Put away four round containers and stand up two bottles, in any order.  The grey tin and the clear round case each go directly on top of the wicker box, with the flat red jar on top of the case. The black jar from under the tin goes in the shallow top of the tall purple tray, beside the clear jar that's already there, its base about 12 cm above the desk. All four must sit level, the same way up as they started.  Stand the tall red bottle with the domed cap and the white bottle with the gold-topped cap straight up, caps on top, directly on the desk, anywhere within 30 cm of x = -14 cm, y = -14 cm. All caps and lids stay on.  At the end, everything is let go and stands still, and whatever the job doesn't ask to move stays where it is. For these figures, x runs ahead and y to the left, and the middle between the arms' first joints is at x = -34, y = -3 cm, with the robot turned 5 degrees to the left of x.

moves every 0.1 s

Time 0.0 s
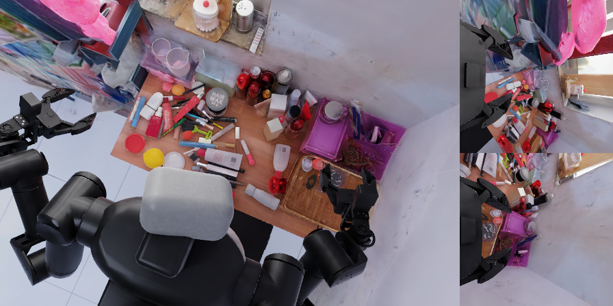C581 R583788289510557581599500488093e524780185 L395788338560555558569501428092e383771224

R498501503e500500501
R490503511500497501500e501501504
R479507522501492502500e502503509
R468510533502488503500e503504513
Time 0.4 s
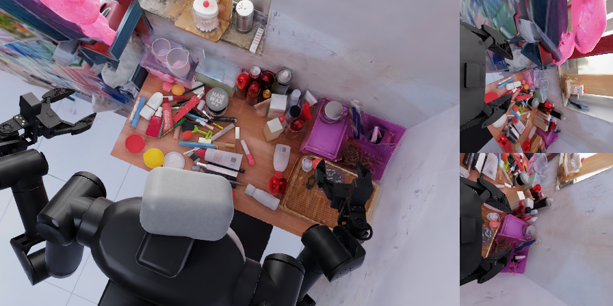C581 R578789295503557582600501495093e525781187 L395788338560555558569501428092e383771224

R456513541502485504500e503505517
R443513548502482505500e505505522
R432514550501479504500e506505525
R420514550501476503500e505505527
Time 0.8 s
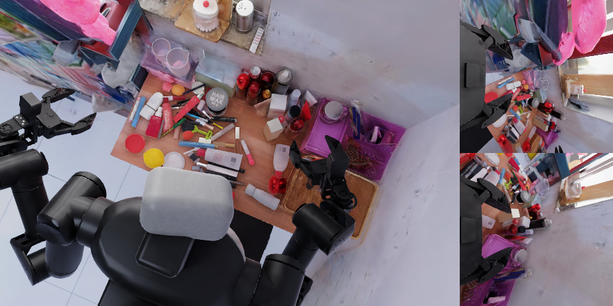C581 R554795313479554581597507521093e526783196 L395788338560555558569501428092e383771224

R409514547501474502500e505504528
R401515540500472500500e505503528
R394517530500470499500e505502529
R391520519500469497500e505501528
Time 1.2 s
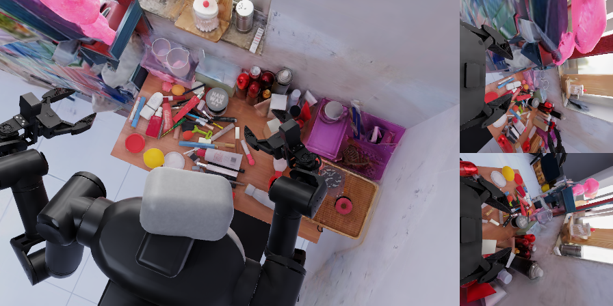C581 R514802329449554567582506558093e528784207 L395788338560555558569501428092e383771224

R393524505499469495500e505499528
R397527493498468494500e505498528
R404532481498469492500e504498527
R416537472498470490500e504497524
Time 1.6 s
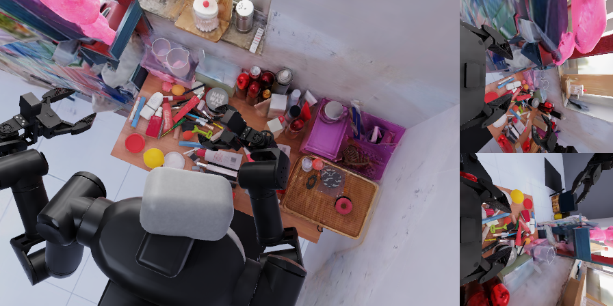C581 R474813325431561539550501587093e530783217 L395788338560555558569501428092e383771224

R428540463498471490500e505496522
R443541460498473489500e505496520
R456542458498476489500e504496518
R468540459498479489500e504496516
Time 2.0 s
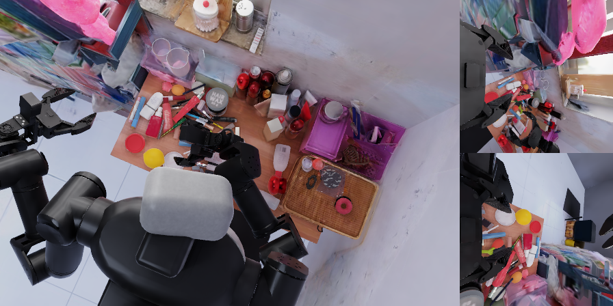C581 R451829309432572511515499599093e532782225 L395788338560555558569501428092e383771224

R480537463498482490500e504496513
R488531470499485492500e503497511
R495524478499489493500e503498508
R498514486499494496500e501498505
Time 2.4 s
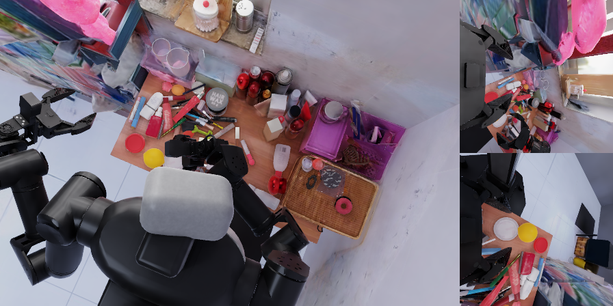C581 R446841298439579497496501600093e533781228 L395788338560555558569501428092e383771224

R499505495e501499502
R501502499
hold
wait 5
R500506500500500500495
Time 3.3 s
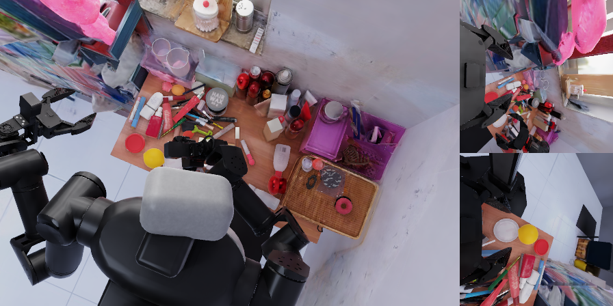C581 R446842298439579497496501600092e533780229 L395788338560555558569501428092e383771224

R500512500500500500495
R501515499500500499494
R499514499e504498505
R498514499e504497507
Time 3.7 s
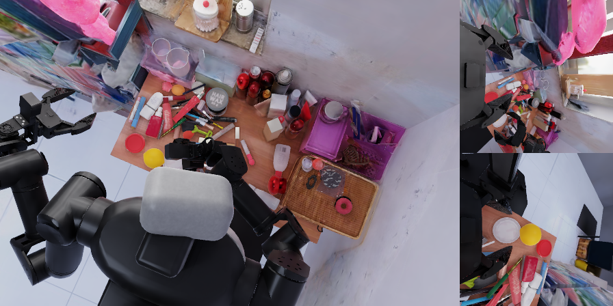C581 R446847298439579497496500600087e533780229 L395788338560555558569501428092e383771224

R502515500
R502510499499500500469
R500503499499500500469
R499499500500500500474
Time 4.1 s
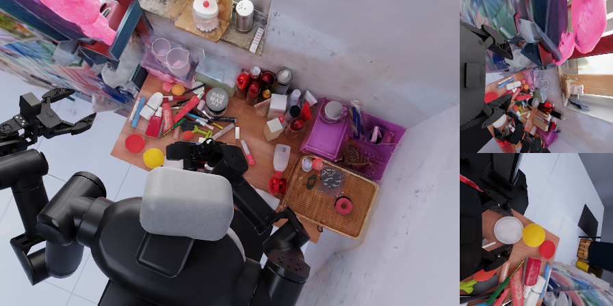C581 R447851298439580497496501600074e534780230 L395788338560555558569501428092e383771224

R499499501500500500482
R499499500500500500482
R499499500500500500482
R503498498
R506497496
R509496495
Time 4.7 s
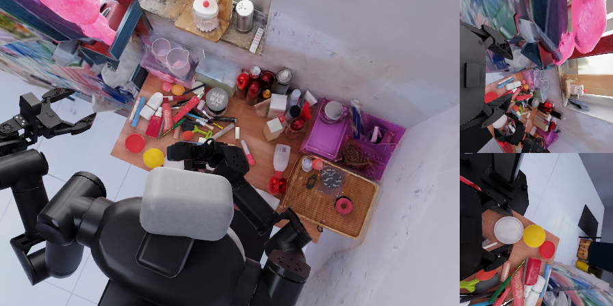C581 R448849297440580496495501600074e536780230 L395788338560555558569501428092e383771224

R509494496e514497499
R507485497e516496501
R507477498
R506467498501500501490
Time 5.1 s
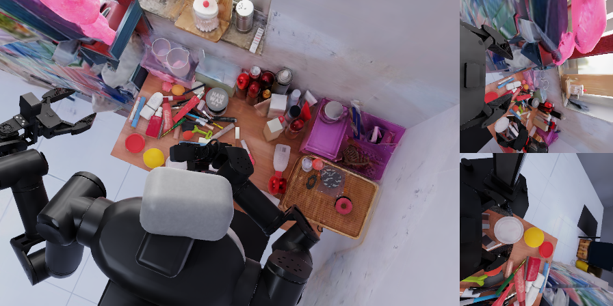C581 R451842295439579496496502600074e541779229 L395788338560555558569501428092e383771224

R508462498501502500490
R515467499501506500490
R518473497501508501490
R514488496500505500490
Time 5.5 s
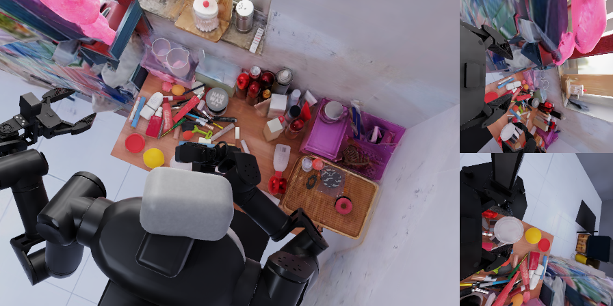C581 R456831294439580501503501600074e545778225 L395788338560555558569501428092e383771224

R504496498
hold
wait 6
R499498501500502501490e499501498
R497492505500505504490e496503493
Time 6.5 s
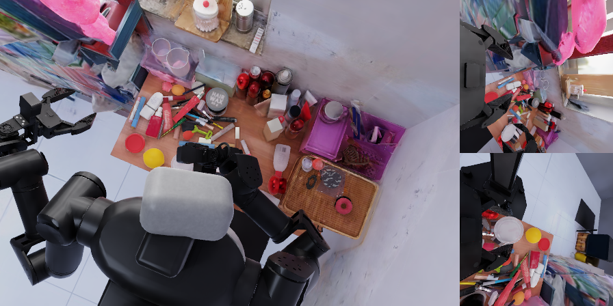C581 R457830294438579503506501600074e545778223 L395788338560555558569501428092e383771224

R496485509500509507490e493505487
R498479515501513510490e489507480
R502475519501517512490e486508473
R512474522500521513490e483508468
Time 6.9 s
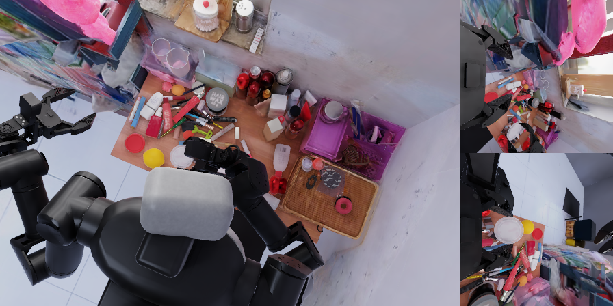C581 R458820302429568520529502596074e540781212 L395788338560555558569501428092e383771224

R524475522499525513490e482507462
R539481521498529512490e480504457
R554488516497531511490e479501452
R568496508496532508490e478497449
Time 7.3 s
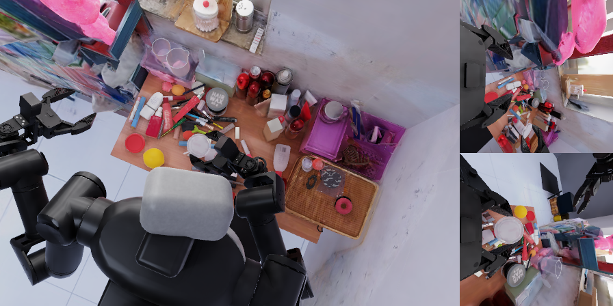C581 R475814308433559545561510578074e533782198 L395788338560555558569501428092e383771224

R581504497495533505490e478492447
R588511484494533502490e478488446
R593517470492533499490e479483447
R592517458491531496490e480479450
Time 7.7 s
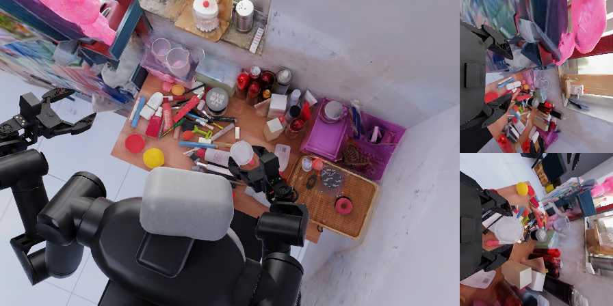C581 R516819298463565567592515536074e524776175 L395788338560555558569501428092e383771224

R588516448491527493490e481476454
R581513443491524492490e482474458
R572510441490521492490e485474464
R560505444491517492490e488476470
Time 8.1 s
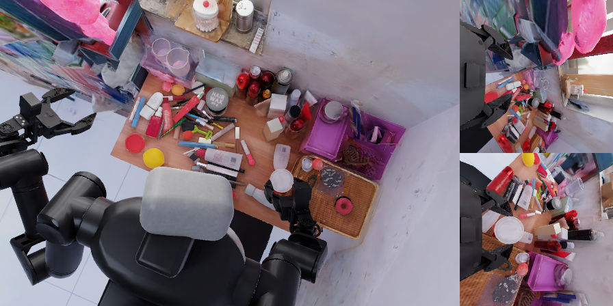C581 R543823278489575566599508508074e518767162 L395788338560555558569501428092e383771224

R547501452493514492490e490478476
R534500463494510494490e492483483
R519500477496505497490e496491491
R507499491e498497497
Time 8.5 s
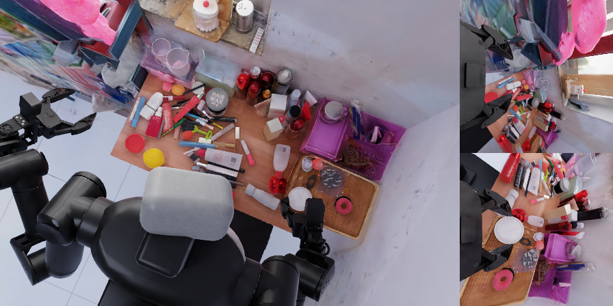C581 R555823266502579561600501496074e516761155 L395788338560555558569501428092e383771224

R501500498
hold
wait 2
R501505499
R503509497
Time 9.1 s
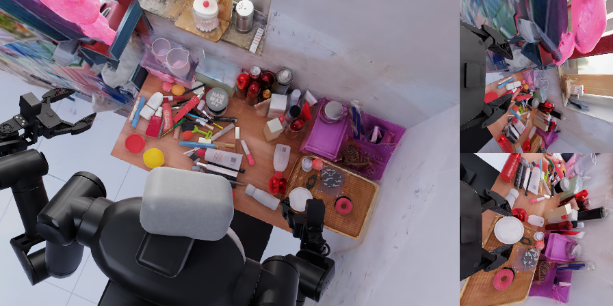C581 R556824265502579561600501496074e515761155 L395788338560555558569501428092e383771224

R503513496
R502514497e510495495
R500513498e513494494
R500511497
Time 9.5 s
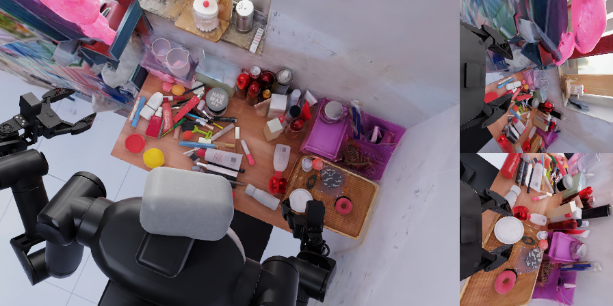C581 R556829265502579561600501496074e518760153 L395788338560555558569501428092e383771224

R499506498499500500518
R498503500500500500518
R499501501500500500516
R499501500500500501508
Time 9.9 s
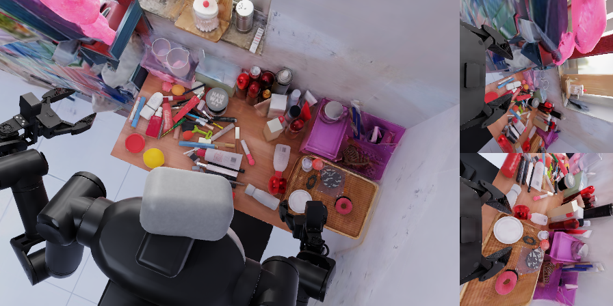C581 R556830264502579561600501496091e518760153 L395788338560555558569501428092e383771224

hold
hold
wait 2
R499490500
R500479501
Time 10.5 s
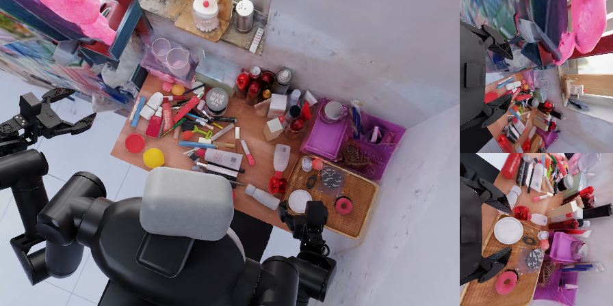C581 R556827264501580561600502496092e519760154 L395788338560555558569501428092e383771224

R498469515501499499500e520506506
R497465528502498499500e531517518
R496463539503496499500
R495465541503497499500
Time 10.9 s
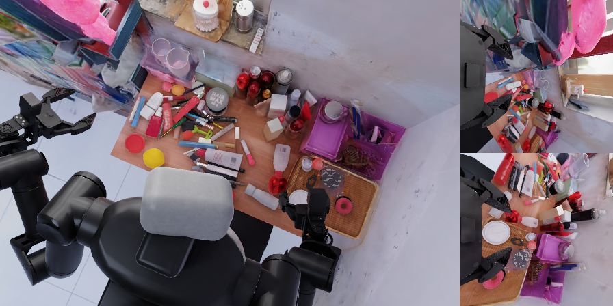C581 R555816274500579561600502497092e528766161 L395788338560555558569501428092e383771224

R496470536504497499500
R496476529504497500500
R498488515
R498494507
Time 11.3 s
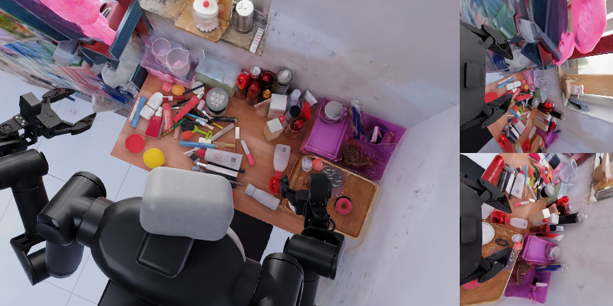C581 R554808283499577564600501500092e535773172 L395788338560555558569501428092e383771224

R498500500
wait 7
R498500503e501501503
R492502514502499501500e501504508
R484503529505497502500e501507514
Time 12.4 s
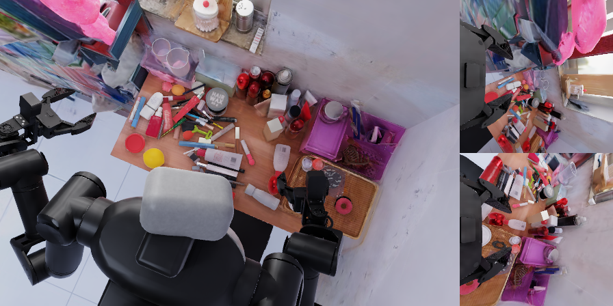C581 R551808287497576565600502502092e536774174 L395788338560555558569501428092e383771224

R475505541506496503500e501510521
R465504552508495504500e502513529
R454500563510494505500e503513534
R445498567510493506500e504513540
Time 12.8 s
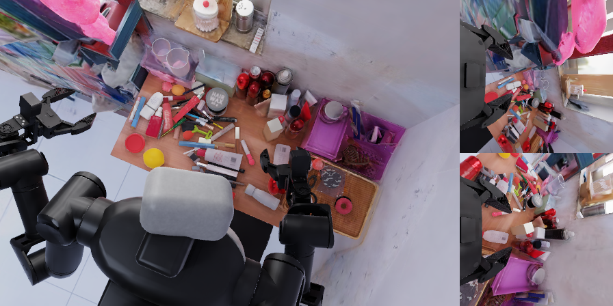C581 R536809309488567573599507510092e537778185 L395788338560555558569501428092e383771224

R438495569511494507500e504512544
R432493566510495507500e504509546
R428495560508495506500e505506550
R428495555506496505500e505503552
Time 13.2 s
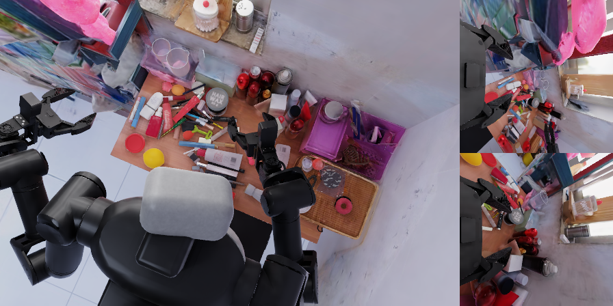C581 R509807335478555581597515517092e539781204 L395788338560555558569501428092e383771224

R432501546503498504500e505499553
R440506538501500502500e505496551
R451514529498502500500e505492549
R463521522496503497500e505490547
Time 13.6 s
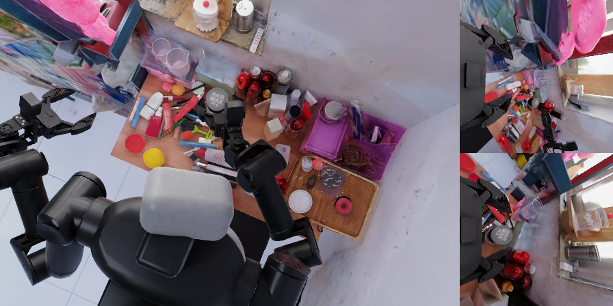C581 R487811350478554581597518514092e541780223 L395788338560555558569501428092e383771224

R477526517495505494500e505487543
R490528513494506492500e505486539
R501527509495507491500e504486534
R511523508496507491500e504487528
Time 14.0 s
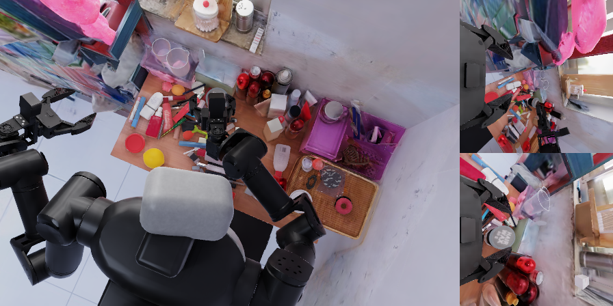C581 R485823354494563577600508501092e543774238 L395788338560555558569501428092e383771224

R514521505496506491500e503489522
R514514505497505493500e501491517
R508507504499503495500e500494510
R504501503e500497505
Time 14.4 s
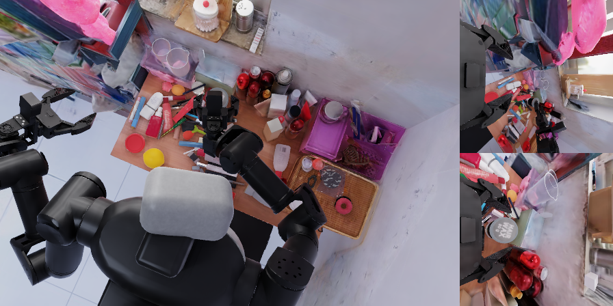C581 R489828355502565576600501496092e544772243 L395788338560555558569501428092e383771224

hold
R501498502
R501498502
R501499502
hold
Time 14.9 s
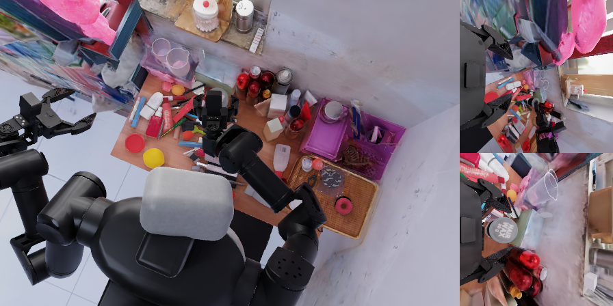C581 R489827355503565576600500496092e544772244 L395788338560555558569501428092e383771224

hold
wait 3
R500505500
R500511500
R499516498
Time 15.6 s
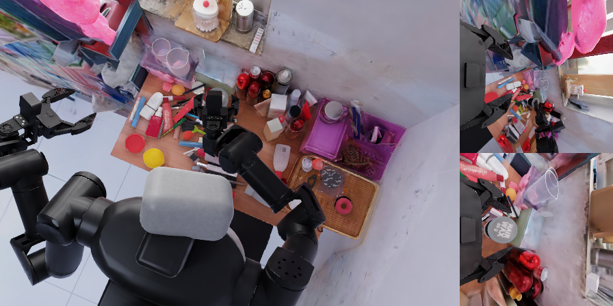C581 R489829356503564576600500496092e543772244 L395788338560555558569501428092e383771224

R499517497
R499516498
R499516498
R499510498499500501466e501499502
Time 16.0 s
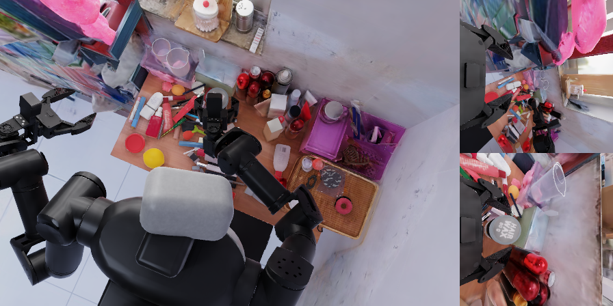C581 R489835356503565576600501496090e542772243 L395788338560555558569501428092e383771224

R499505497499500501466e503498502
R502500500500500499471
R501501499500500499480
R501501500500500500480
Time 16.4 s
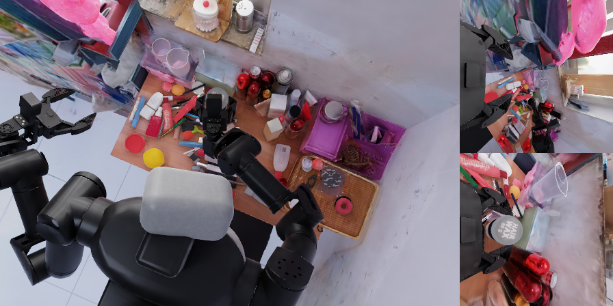C581 R489835355503565576600500496079e543772244 L395788338560555558569501428092e383771224

R500501500500500500480
R500490499
R501478499
R501460499
R502449498
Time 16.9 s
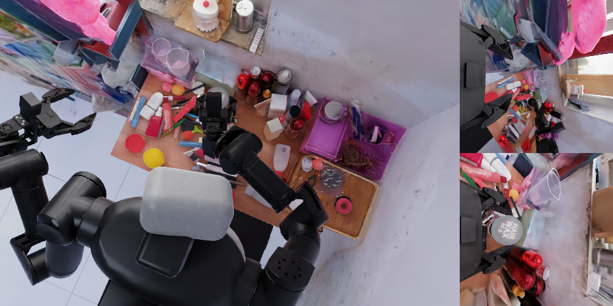C581 R489826353503566575600500496079e546771243 L395788338560555558569501428092e383771224

R504451483
R507457470
R508465461e527496482
R507465460e525495482
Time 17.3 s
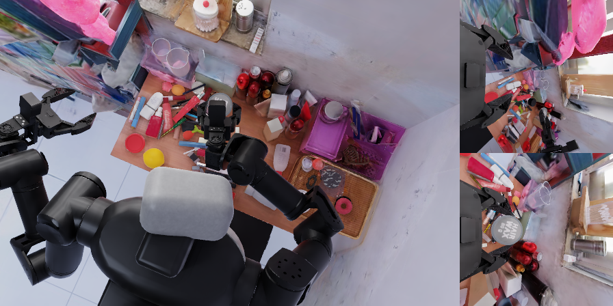C581 R492810341504565576600500495079e555769238 L395788338560555558569501428092e383771224

R507465461
R506466461
R506472470
R504478477
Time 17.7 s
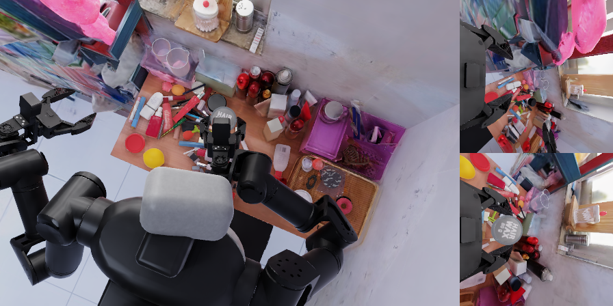C581 R495798327503565576600500496079e562767232 L395788338560555558569501428092e383771224

R503488488
R500495496
hold
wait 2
R501499501500501501490e499502498
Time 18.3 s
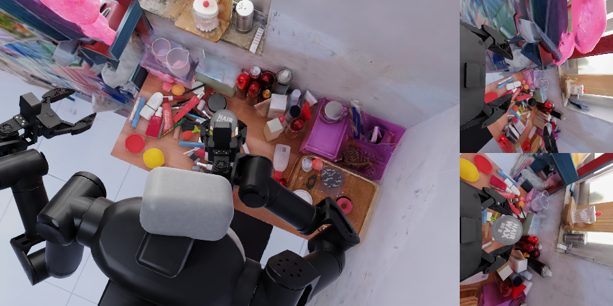C581 R495796325503565576600500496079e562768231 L395788338560555558569501428092e383771224

R501497503501503504490e495506494
R502494505502507507490e489512487
R507493506503512510490e482518480
R514494506504516513490e476521472
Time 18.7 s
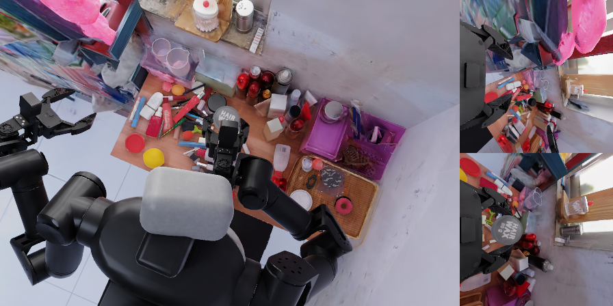C581 R498793327506562578598511484079e557772225 L395788338560555558569501428092e383771224

R525499503503520514490e472523464
R538506498501524514490e467522457
R552513490500527513490e464519451
R566523479499530511490e462514446
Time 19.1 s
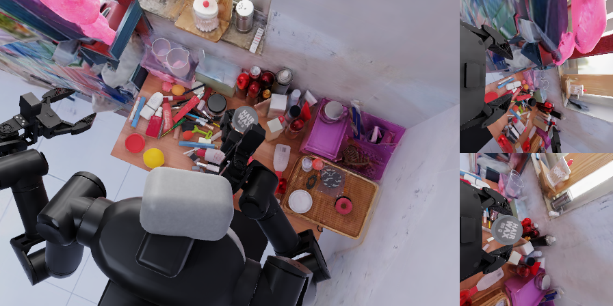C581 R515795326522562575583529452079e544780208 L395788338560555558569501428092e383771224

R576533464497533508490e460507442
R583540447494534504490e458501441
R584543431492533501490e459494441
R582542417490531498490e461487443
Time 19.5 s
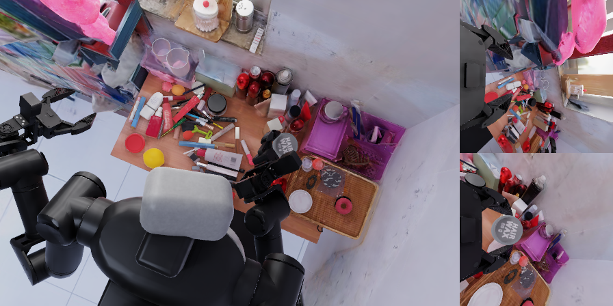C581 R549810303551568553551526418079e527780186 L395788338560555558569501428092e383771224

R575538407488529495490e464482448
R566530403488526493490e468479454
R554521408488521492490e472477460
R542513419489516492490e478479468
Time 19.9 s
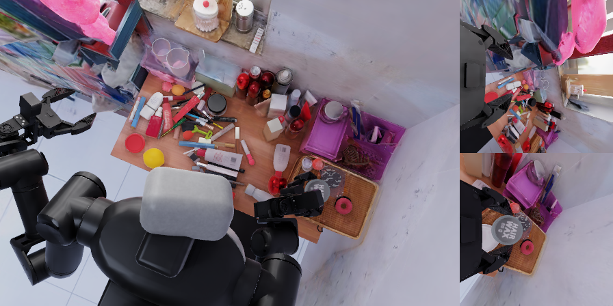C581 R576821263572567518519506402079e515772168 L395788338560555558569501428092e383771224

R529506438492512494490e484483477
R516503462495507497490e490489487
R507501485498503499490e496496495
R502500496
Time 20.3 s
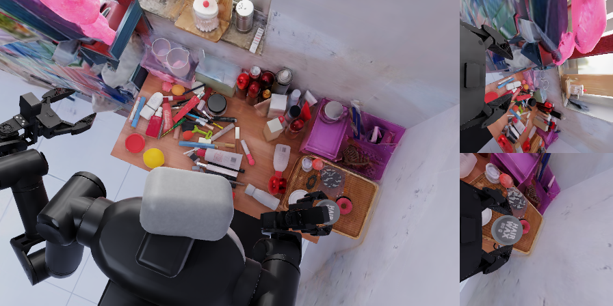C581 R580822253575565511513501401079e511768163 L395788338560555558569501428092e383771224

R501499499
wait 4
R500505500
R500510500
R499514501e518500498
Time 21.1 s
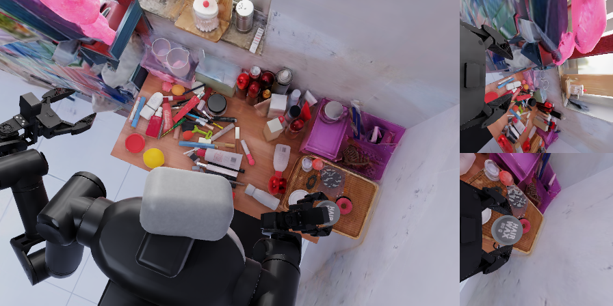C581 R580824252575565510512501401079e512768163 L395788338560555558569501428092e383771224

R499513502e522501498
R499511503
R498510502
R499505502500499500514
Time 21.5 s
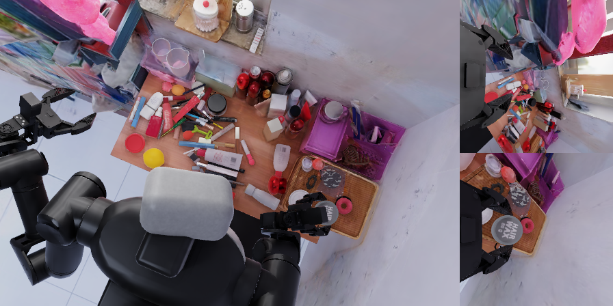C581 R580828253575565510513500401079e517769163 L395788338560555558569501428092e383771224

R499502502500499500514e508500500
R499501502500499500512e508500500
R499501502500500500507
hold
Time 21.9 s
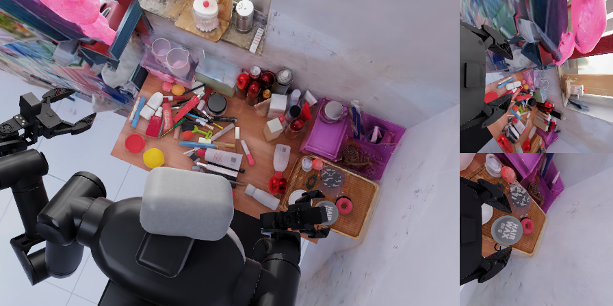C581 R580828253575565510513500401092e518769163 L395788338560555558569501428092e383771224

hold
hold
hold
R500487500
R500474501
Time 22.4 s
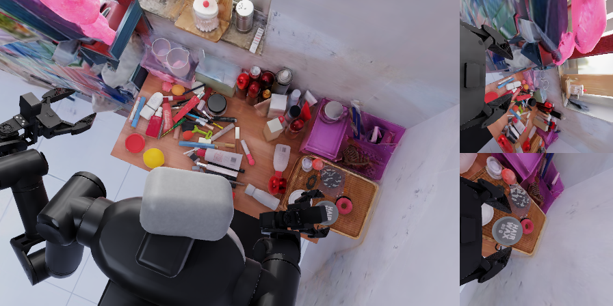C581 R580825253575565510513500401092e519769163 L395788338560555558569501428092e383771224

R494458509501495499500
R487450516501491499500
R481448520501490500493
R480449522501489500493
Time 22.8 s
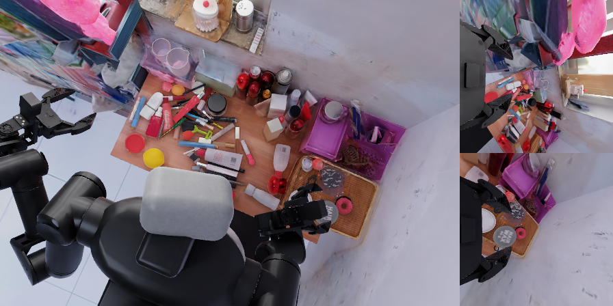C581 R574806259573565519525500403090e523768162 L395788338560555558569501428092e383771224

R484457521501491500491e496509512
R488466517501493500494e489511514
R495481508
R501492502
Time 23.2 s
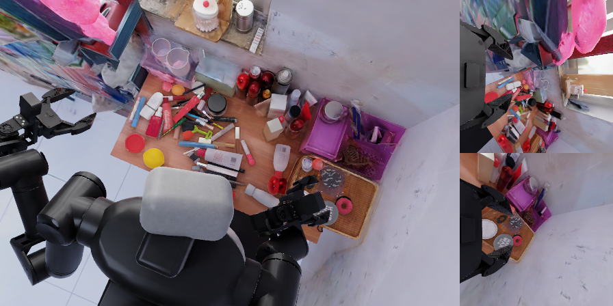C581 R570795265571565525533501406083e523771166 L395788338560555558569501428092e383771224

hold
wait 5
R499501504501499500500e500501501
R495504515502496500500e502503505
R489509530504492501500e504507511
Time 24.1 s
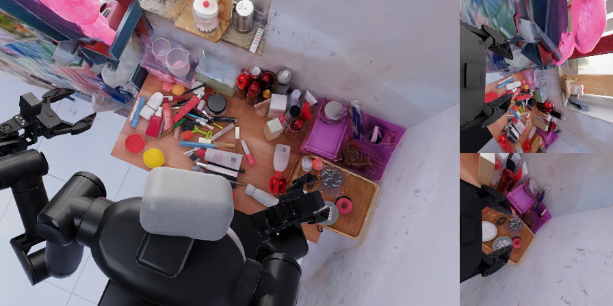C581 R569796269570565530536503407083e523772167 L395788338560555558569501428092e383771224

R482511545505488502500e507511518
R475512557507484502500e510513524
R467512569508480502500e512514529
R459513575508477501500e513515534
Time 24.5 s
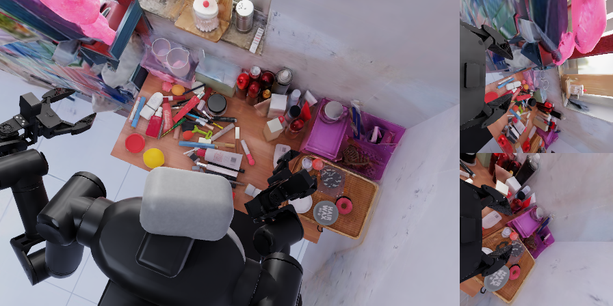C581 R557801293558562552558513420083e527777177 L395788338560555558569501428092e383771224

R450510581509474500500e515514538
R441510580509472500500e517512541
R433509577508470499500e519510544
R428509572507469498500e519507546
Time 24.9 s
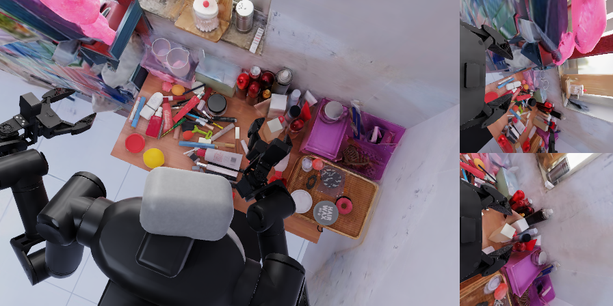C581 R532806326530554578585522452083e534781193 L395788338560555558569501428092e383771224

R426509564506468497500e520504548
R427512554505467495500e521500547
R431517543503468494500e521496546
R438522533501469493500e520493545
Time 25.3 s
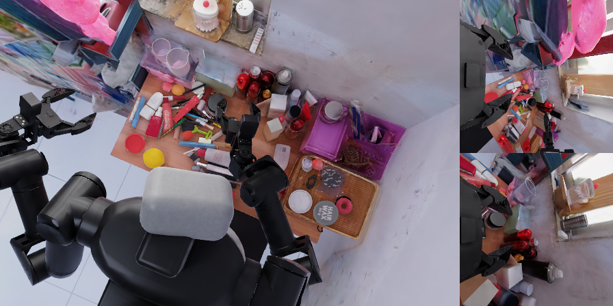C581 R502812346493548587598519498083e541781212 L395788338560555558569501428092e383771224

R448525524500471492500e519490543
R461528516499473491500e518488540
R472530510497476490500e517486537
R484530506496479490500e515485534
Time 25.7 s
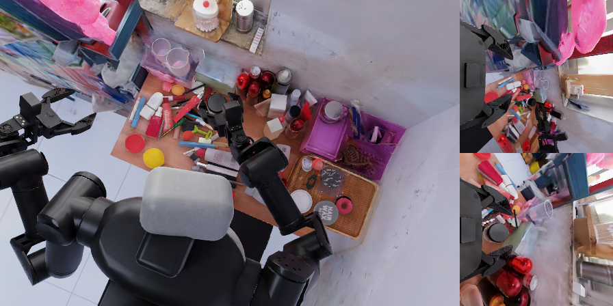C581 R486823352466553578593508535083e548776227 L395788338560555558569501428092e383771224

R492527504497482491500e513485529
R501526502496486491500e512486524
R505521501496489493500e509488519
R506514501498492495500e507491514
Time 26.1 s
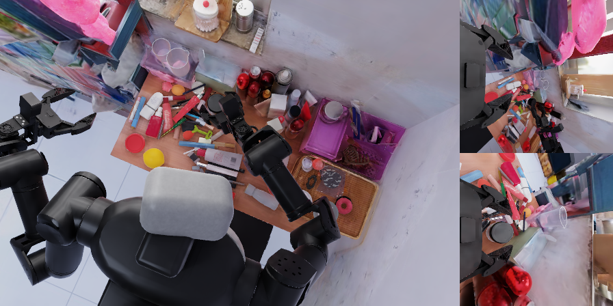C581 R485832352458561567586502552083e552772236 L395788338560555558569501428092e383771224

R506509500499496496500e505494508
R503505500e502497504
R501502500
hold
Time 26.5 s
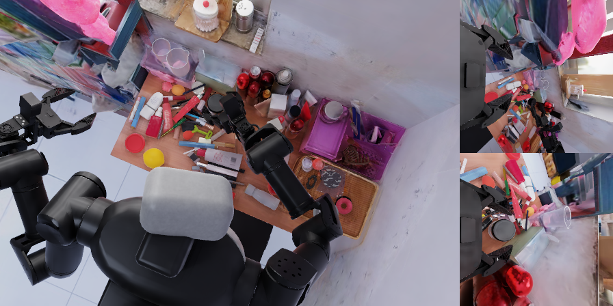C581 R486834352458562566584500554083e553770237 L395788338560555558569501428092e383771224

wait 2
R500507500
R501513500
R500516498
R499517497
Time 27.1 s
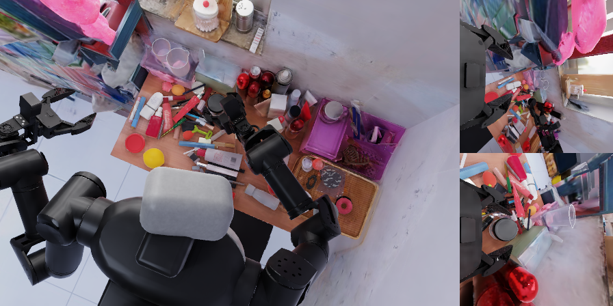C581 R486838353458562566584500554083e552771237 L395788338560555558569501428092e383771224

R499517498
R499517498
R499511498499500500468
R499505498499500500468
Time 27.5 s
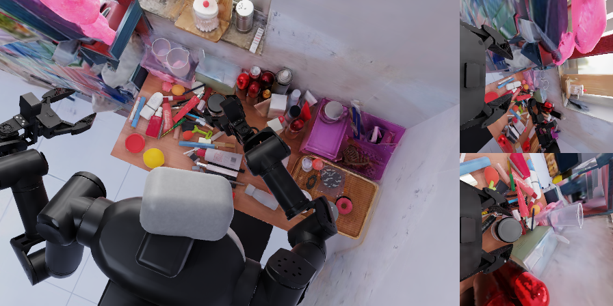C581 R486843352458562566584500554073e550772237 L395788338560555558569501428092e383771224

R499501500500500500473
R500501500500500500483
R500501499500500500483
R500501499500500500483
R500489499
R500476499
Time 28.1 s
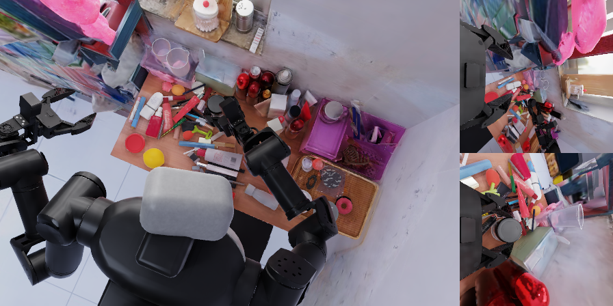C581 R486841351458563565584501554068e552771237 L395788338560555558569501428092e383771224

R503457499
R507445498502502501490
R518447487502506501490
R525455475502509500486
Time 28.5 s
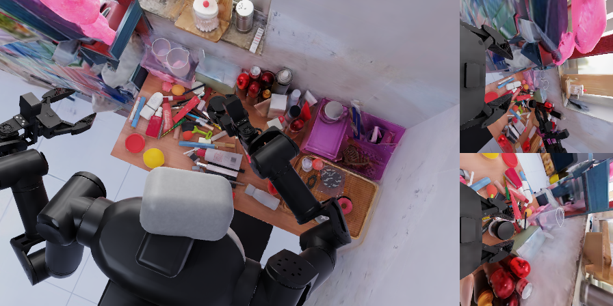C581 R491823346462563568587500549054e559769232 L395788338560555558569501428092e383771224

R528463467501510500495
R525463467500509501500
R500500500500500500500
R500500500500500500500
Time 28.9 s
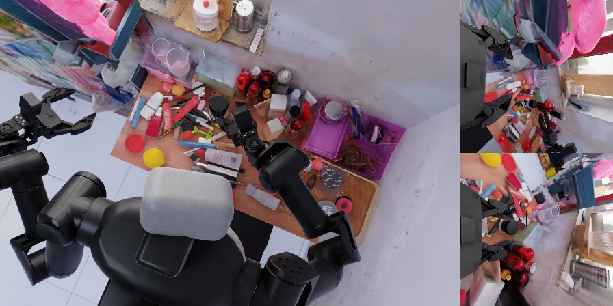C581 R496816339467563570591501542051e563769224 L395788338560555558569501428092e383771224

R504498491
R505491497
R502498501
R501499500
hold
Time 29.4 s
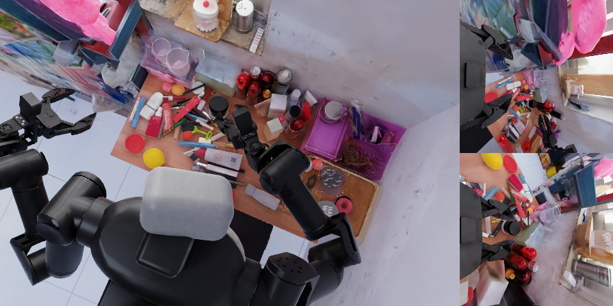C581 R497814337468563570591501541051e562770223 L395788338560555558569501428092e383771224

R499506505497503500540
R496513509493506500540
R491519517489509500533
R490520521488511500515
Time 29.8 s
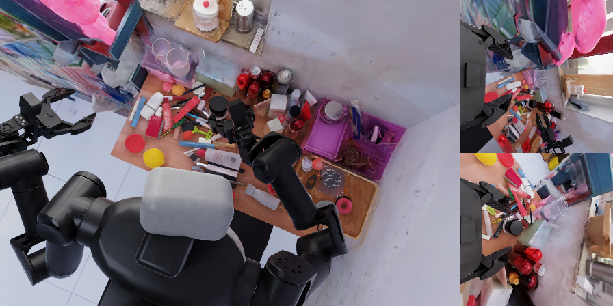C581 R495822341475572565595505531090e554772230 L395788338560555558569501428092e383771224

R492511516493508501500
R494510512494506501500
R496513511493507500500
R494511512493506501500
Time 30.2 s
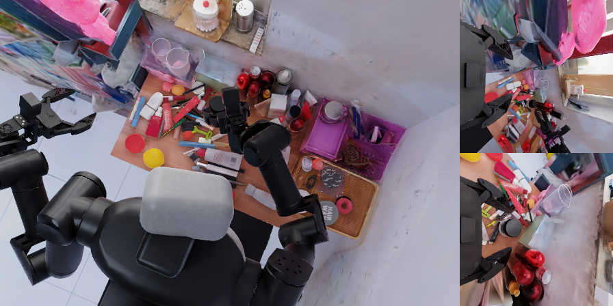C581 R492828346481579558598509520092e544774239 L395788338560555558569501428092e383771224

R496509510494505501500e492494518
R499506508496504500500e499493515
R498505506498502499500
R496504505498502500500
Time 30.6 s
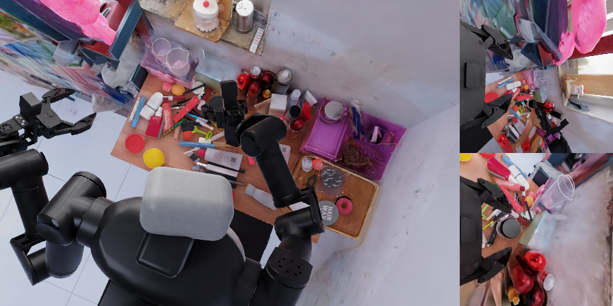C581 R492830348483582555598510515092e542772244 L395788338560555558569501428092e383771224

R497504504498502500500
R498503505498502500500e501493511
R498503505497502500500e503492512
R500504505498502499500
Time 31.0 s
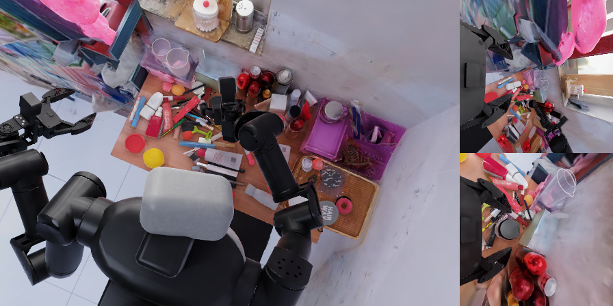C581 R491832349485584553599511512092e541771247 L395788338560555558569501428092e383771224

R499503504
R498501502
Re504496505
R499498501e504496505
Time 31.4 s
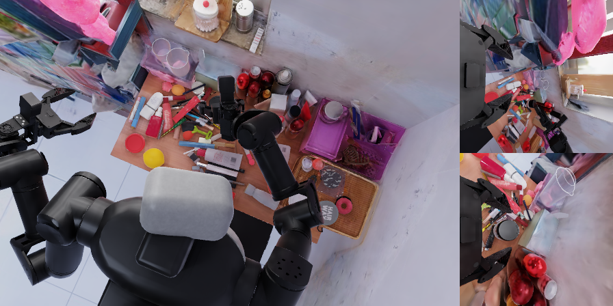C581 R490832350485584552599511511092e541770248 L395788338560555558569501428092e383771224

R502500501
hold
hold
hold
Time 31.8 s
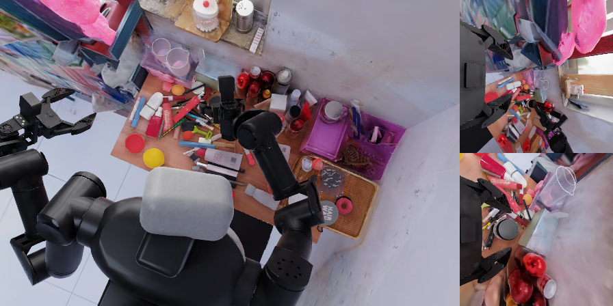C581 R490832350485584553599510511092e541770248 L395788338560555558569501428092e383771224

hold
hold
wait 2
R499505500500500500494
R498509499501500500494
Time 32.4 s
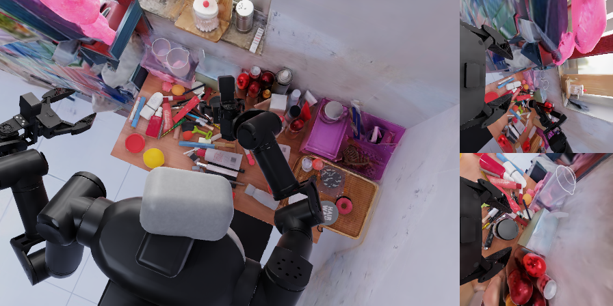C581 R490833351485583553599510511090e542770248 L395788338560555558569501428092e383771224

R497512498501500499491
R497513497500500500494
R497513498e506496502
R498512499e508495504
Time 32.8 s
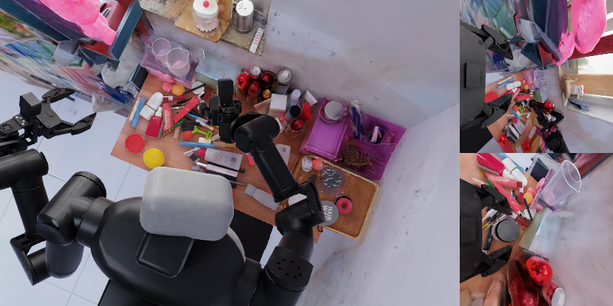C581 R489838350485583554599511511083e542770248 L395788338560555558569501428092e383771224

R501513499
R499511499
R499507499500499500467
R498503499500499500467
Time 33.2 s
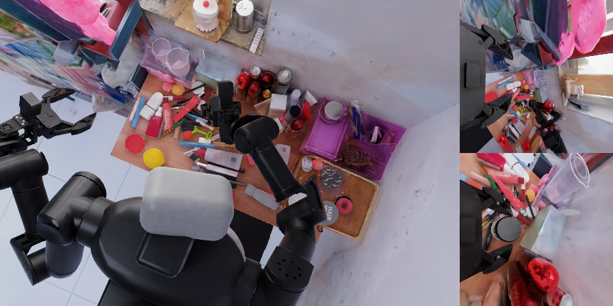C581 R490841350485583554599510511073e543769248 L395788338560555558569501428092e383771224

R499501499500500500472
R500501499500500500483
R500500500500500500483
R499500499500500500482
R499493500504500499490
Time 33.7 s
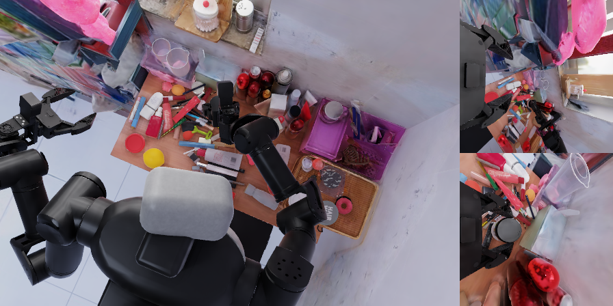C581 R490841350486583555599509511068e543769247 L395788338560555558569501428092e383771224

R500485500508500499490
R499475500512500498490
R499469500516500497490e518503481
R497463497517499498490e520501480
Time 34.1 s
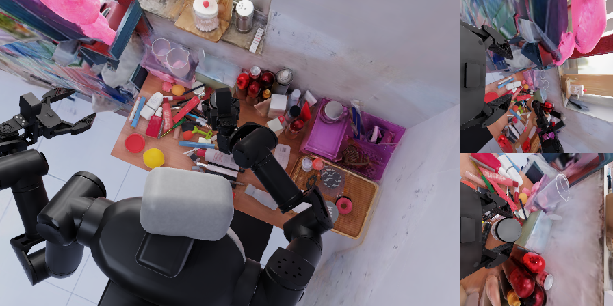C581 R490830351489571570599504512068e548771241 L395788338560555558569501428092e383771224

R500463493516499497490
R506457487510501499490
R511455480503502500490
R516450482502503501490
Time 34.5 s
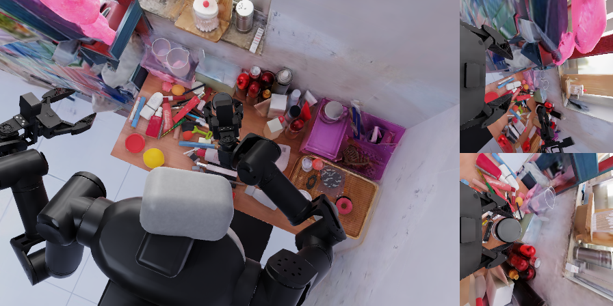C581 R494814345492563577599500510068e556770234 L395788338560555558569501428092e383771224

R517450483502503501490
R514460485
R511468489
R506483495
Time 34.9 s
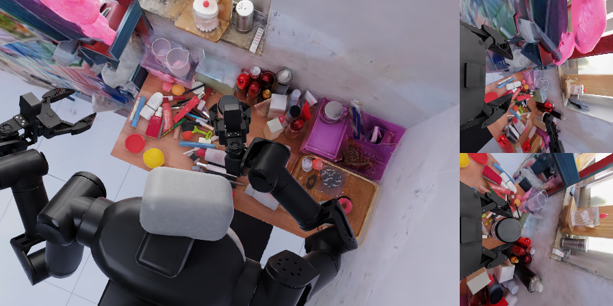C581 R499800338493563578600501508068e561768231 L395788338560555558569501428092e383771224

R503492501
R501497501
R501497501
R501498501
R501498502
R501498501
hold
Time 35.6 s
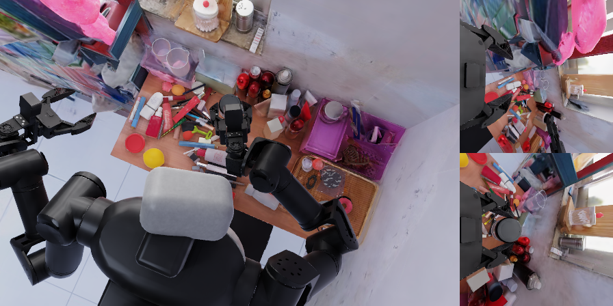C581 R499799339493562578600501508068e562768231 L395788338560555558569501428092e383771224

hold
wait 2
R501499501500501500490e498501500
R505496504501501501490e497503496
R510492506502501503490e497505491
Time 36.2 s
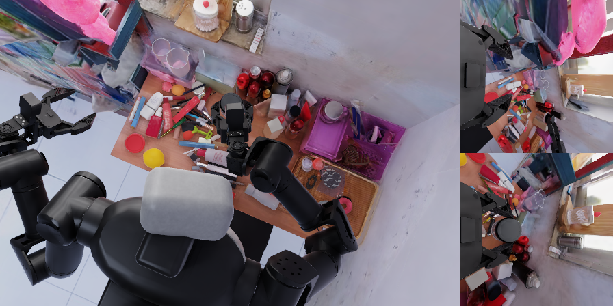C581 R501797340493561579600502508068e561769229 L395788338560555558569501428092e383771224

R519490508503502504490e497507485
R528489508504503504490e497508480
R538490507504505504490e496509476
R548492503503506504490e496509473
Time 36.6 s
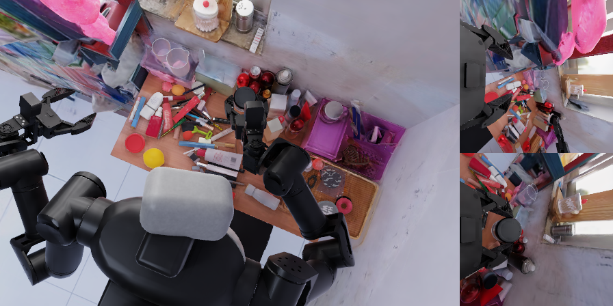C581 R513793343493556582600506504068e560772222 L395788338560555558569501428092e383771224

R557496499502506503490e496508470
R566500493501507501490e496507467
R572504485500508500490e495505465
R573508478499509499490e495504464
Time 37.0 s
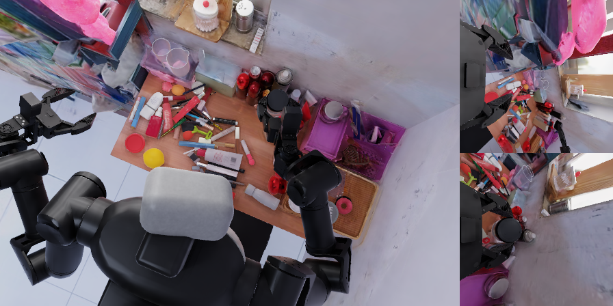C581 R539793339500555583600507495068e558774209 L395788338560555558569501428092e383771224

R573511471497509498490e495502465
R569512466496508498490e495500467
R565511463496508497490e496498469
R557511463495508497490e496497472
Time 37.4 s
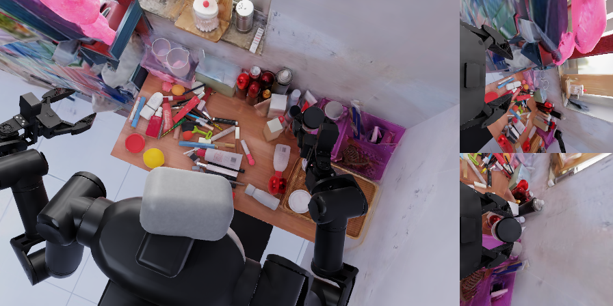C581 R566797325511560580599503484068e556774197 L395788338560555558569501428092e383771224

R546510467496506498490e496497478
R534506474497505499490e497498483
R519505482498503500490e498498489
R506501493e499499496
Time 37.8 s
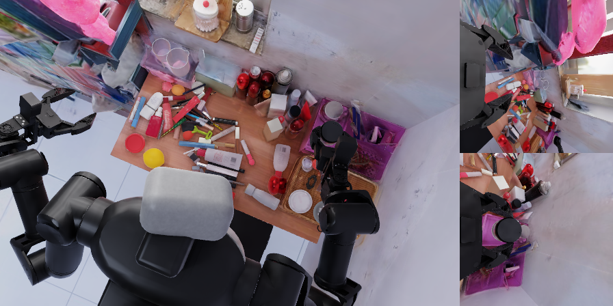C581 R577799316516562577598501479069e555773191 L395788338560555558569501428092e383771224

R501501498
hold
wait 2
R500507501
R500513501
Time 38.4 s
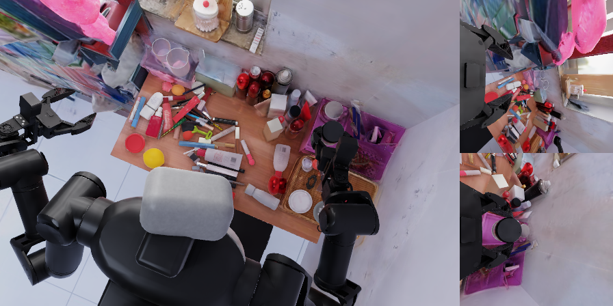C581 R578800317517561577598501479069e555773190 L395788338560555558569501428092e383771224

R497518499
R497518499
R498518499
R498518499
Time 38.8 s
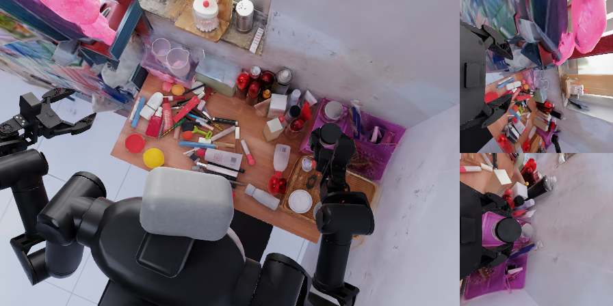C581 R578807317517562577598501479069e554773188 L395788338560555558569501428092e383771224

R497518499
R497518499
R498516499
R498515499
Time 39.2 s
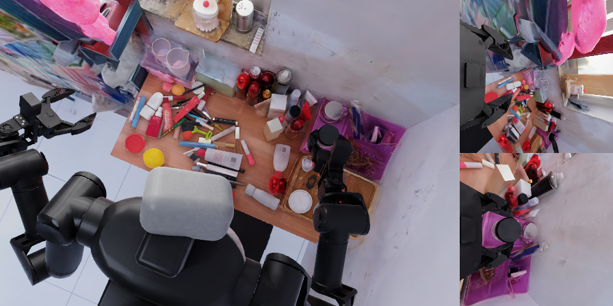C581 R578812317516562577598501479069e554772186 L395788338560555558569501428092e383771224

R498509499499500500524
R497505498499500500524
R498503499499500500521
R498502500499500500510
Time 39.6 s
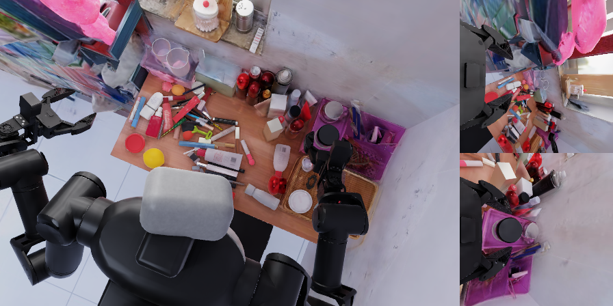C581 R578813316517562576598500478091e553772186 L395788338560555558569501428092e383771224

R498502500
R498501500
hold
hold
R499490500
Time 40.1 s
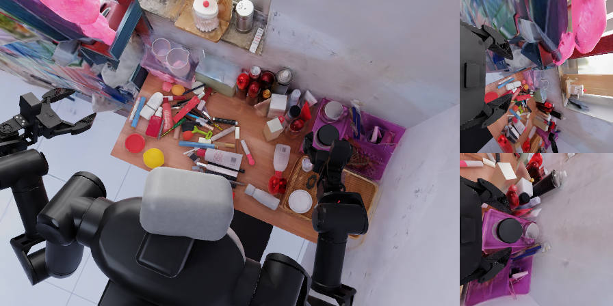C581 R577814316516563576598500479092e554773187 L395788338560555558569501428092e383771224

R499479500
R503461503
R504454502
R505456503
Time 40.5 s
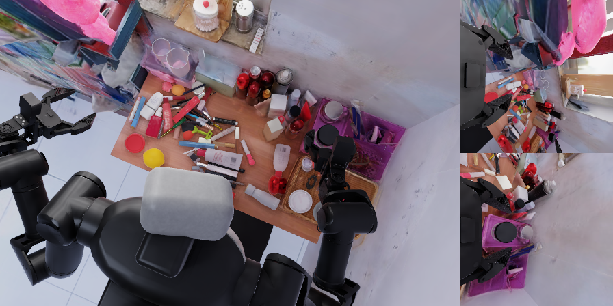C581 R576801316516564575598501479092e555773191 L395788338560555558569501428092e383771224

R505464503
R504480502e507498506
R504490503e506496499
R504500499
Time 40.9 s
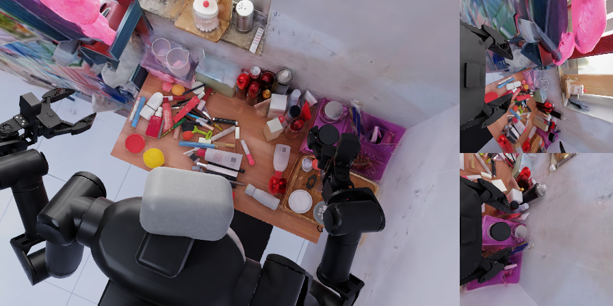C581 R577794317516563576598500479092e556773195 L395788338560555558569501428092e382771225

R502500500
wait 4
L502501501500501500500e499500501
L509503505501504499500e497501505
L520507509502509498500e493502511
L530511513503514498500e490502517
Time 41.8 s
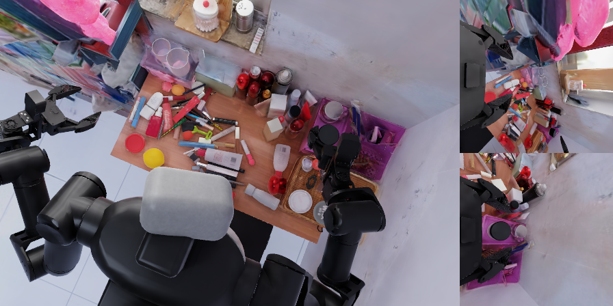C581 R577794317517563576598500479092e557773195 L400790341566553553562502422092e381771227

L538514514503518497500e487502522
L545518512503520497500e486501526
L549523508503522497500e485500529
L552527502503524497500e484499532
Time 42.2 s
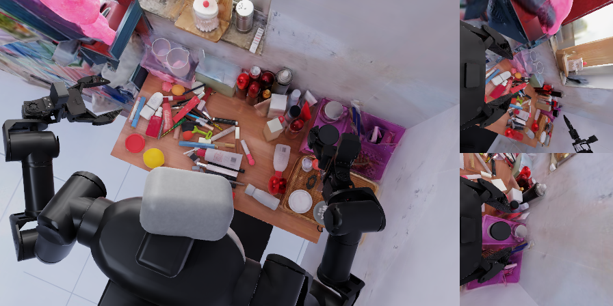C581 R577794317517563576598500479092e557773195 L422798345583547531532505406092e374771239

L550531496502525498500e483497535
L546535489501526499500e483495536
L538539481501525500500e483492537
L528542474500524501500e484490535
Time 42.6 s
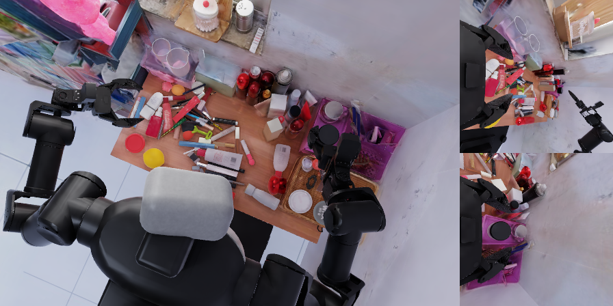C581 R578794317517563576598500479092e557773195 L436811339589546505501508400092e368769251

L516544470499522502500e485488534
L503544468498521503500e486487533
L490543467498519505500e487485530
L480539468499516506500e488484527
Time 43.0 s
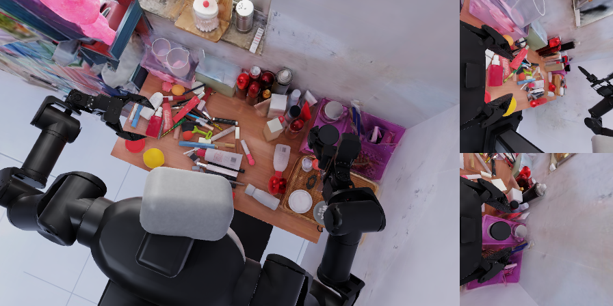C581 R578794317517563576598500479092e557773195 L436829325584550477470507405092e363763265

L472534470499514506500e489484523
L467529473498512506500e491485521
L466523478498510506500e493487518
L469517483499508505500e494489513
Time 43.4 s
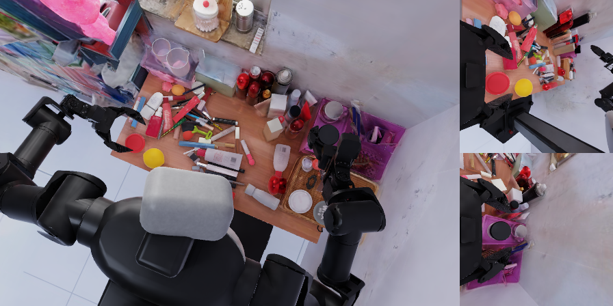C581 R578794317517563576598500479092e557773195 L424837316576555466457504410092e360758271

L475511488500506504500e495491509
L484506493500503503500e497494505
L494502498e498497502
hold
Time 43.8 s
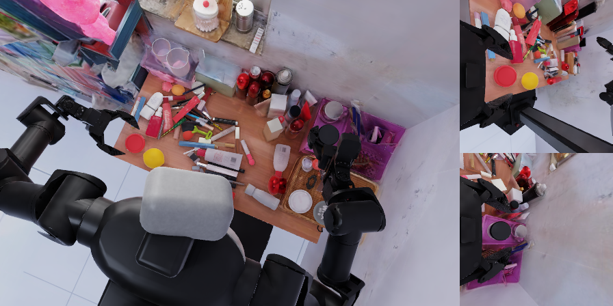C581 R578794317517563576598500479092e557773195 L419840314573557463453502412092e359756274

hold
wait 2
L500506500500500500493
L501512501500500500493
L503514501499500500491
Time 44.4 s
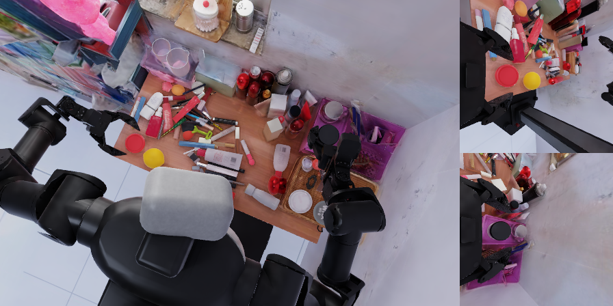C581 R578794317517563576598500479092e557773195 L419843314573557463453502412086e361759274

L503513502500500500494
L502514501
L501514500
L501508500499500500466
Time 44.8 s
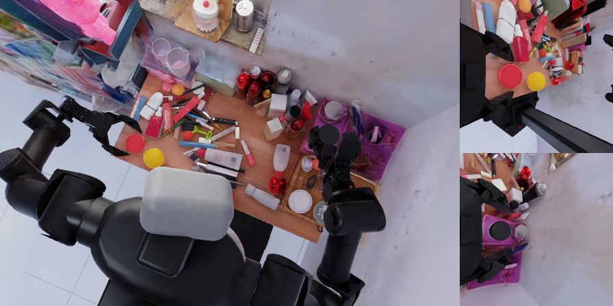C581 R578794317517563576598500479092e557773195 L419848314573557463453502412080e365762276

L502502501499500500466
L502500501500500499471
L501501500500500499481
L501500500500500500480
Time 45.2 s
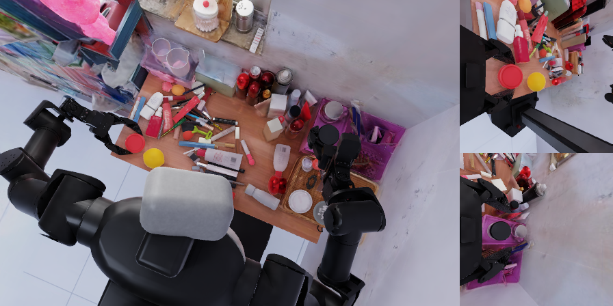C581 R578794317517563576598500479092e557773195 L419848315573557463453502412069e366762276

L501500500500500500480
L500488499
L500477499
L502462501
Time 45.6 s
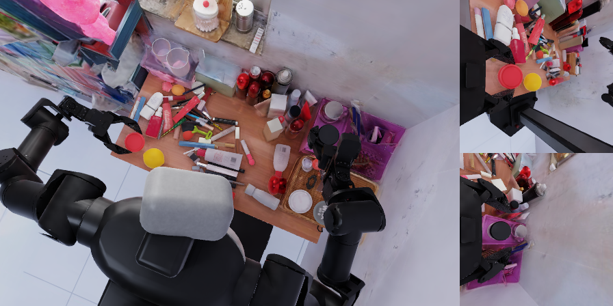C581 R578794317517563576598500479092e557773195 L420842315574557463454502411069e361758275

L506453500
L513461501
L518475500500503501490
L512488500
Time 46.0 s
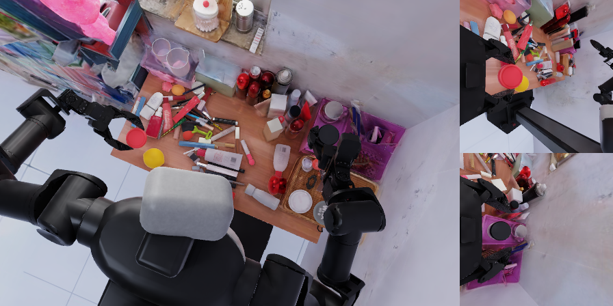C581 R578794317517563576598500479092e557773195 L425829315573557462453501412069e353748274

L505494501
hold
hold
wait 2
L505501501500499499490e502503499
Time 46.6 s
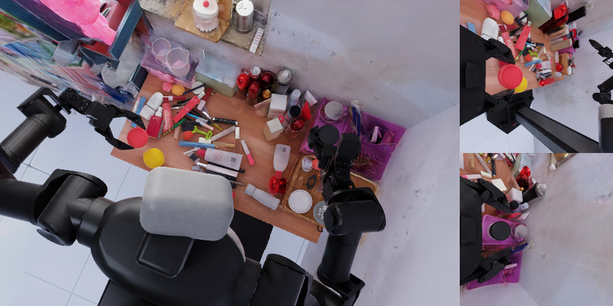C581 R578794317517563576598500479092e557773195 L426828316573557462452502412069e353748274

L520504502498496497490e506509499
L542507503496492494490e512518499
L564509503494489492490e519525500
L584508501492488491490e526531503
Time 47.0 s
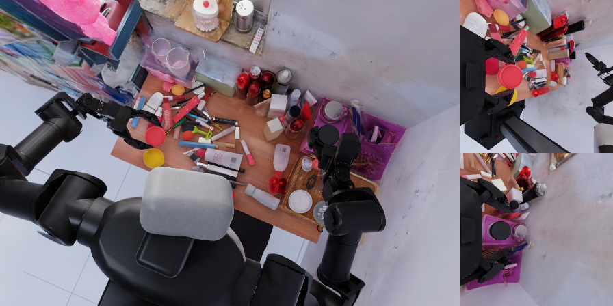C581 R578794317517563576598500479092e557773195 L449833318583548471468497405069e361757275

L602505497490489490490e535535507
L618499491489491490490e544537512
L629492483489495491490e552536516
L634482471491499493490e559531521
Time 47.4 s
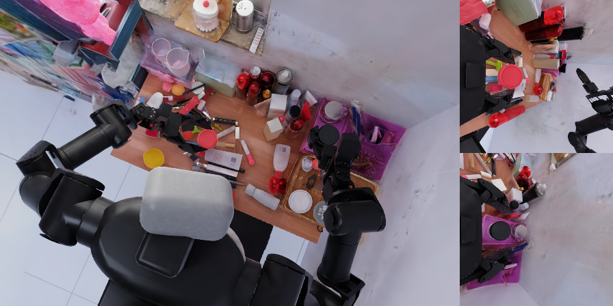C581 R578794317517563576598500479092e557773195 L491833314590536475478486403069e377769279

L633475458493502497490e564524524
L626469444497507500490e567516527
L612466433501511502490e569508528
L593468427506513504490e567500527
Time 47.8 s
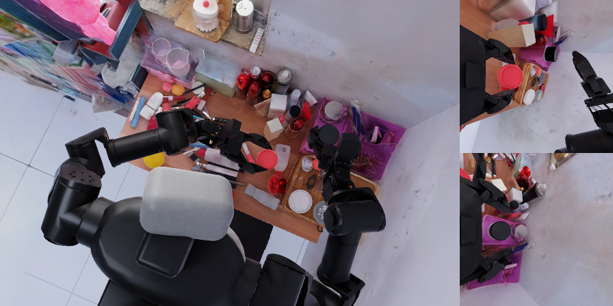C581 R578794317517563576598500479092e557773195 L538824292586538467472482406069e403775289

L573473426510513505490e563493525
L553479431513513505490e557488522
L534487441514513506490e549486518
L521493453514511505490e540485514
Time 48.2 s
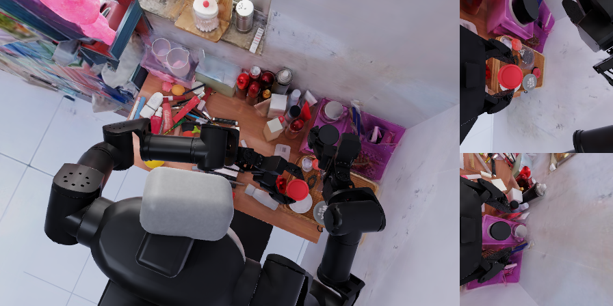C581 R578794317517563576598500479092e557773195 L557818267577552462459495409069e424771296

L513496468512508503490e529488510
L506498481507505502490e518492505
L502498492503502501490e508496502
L501498498
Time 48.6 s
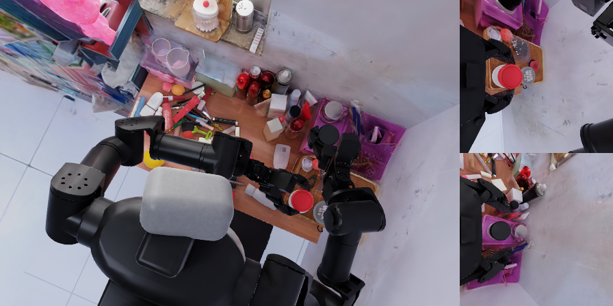C581 R578794317517563576598500479092e557773195 L559817261573557463454502411069e431768299

L501498499
L502499499
L502499499
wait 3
L501504500
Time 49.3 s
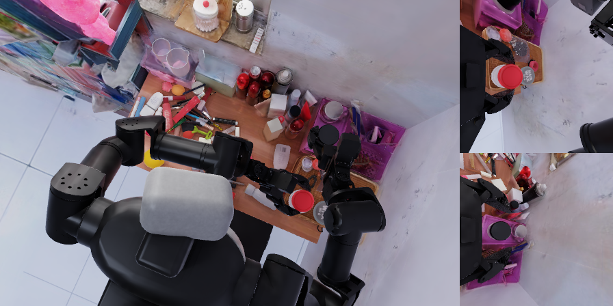C581 R578794317517563576598500479092e557773195 L560817261573557463454503411069e431768298

L502509500
L501514499
L500515498
L499513498
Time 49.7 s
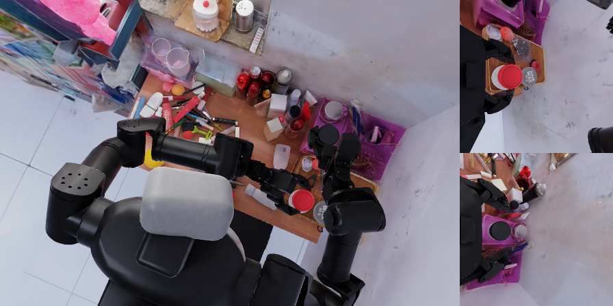C581 R578794317517563576598500479092e557773195 L561822261573557463454503411069e432769297

L499511498
L499506498499500500524
L499503497499500500524
L498502498500500501521
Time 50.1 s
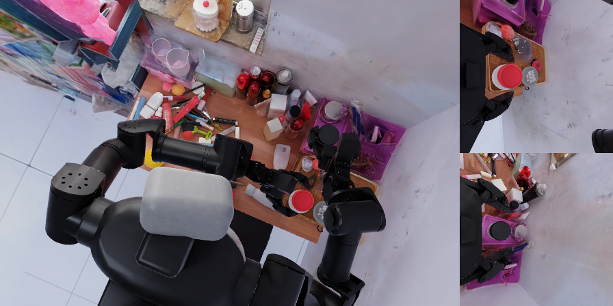C581 R578794317517563576598500479092e557773195 L561823261573557463454502411086e431769297

L498502499500500501510e501498503
hold
hold
L499502501
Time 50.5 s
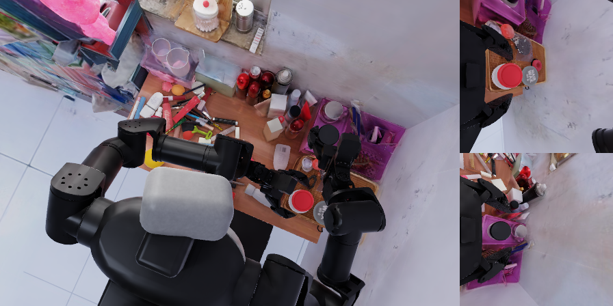C581 R578794317517563576598500479092e557773195 L560823260573557463453502412092e432769298

L499502501
L499493501
L499485500
L496473501
L490469503
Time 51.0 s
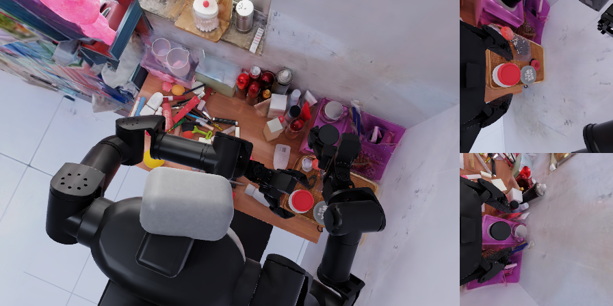C581 R578794317517563576598500479092e557773195 L558817260573558463453501411092e430768299

L487475504
L487482504501500500500
L491491502
L499494501
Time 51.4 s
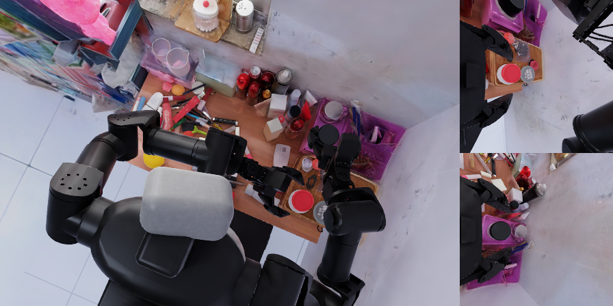C581 R578794317517563576598500479092e557773195 L554811261572558463453502412092e427766302

hold
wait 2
L496502502501500500500e497498503
L484512504503501501500e487495509
L465525507506502502500e474489516
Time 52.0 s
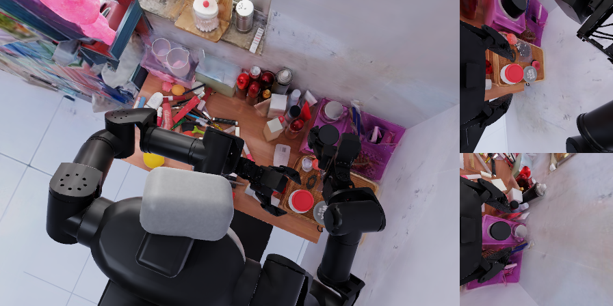C581 R578794317517563576598500479092e557773195 L550814262572559465453505412092e423765305

L447536510508503504500e462483521
L431541512508503505500e453477523
L420540513505502506500e446471521
L413536512502499507500e442467516
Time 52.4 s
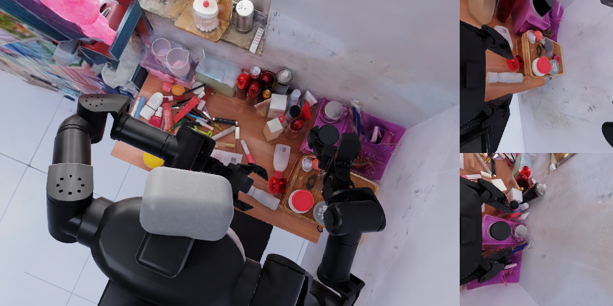C581 R578794317517563576598500479092e557773195 L523829268568566469451509413092e404755313

L415527510500496507500e443466510
L421517505498494506500e447467504
L435508503497493504500e454470499
L451503501496494503500e465477496
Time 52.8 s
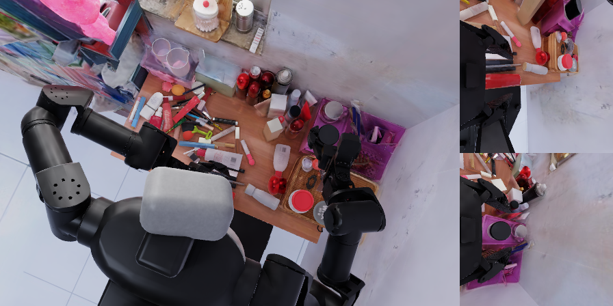C581 R578794317517563576598500479092e557773195 L495834271566570473458504409092e385744315

L471500500497496502500e479486496
L488500500e492494498
L498499499
hold
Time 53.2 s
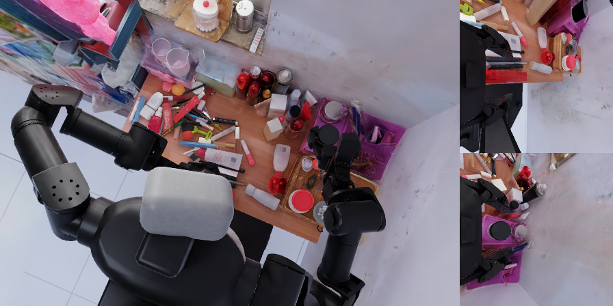C581 R578794317517563576598500479092e557773195 L489835271566570473460502408092e381741314

hold
hold
L499505499500499500473
L498510499500499500473
L497514497500500500467
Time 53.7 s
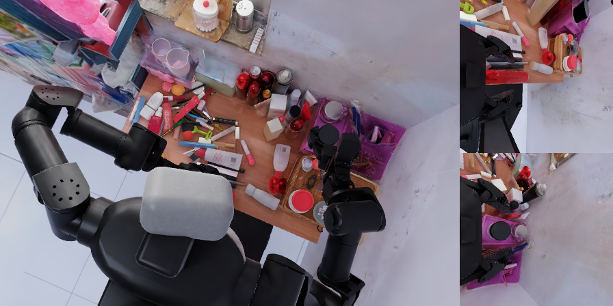C581 R578794317517563576598500479092e557773195 L489837271566570474461503408070e381741313

L498515497500500500480
L498515498500500501491
L498515498
L500514498
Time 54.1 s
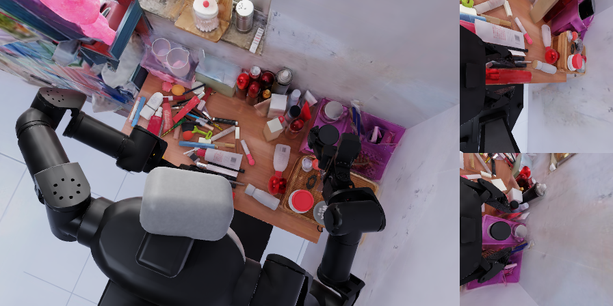C581 R578794317517563576598500479092e557773195 L489842271566571474461503408056e382744313

L499515498
L499510499499500500467
L499504498499500500467
L500501498500500500475
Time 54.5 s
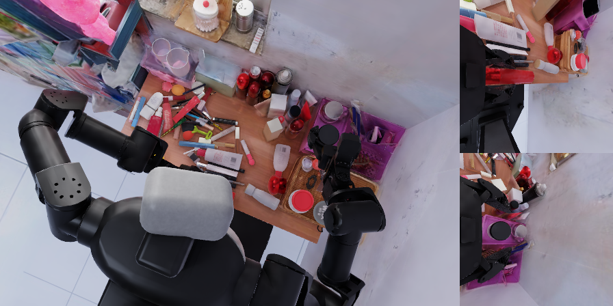C581 R578794317517563576598500479092e557773195 L489845271566570474462502408042e383745312

L500501498500500500482
L500501498500501500482
L500501498500501500482
L499489499
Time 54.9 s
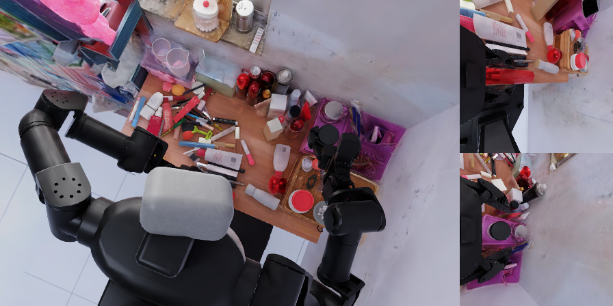C581 R578794317517563576598500479092e557773195 L489845271566571474461502408042e383745313

L499477499
L511464510500497499490
L522458520501494499490
L533458530503493499490
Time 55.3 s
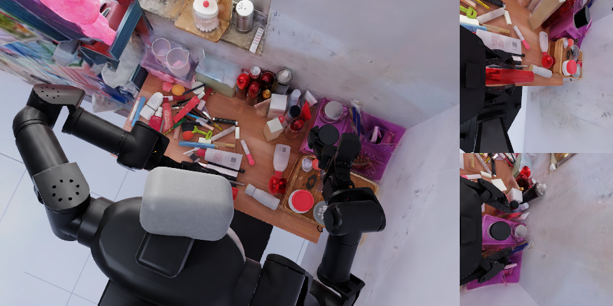C581 R578794317517563576598500479092e557773195 L492833275566572478467501406042e382740315

L538462533503492498490
L540464535503492498490
L537465533503492498490
L532470529503494498490
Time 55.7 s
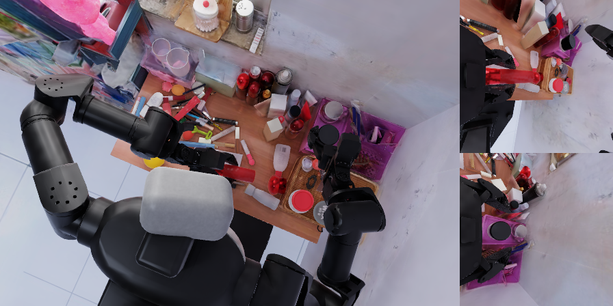C581 R578794317517563576598500479092e557773195 L506820287568572487478504403042e389738319

L525477523502495499490
L514487513486481502490
L507493506471467503490
L502499505465462504490
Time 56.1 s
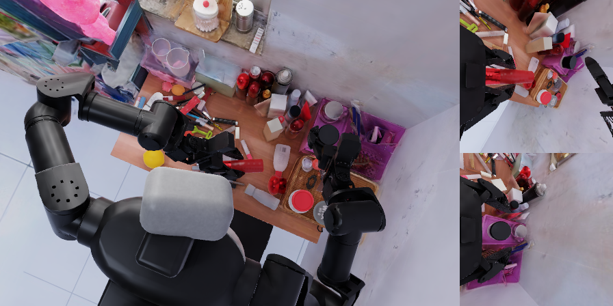C581 R578794317517563576598500479092e557773195 L510816290569572490518469407042e389741317

L501500505465462505490
L501500505465462505490
L500500503465462505490
L499501503464462505490
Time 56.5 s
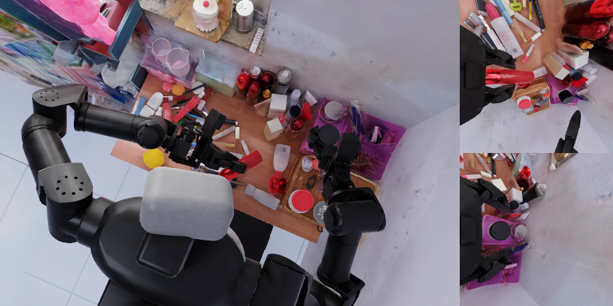C581 R578794317517563576598500479092e557773195 L511816291568573490560437450042e385747312

L500500500464463505490
L500500500465463505490
L500499499465463505490
L501498498464463505490
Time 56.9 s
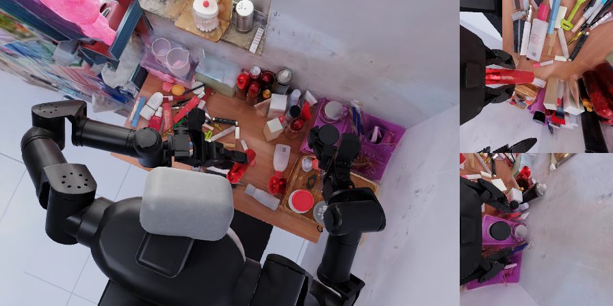C581 R578794317517563576598500479092e557773195 L510817291567574489574437525042e382755304

L502496498464463504490
L503495498465462503490
L503495499465462504490
L504494499464463503490e519544448
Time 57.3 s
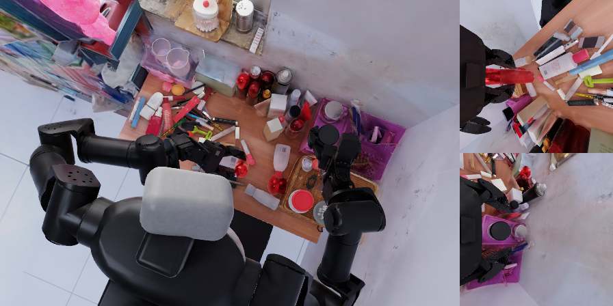C581 R578794317517563576598500479092e557773195 L509817290567574488545473585042e384766293

L505493503465462503490e530549434
L504495501478476501490
L505493501494493498490
L501497503
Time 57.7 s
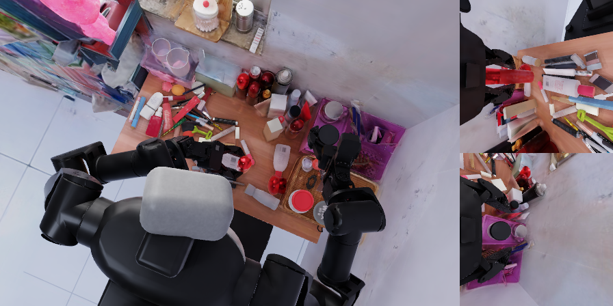C581 R578794317517563576598500479092e557773195 L511816290568572487521497598042e391777278

L500498502
L500499502
L500499502
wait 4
L504502504e504501502
L514510513e513502506
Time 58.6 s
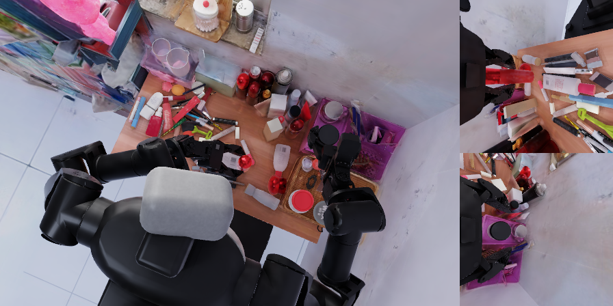C581 R578794317517563576598500479092e557773195 L512817292569572488521496598042e392777279

L525517524e524503511
L532522529e531503514
L533521530e534502515
L529518525e530500514
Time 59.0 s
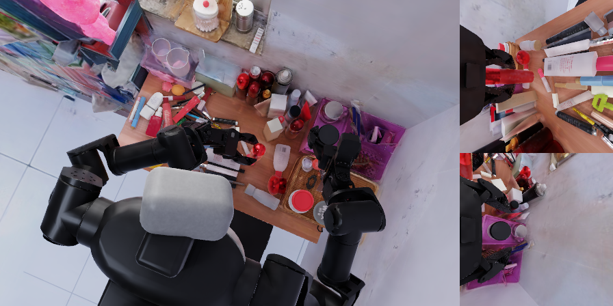C581 R578794317517563576598500479092e557773195 L524825302569572488521496598042e402778283

L519511517e521499510
L509505507e510499505
L503501501
L502499499
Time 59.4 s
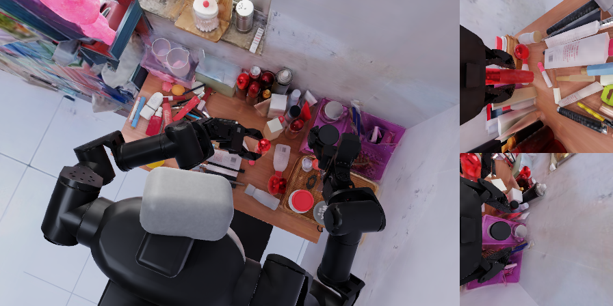C581 R578794317517563576598500479092e557773195 L527827306569572488521496598042e406778285

L502499499
hold
hold
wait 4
L500506500
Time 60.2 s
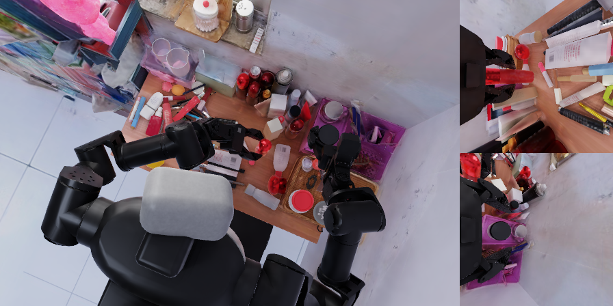C581 R578794317517563576598500479092e557773195 L527827305569572488521496598042e407778285

L500512500
L499510499
L499511498e505508482
L500513499e507510478
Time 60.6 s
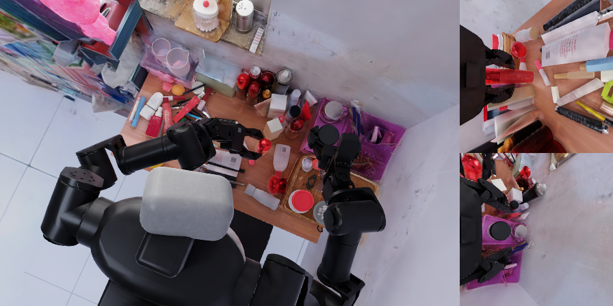C581 R578794317517563576598500479092e557773195 L528831306569572488521496598042e408779281

L499511496
L498509499
L500509500e505505486
L499508499500500501524e506505486
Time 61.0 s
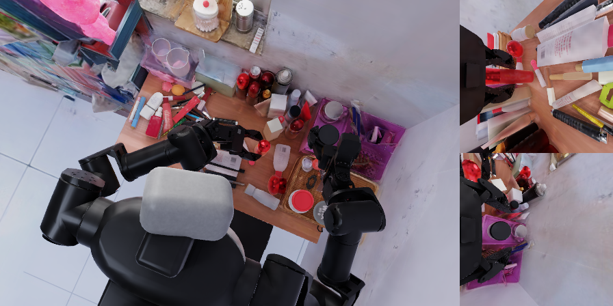C581 R578794317517563576598500479092e557773195 L527834306568572488521495598043e409781277

L500504496498499500524
L499501499499499500520
L498502500499500500508
hold
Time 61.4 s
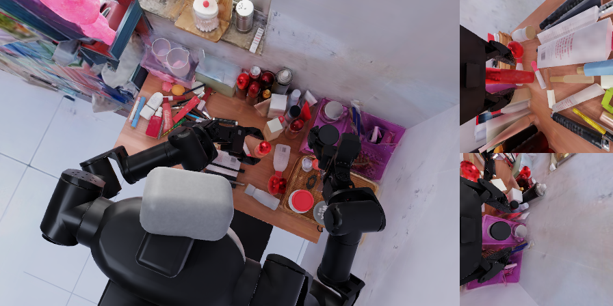C581 R578794317517563576598500479092e557773195 L528835305569572488521497598064e410782276

L498502500
hold
hold
L490491501500500500514
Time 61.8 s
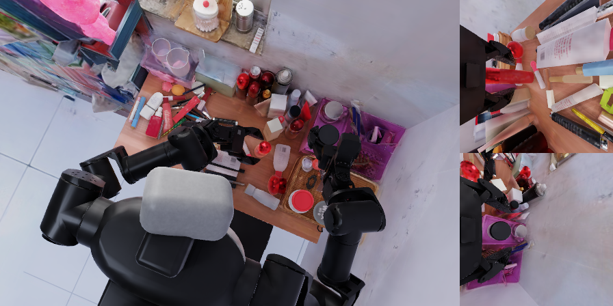C581 R578794317517563576598500479092e557773195 L527834305569572488521497598066e408782276

L481481502500500500514
L473468497501500500524
L468461489501500500518e476499488
L472459475500500499512e479501481
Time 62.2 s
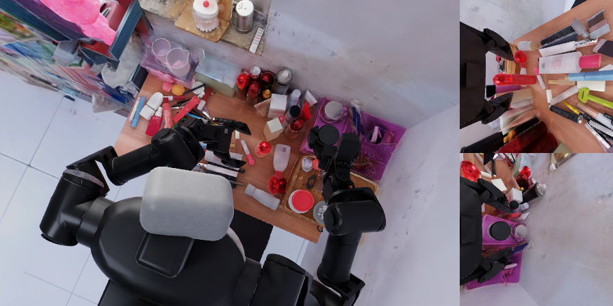C581 R578794317517563576598500479092e557773195 L515822303568572488521497598089e400781274

L478462463499500499505
L484469465
L488475471
L493487484
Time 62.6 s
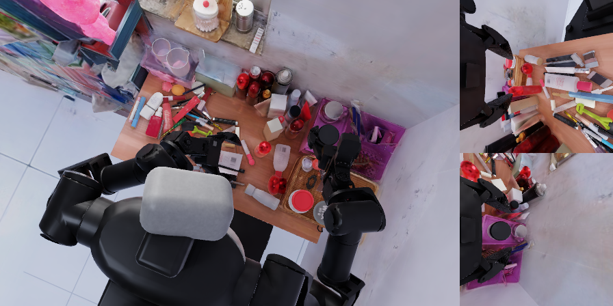C581 R578794317517563576598500479092e557773195 L509811291568572488521497598092e395781270

L499496493
hold
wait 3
L506505495500502500500e503500502
L521520481500508500500e510501507
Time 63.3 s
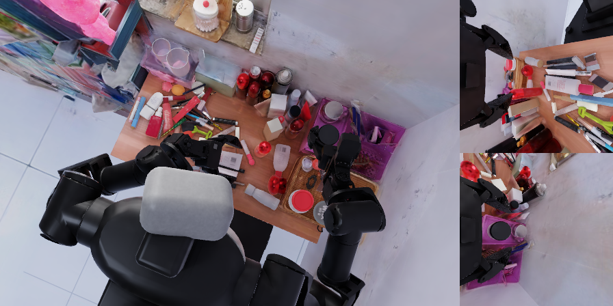C581 R578794317517563576598500479092e557773195 L511812289568572486524497597092e396780271

L536536464499516500500e519502513
L541547452498520501500e525501517
L536550451498519501500e526500519
L526544458498515500500e521498516
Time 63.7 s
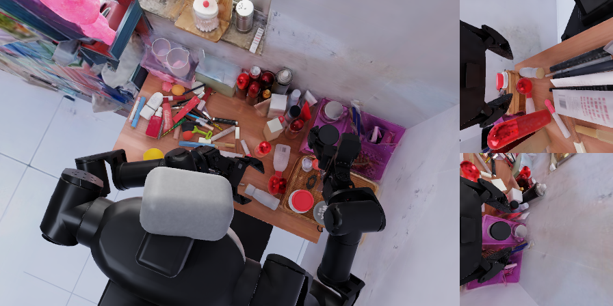C581 R578794317517563576598500479092e557773195 L525830270562571467547500588092e404781276

L513530475499509501500e513498511
L504513491500503501500e506499505
L503501499
L502498500
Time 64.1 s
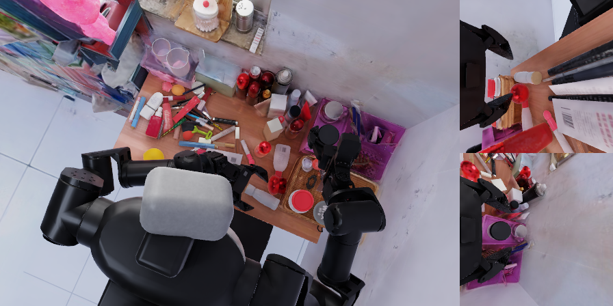C581 R578794317517563576598500479092e557773195 L527835266560571463552501586092e407780278

L502498500
L502499500
L502499500
L501499500
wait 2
L499505502500501500471
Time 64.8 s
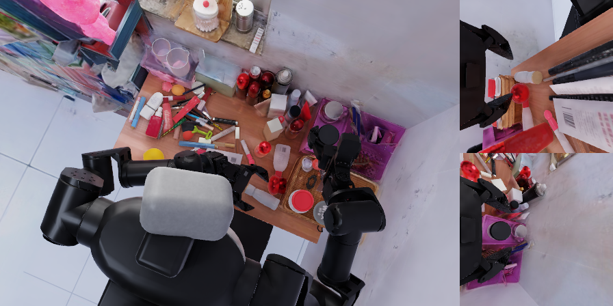C581 R578794317517563576598500479092e557773195 L528835266560571463552500585090e407781278

L498510503500501500471
L496516503500500500465e498504486
L496517502500500500478e499506480
L497517498499500501490
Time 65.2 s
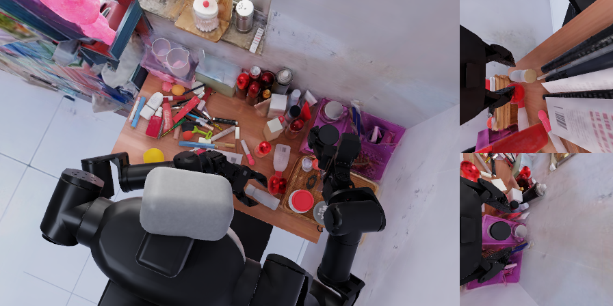C581 R578794317517563576598500479092e557773195 L527840267560571463553499585055e406782274

L498515500
L498515500
L498516499e503504486
L499511499499499501467e503504487
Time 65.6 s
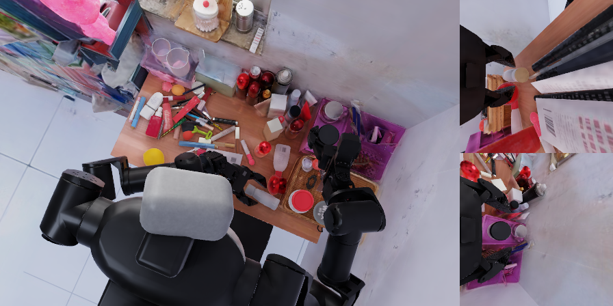C581 R578794317517563576598500479092e557773195 L527846267560571463553499585050e407782272

L499505498498499501467
L499501500500500500475
L499501500500500500483
L499501500500500500483
L499501500500500500483
L496492500
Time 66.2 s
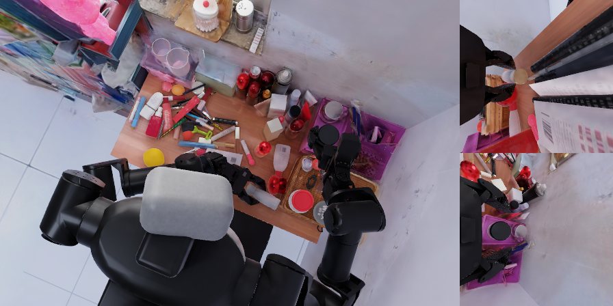C581 R578794317517563576598500479092e557773195 L526846267560571463553500585038e407783271

L493483499
L493470504
L493463508
L496461519502500500490e499498507
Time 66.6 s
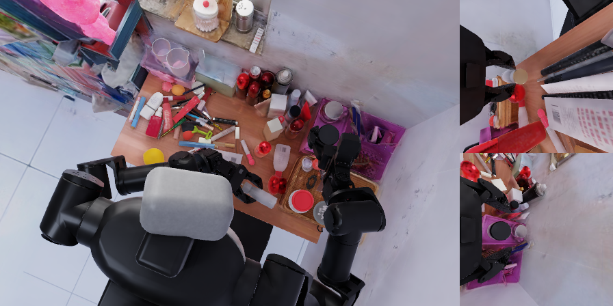C581 R578794317517563576598500479092e557773195 L523835268559572463553501585038e404782273

L497462526e503497511
L501469524
L501477519502500500490
L500488510515516493490
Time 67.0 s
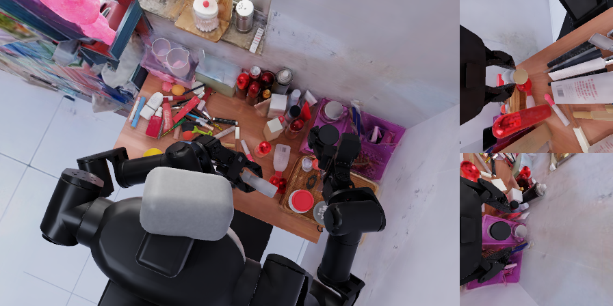C581 R578794317517563576598500479092e557773195 L524823276560572464560490579038e404779280

L501494504528532484490
L496504502532538484490
L495505502532538484490
L497503503532538483490
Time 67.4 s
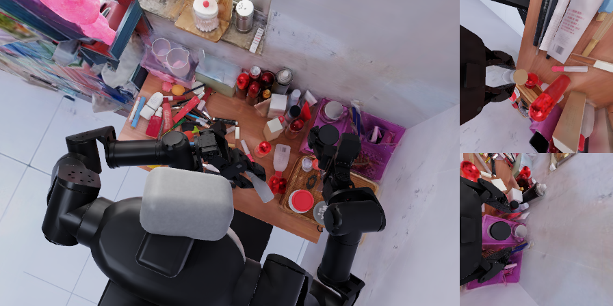C581 R578794317517563576598500479092e557773195 L523823276559572465580449530038e399773292

L497504503532538484490
L498503504533538483490
L499501504532537483490
L498501503532537483490
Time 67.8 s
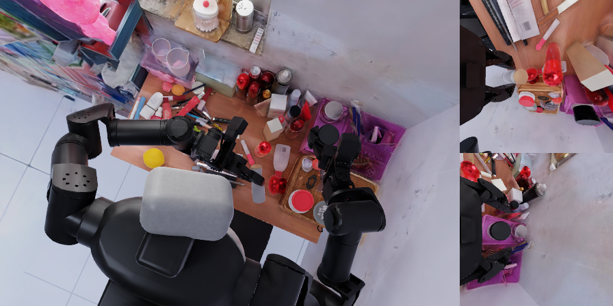C581 R578794317517563576598500479092e557773195 L523824277560573466560432458038e402764304

L499500503532538483490
L500499502532538483490
L502498501532538483490
L501497498531539483490
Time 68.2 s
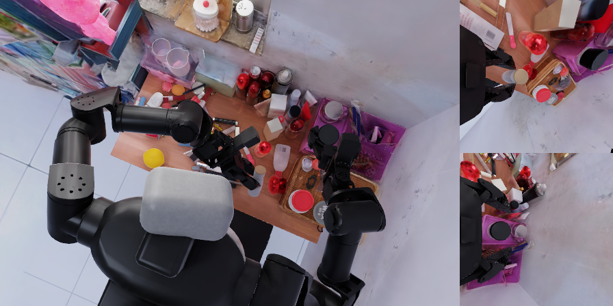C581 R578794317517563576598500479092e557773195 L523825279560573468506456411038e407756313

L500496496531539482490
L499497497532539482490
L497499496531539483490
L497500496517522491490
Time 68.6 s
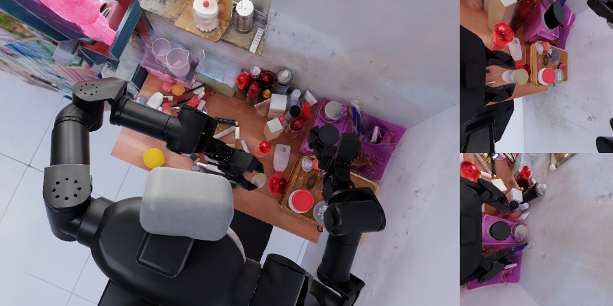C581 R578794317517563576598500479092e557773195 L524823278561572467451501413038e408748319

L495502497504506499490
hold
hold
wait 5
L500505500
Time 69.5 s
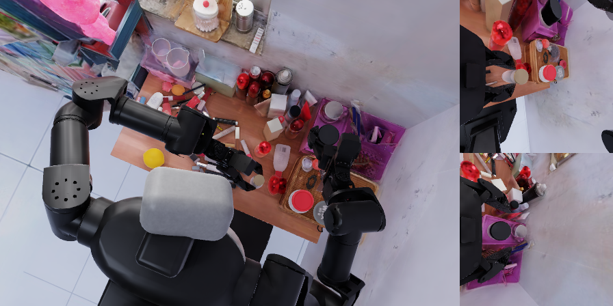C581 R578794317517563576598500479092e557773195 L523824278561572466449503414038e408747319

L500511500
L499516499
L499516497
L500516497
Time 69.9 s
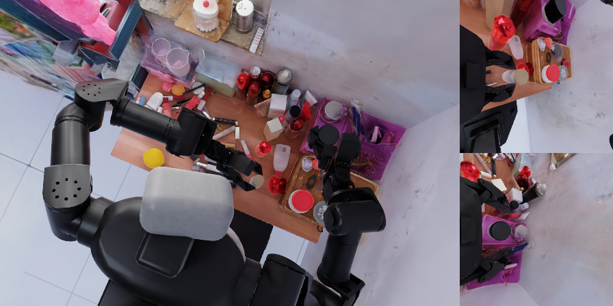C581 R578794317517563576598500479092e557773195 L523829278561572467449503414038e409749318

L500516498
L500514498
L499512498
L500507498500500500525
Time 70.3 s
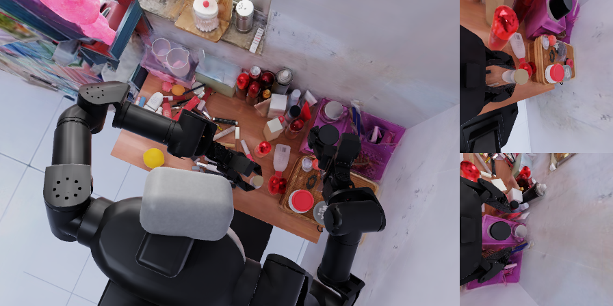C581 R578794317517563576598500479092e557773195 L523834278561572467449503414040e409750317

L500503497500500500525
L501501498500500500521
L500501498500500500509
L500502499
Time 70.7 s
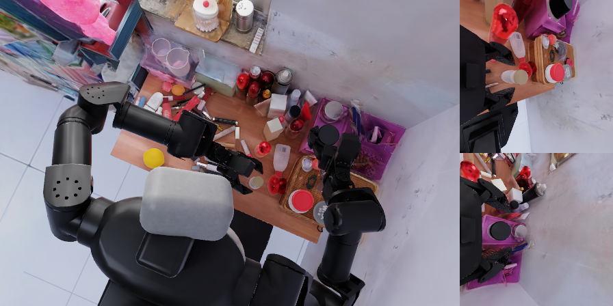C581 R578794317517563576598500479092e557773195 L523834278561572467449504414062e409750317

L500502499
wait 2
L492490504500499501508
L486480508500499501508
L480465516500500499520
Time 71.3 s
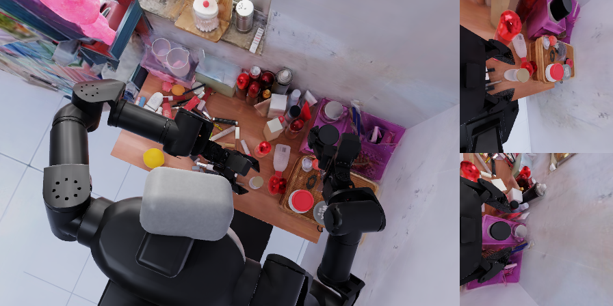C581 R578794317517563576598500479092e557773195 L519829279560572466449502414070e405747319

L475457519500500499516
L477462518501500499520
L483469514501500499513
L490483507501500500507
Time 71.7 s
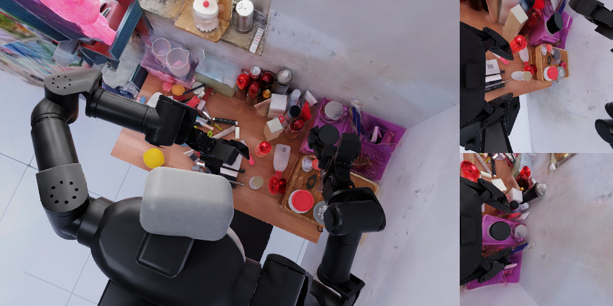C581 R578794317517563576598500479092e557773195 L510816285561572467449503414091e395739321

L497493505
L500498501
L500499502
L500499502
L500499502
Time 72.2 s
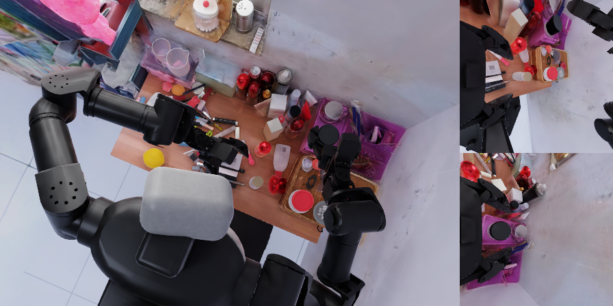C581 R578794317517563576598500479092e557773195 L510815285561572467449503414092e394738321

hold
hold
hold
hold
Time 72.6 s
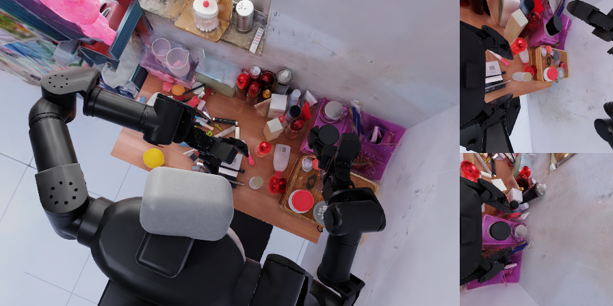C581 R578794317517563576598500479092e557773195 L510815285561572467449503414092e394738321

hold
hold
hold
hold
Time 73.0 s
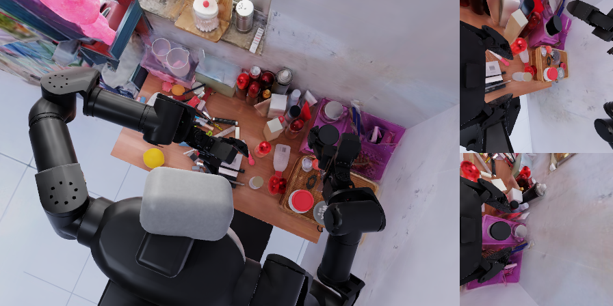C581 R578794317517563576598500479092e557773195 L510815285561572467449503414092e394738321

hold
hold
hold
hold
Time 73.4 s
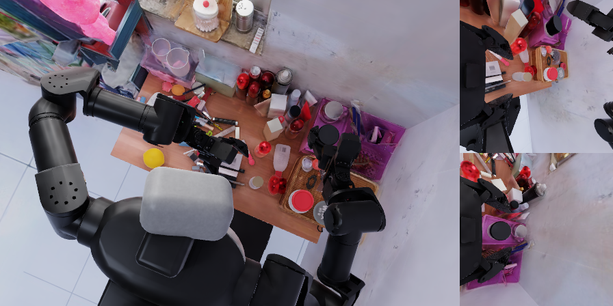C581 R578794317517563576598500479092e557773195 L510815285561572467449503414092e394738321

done
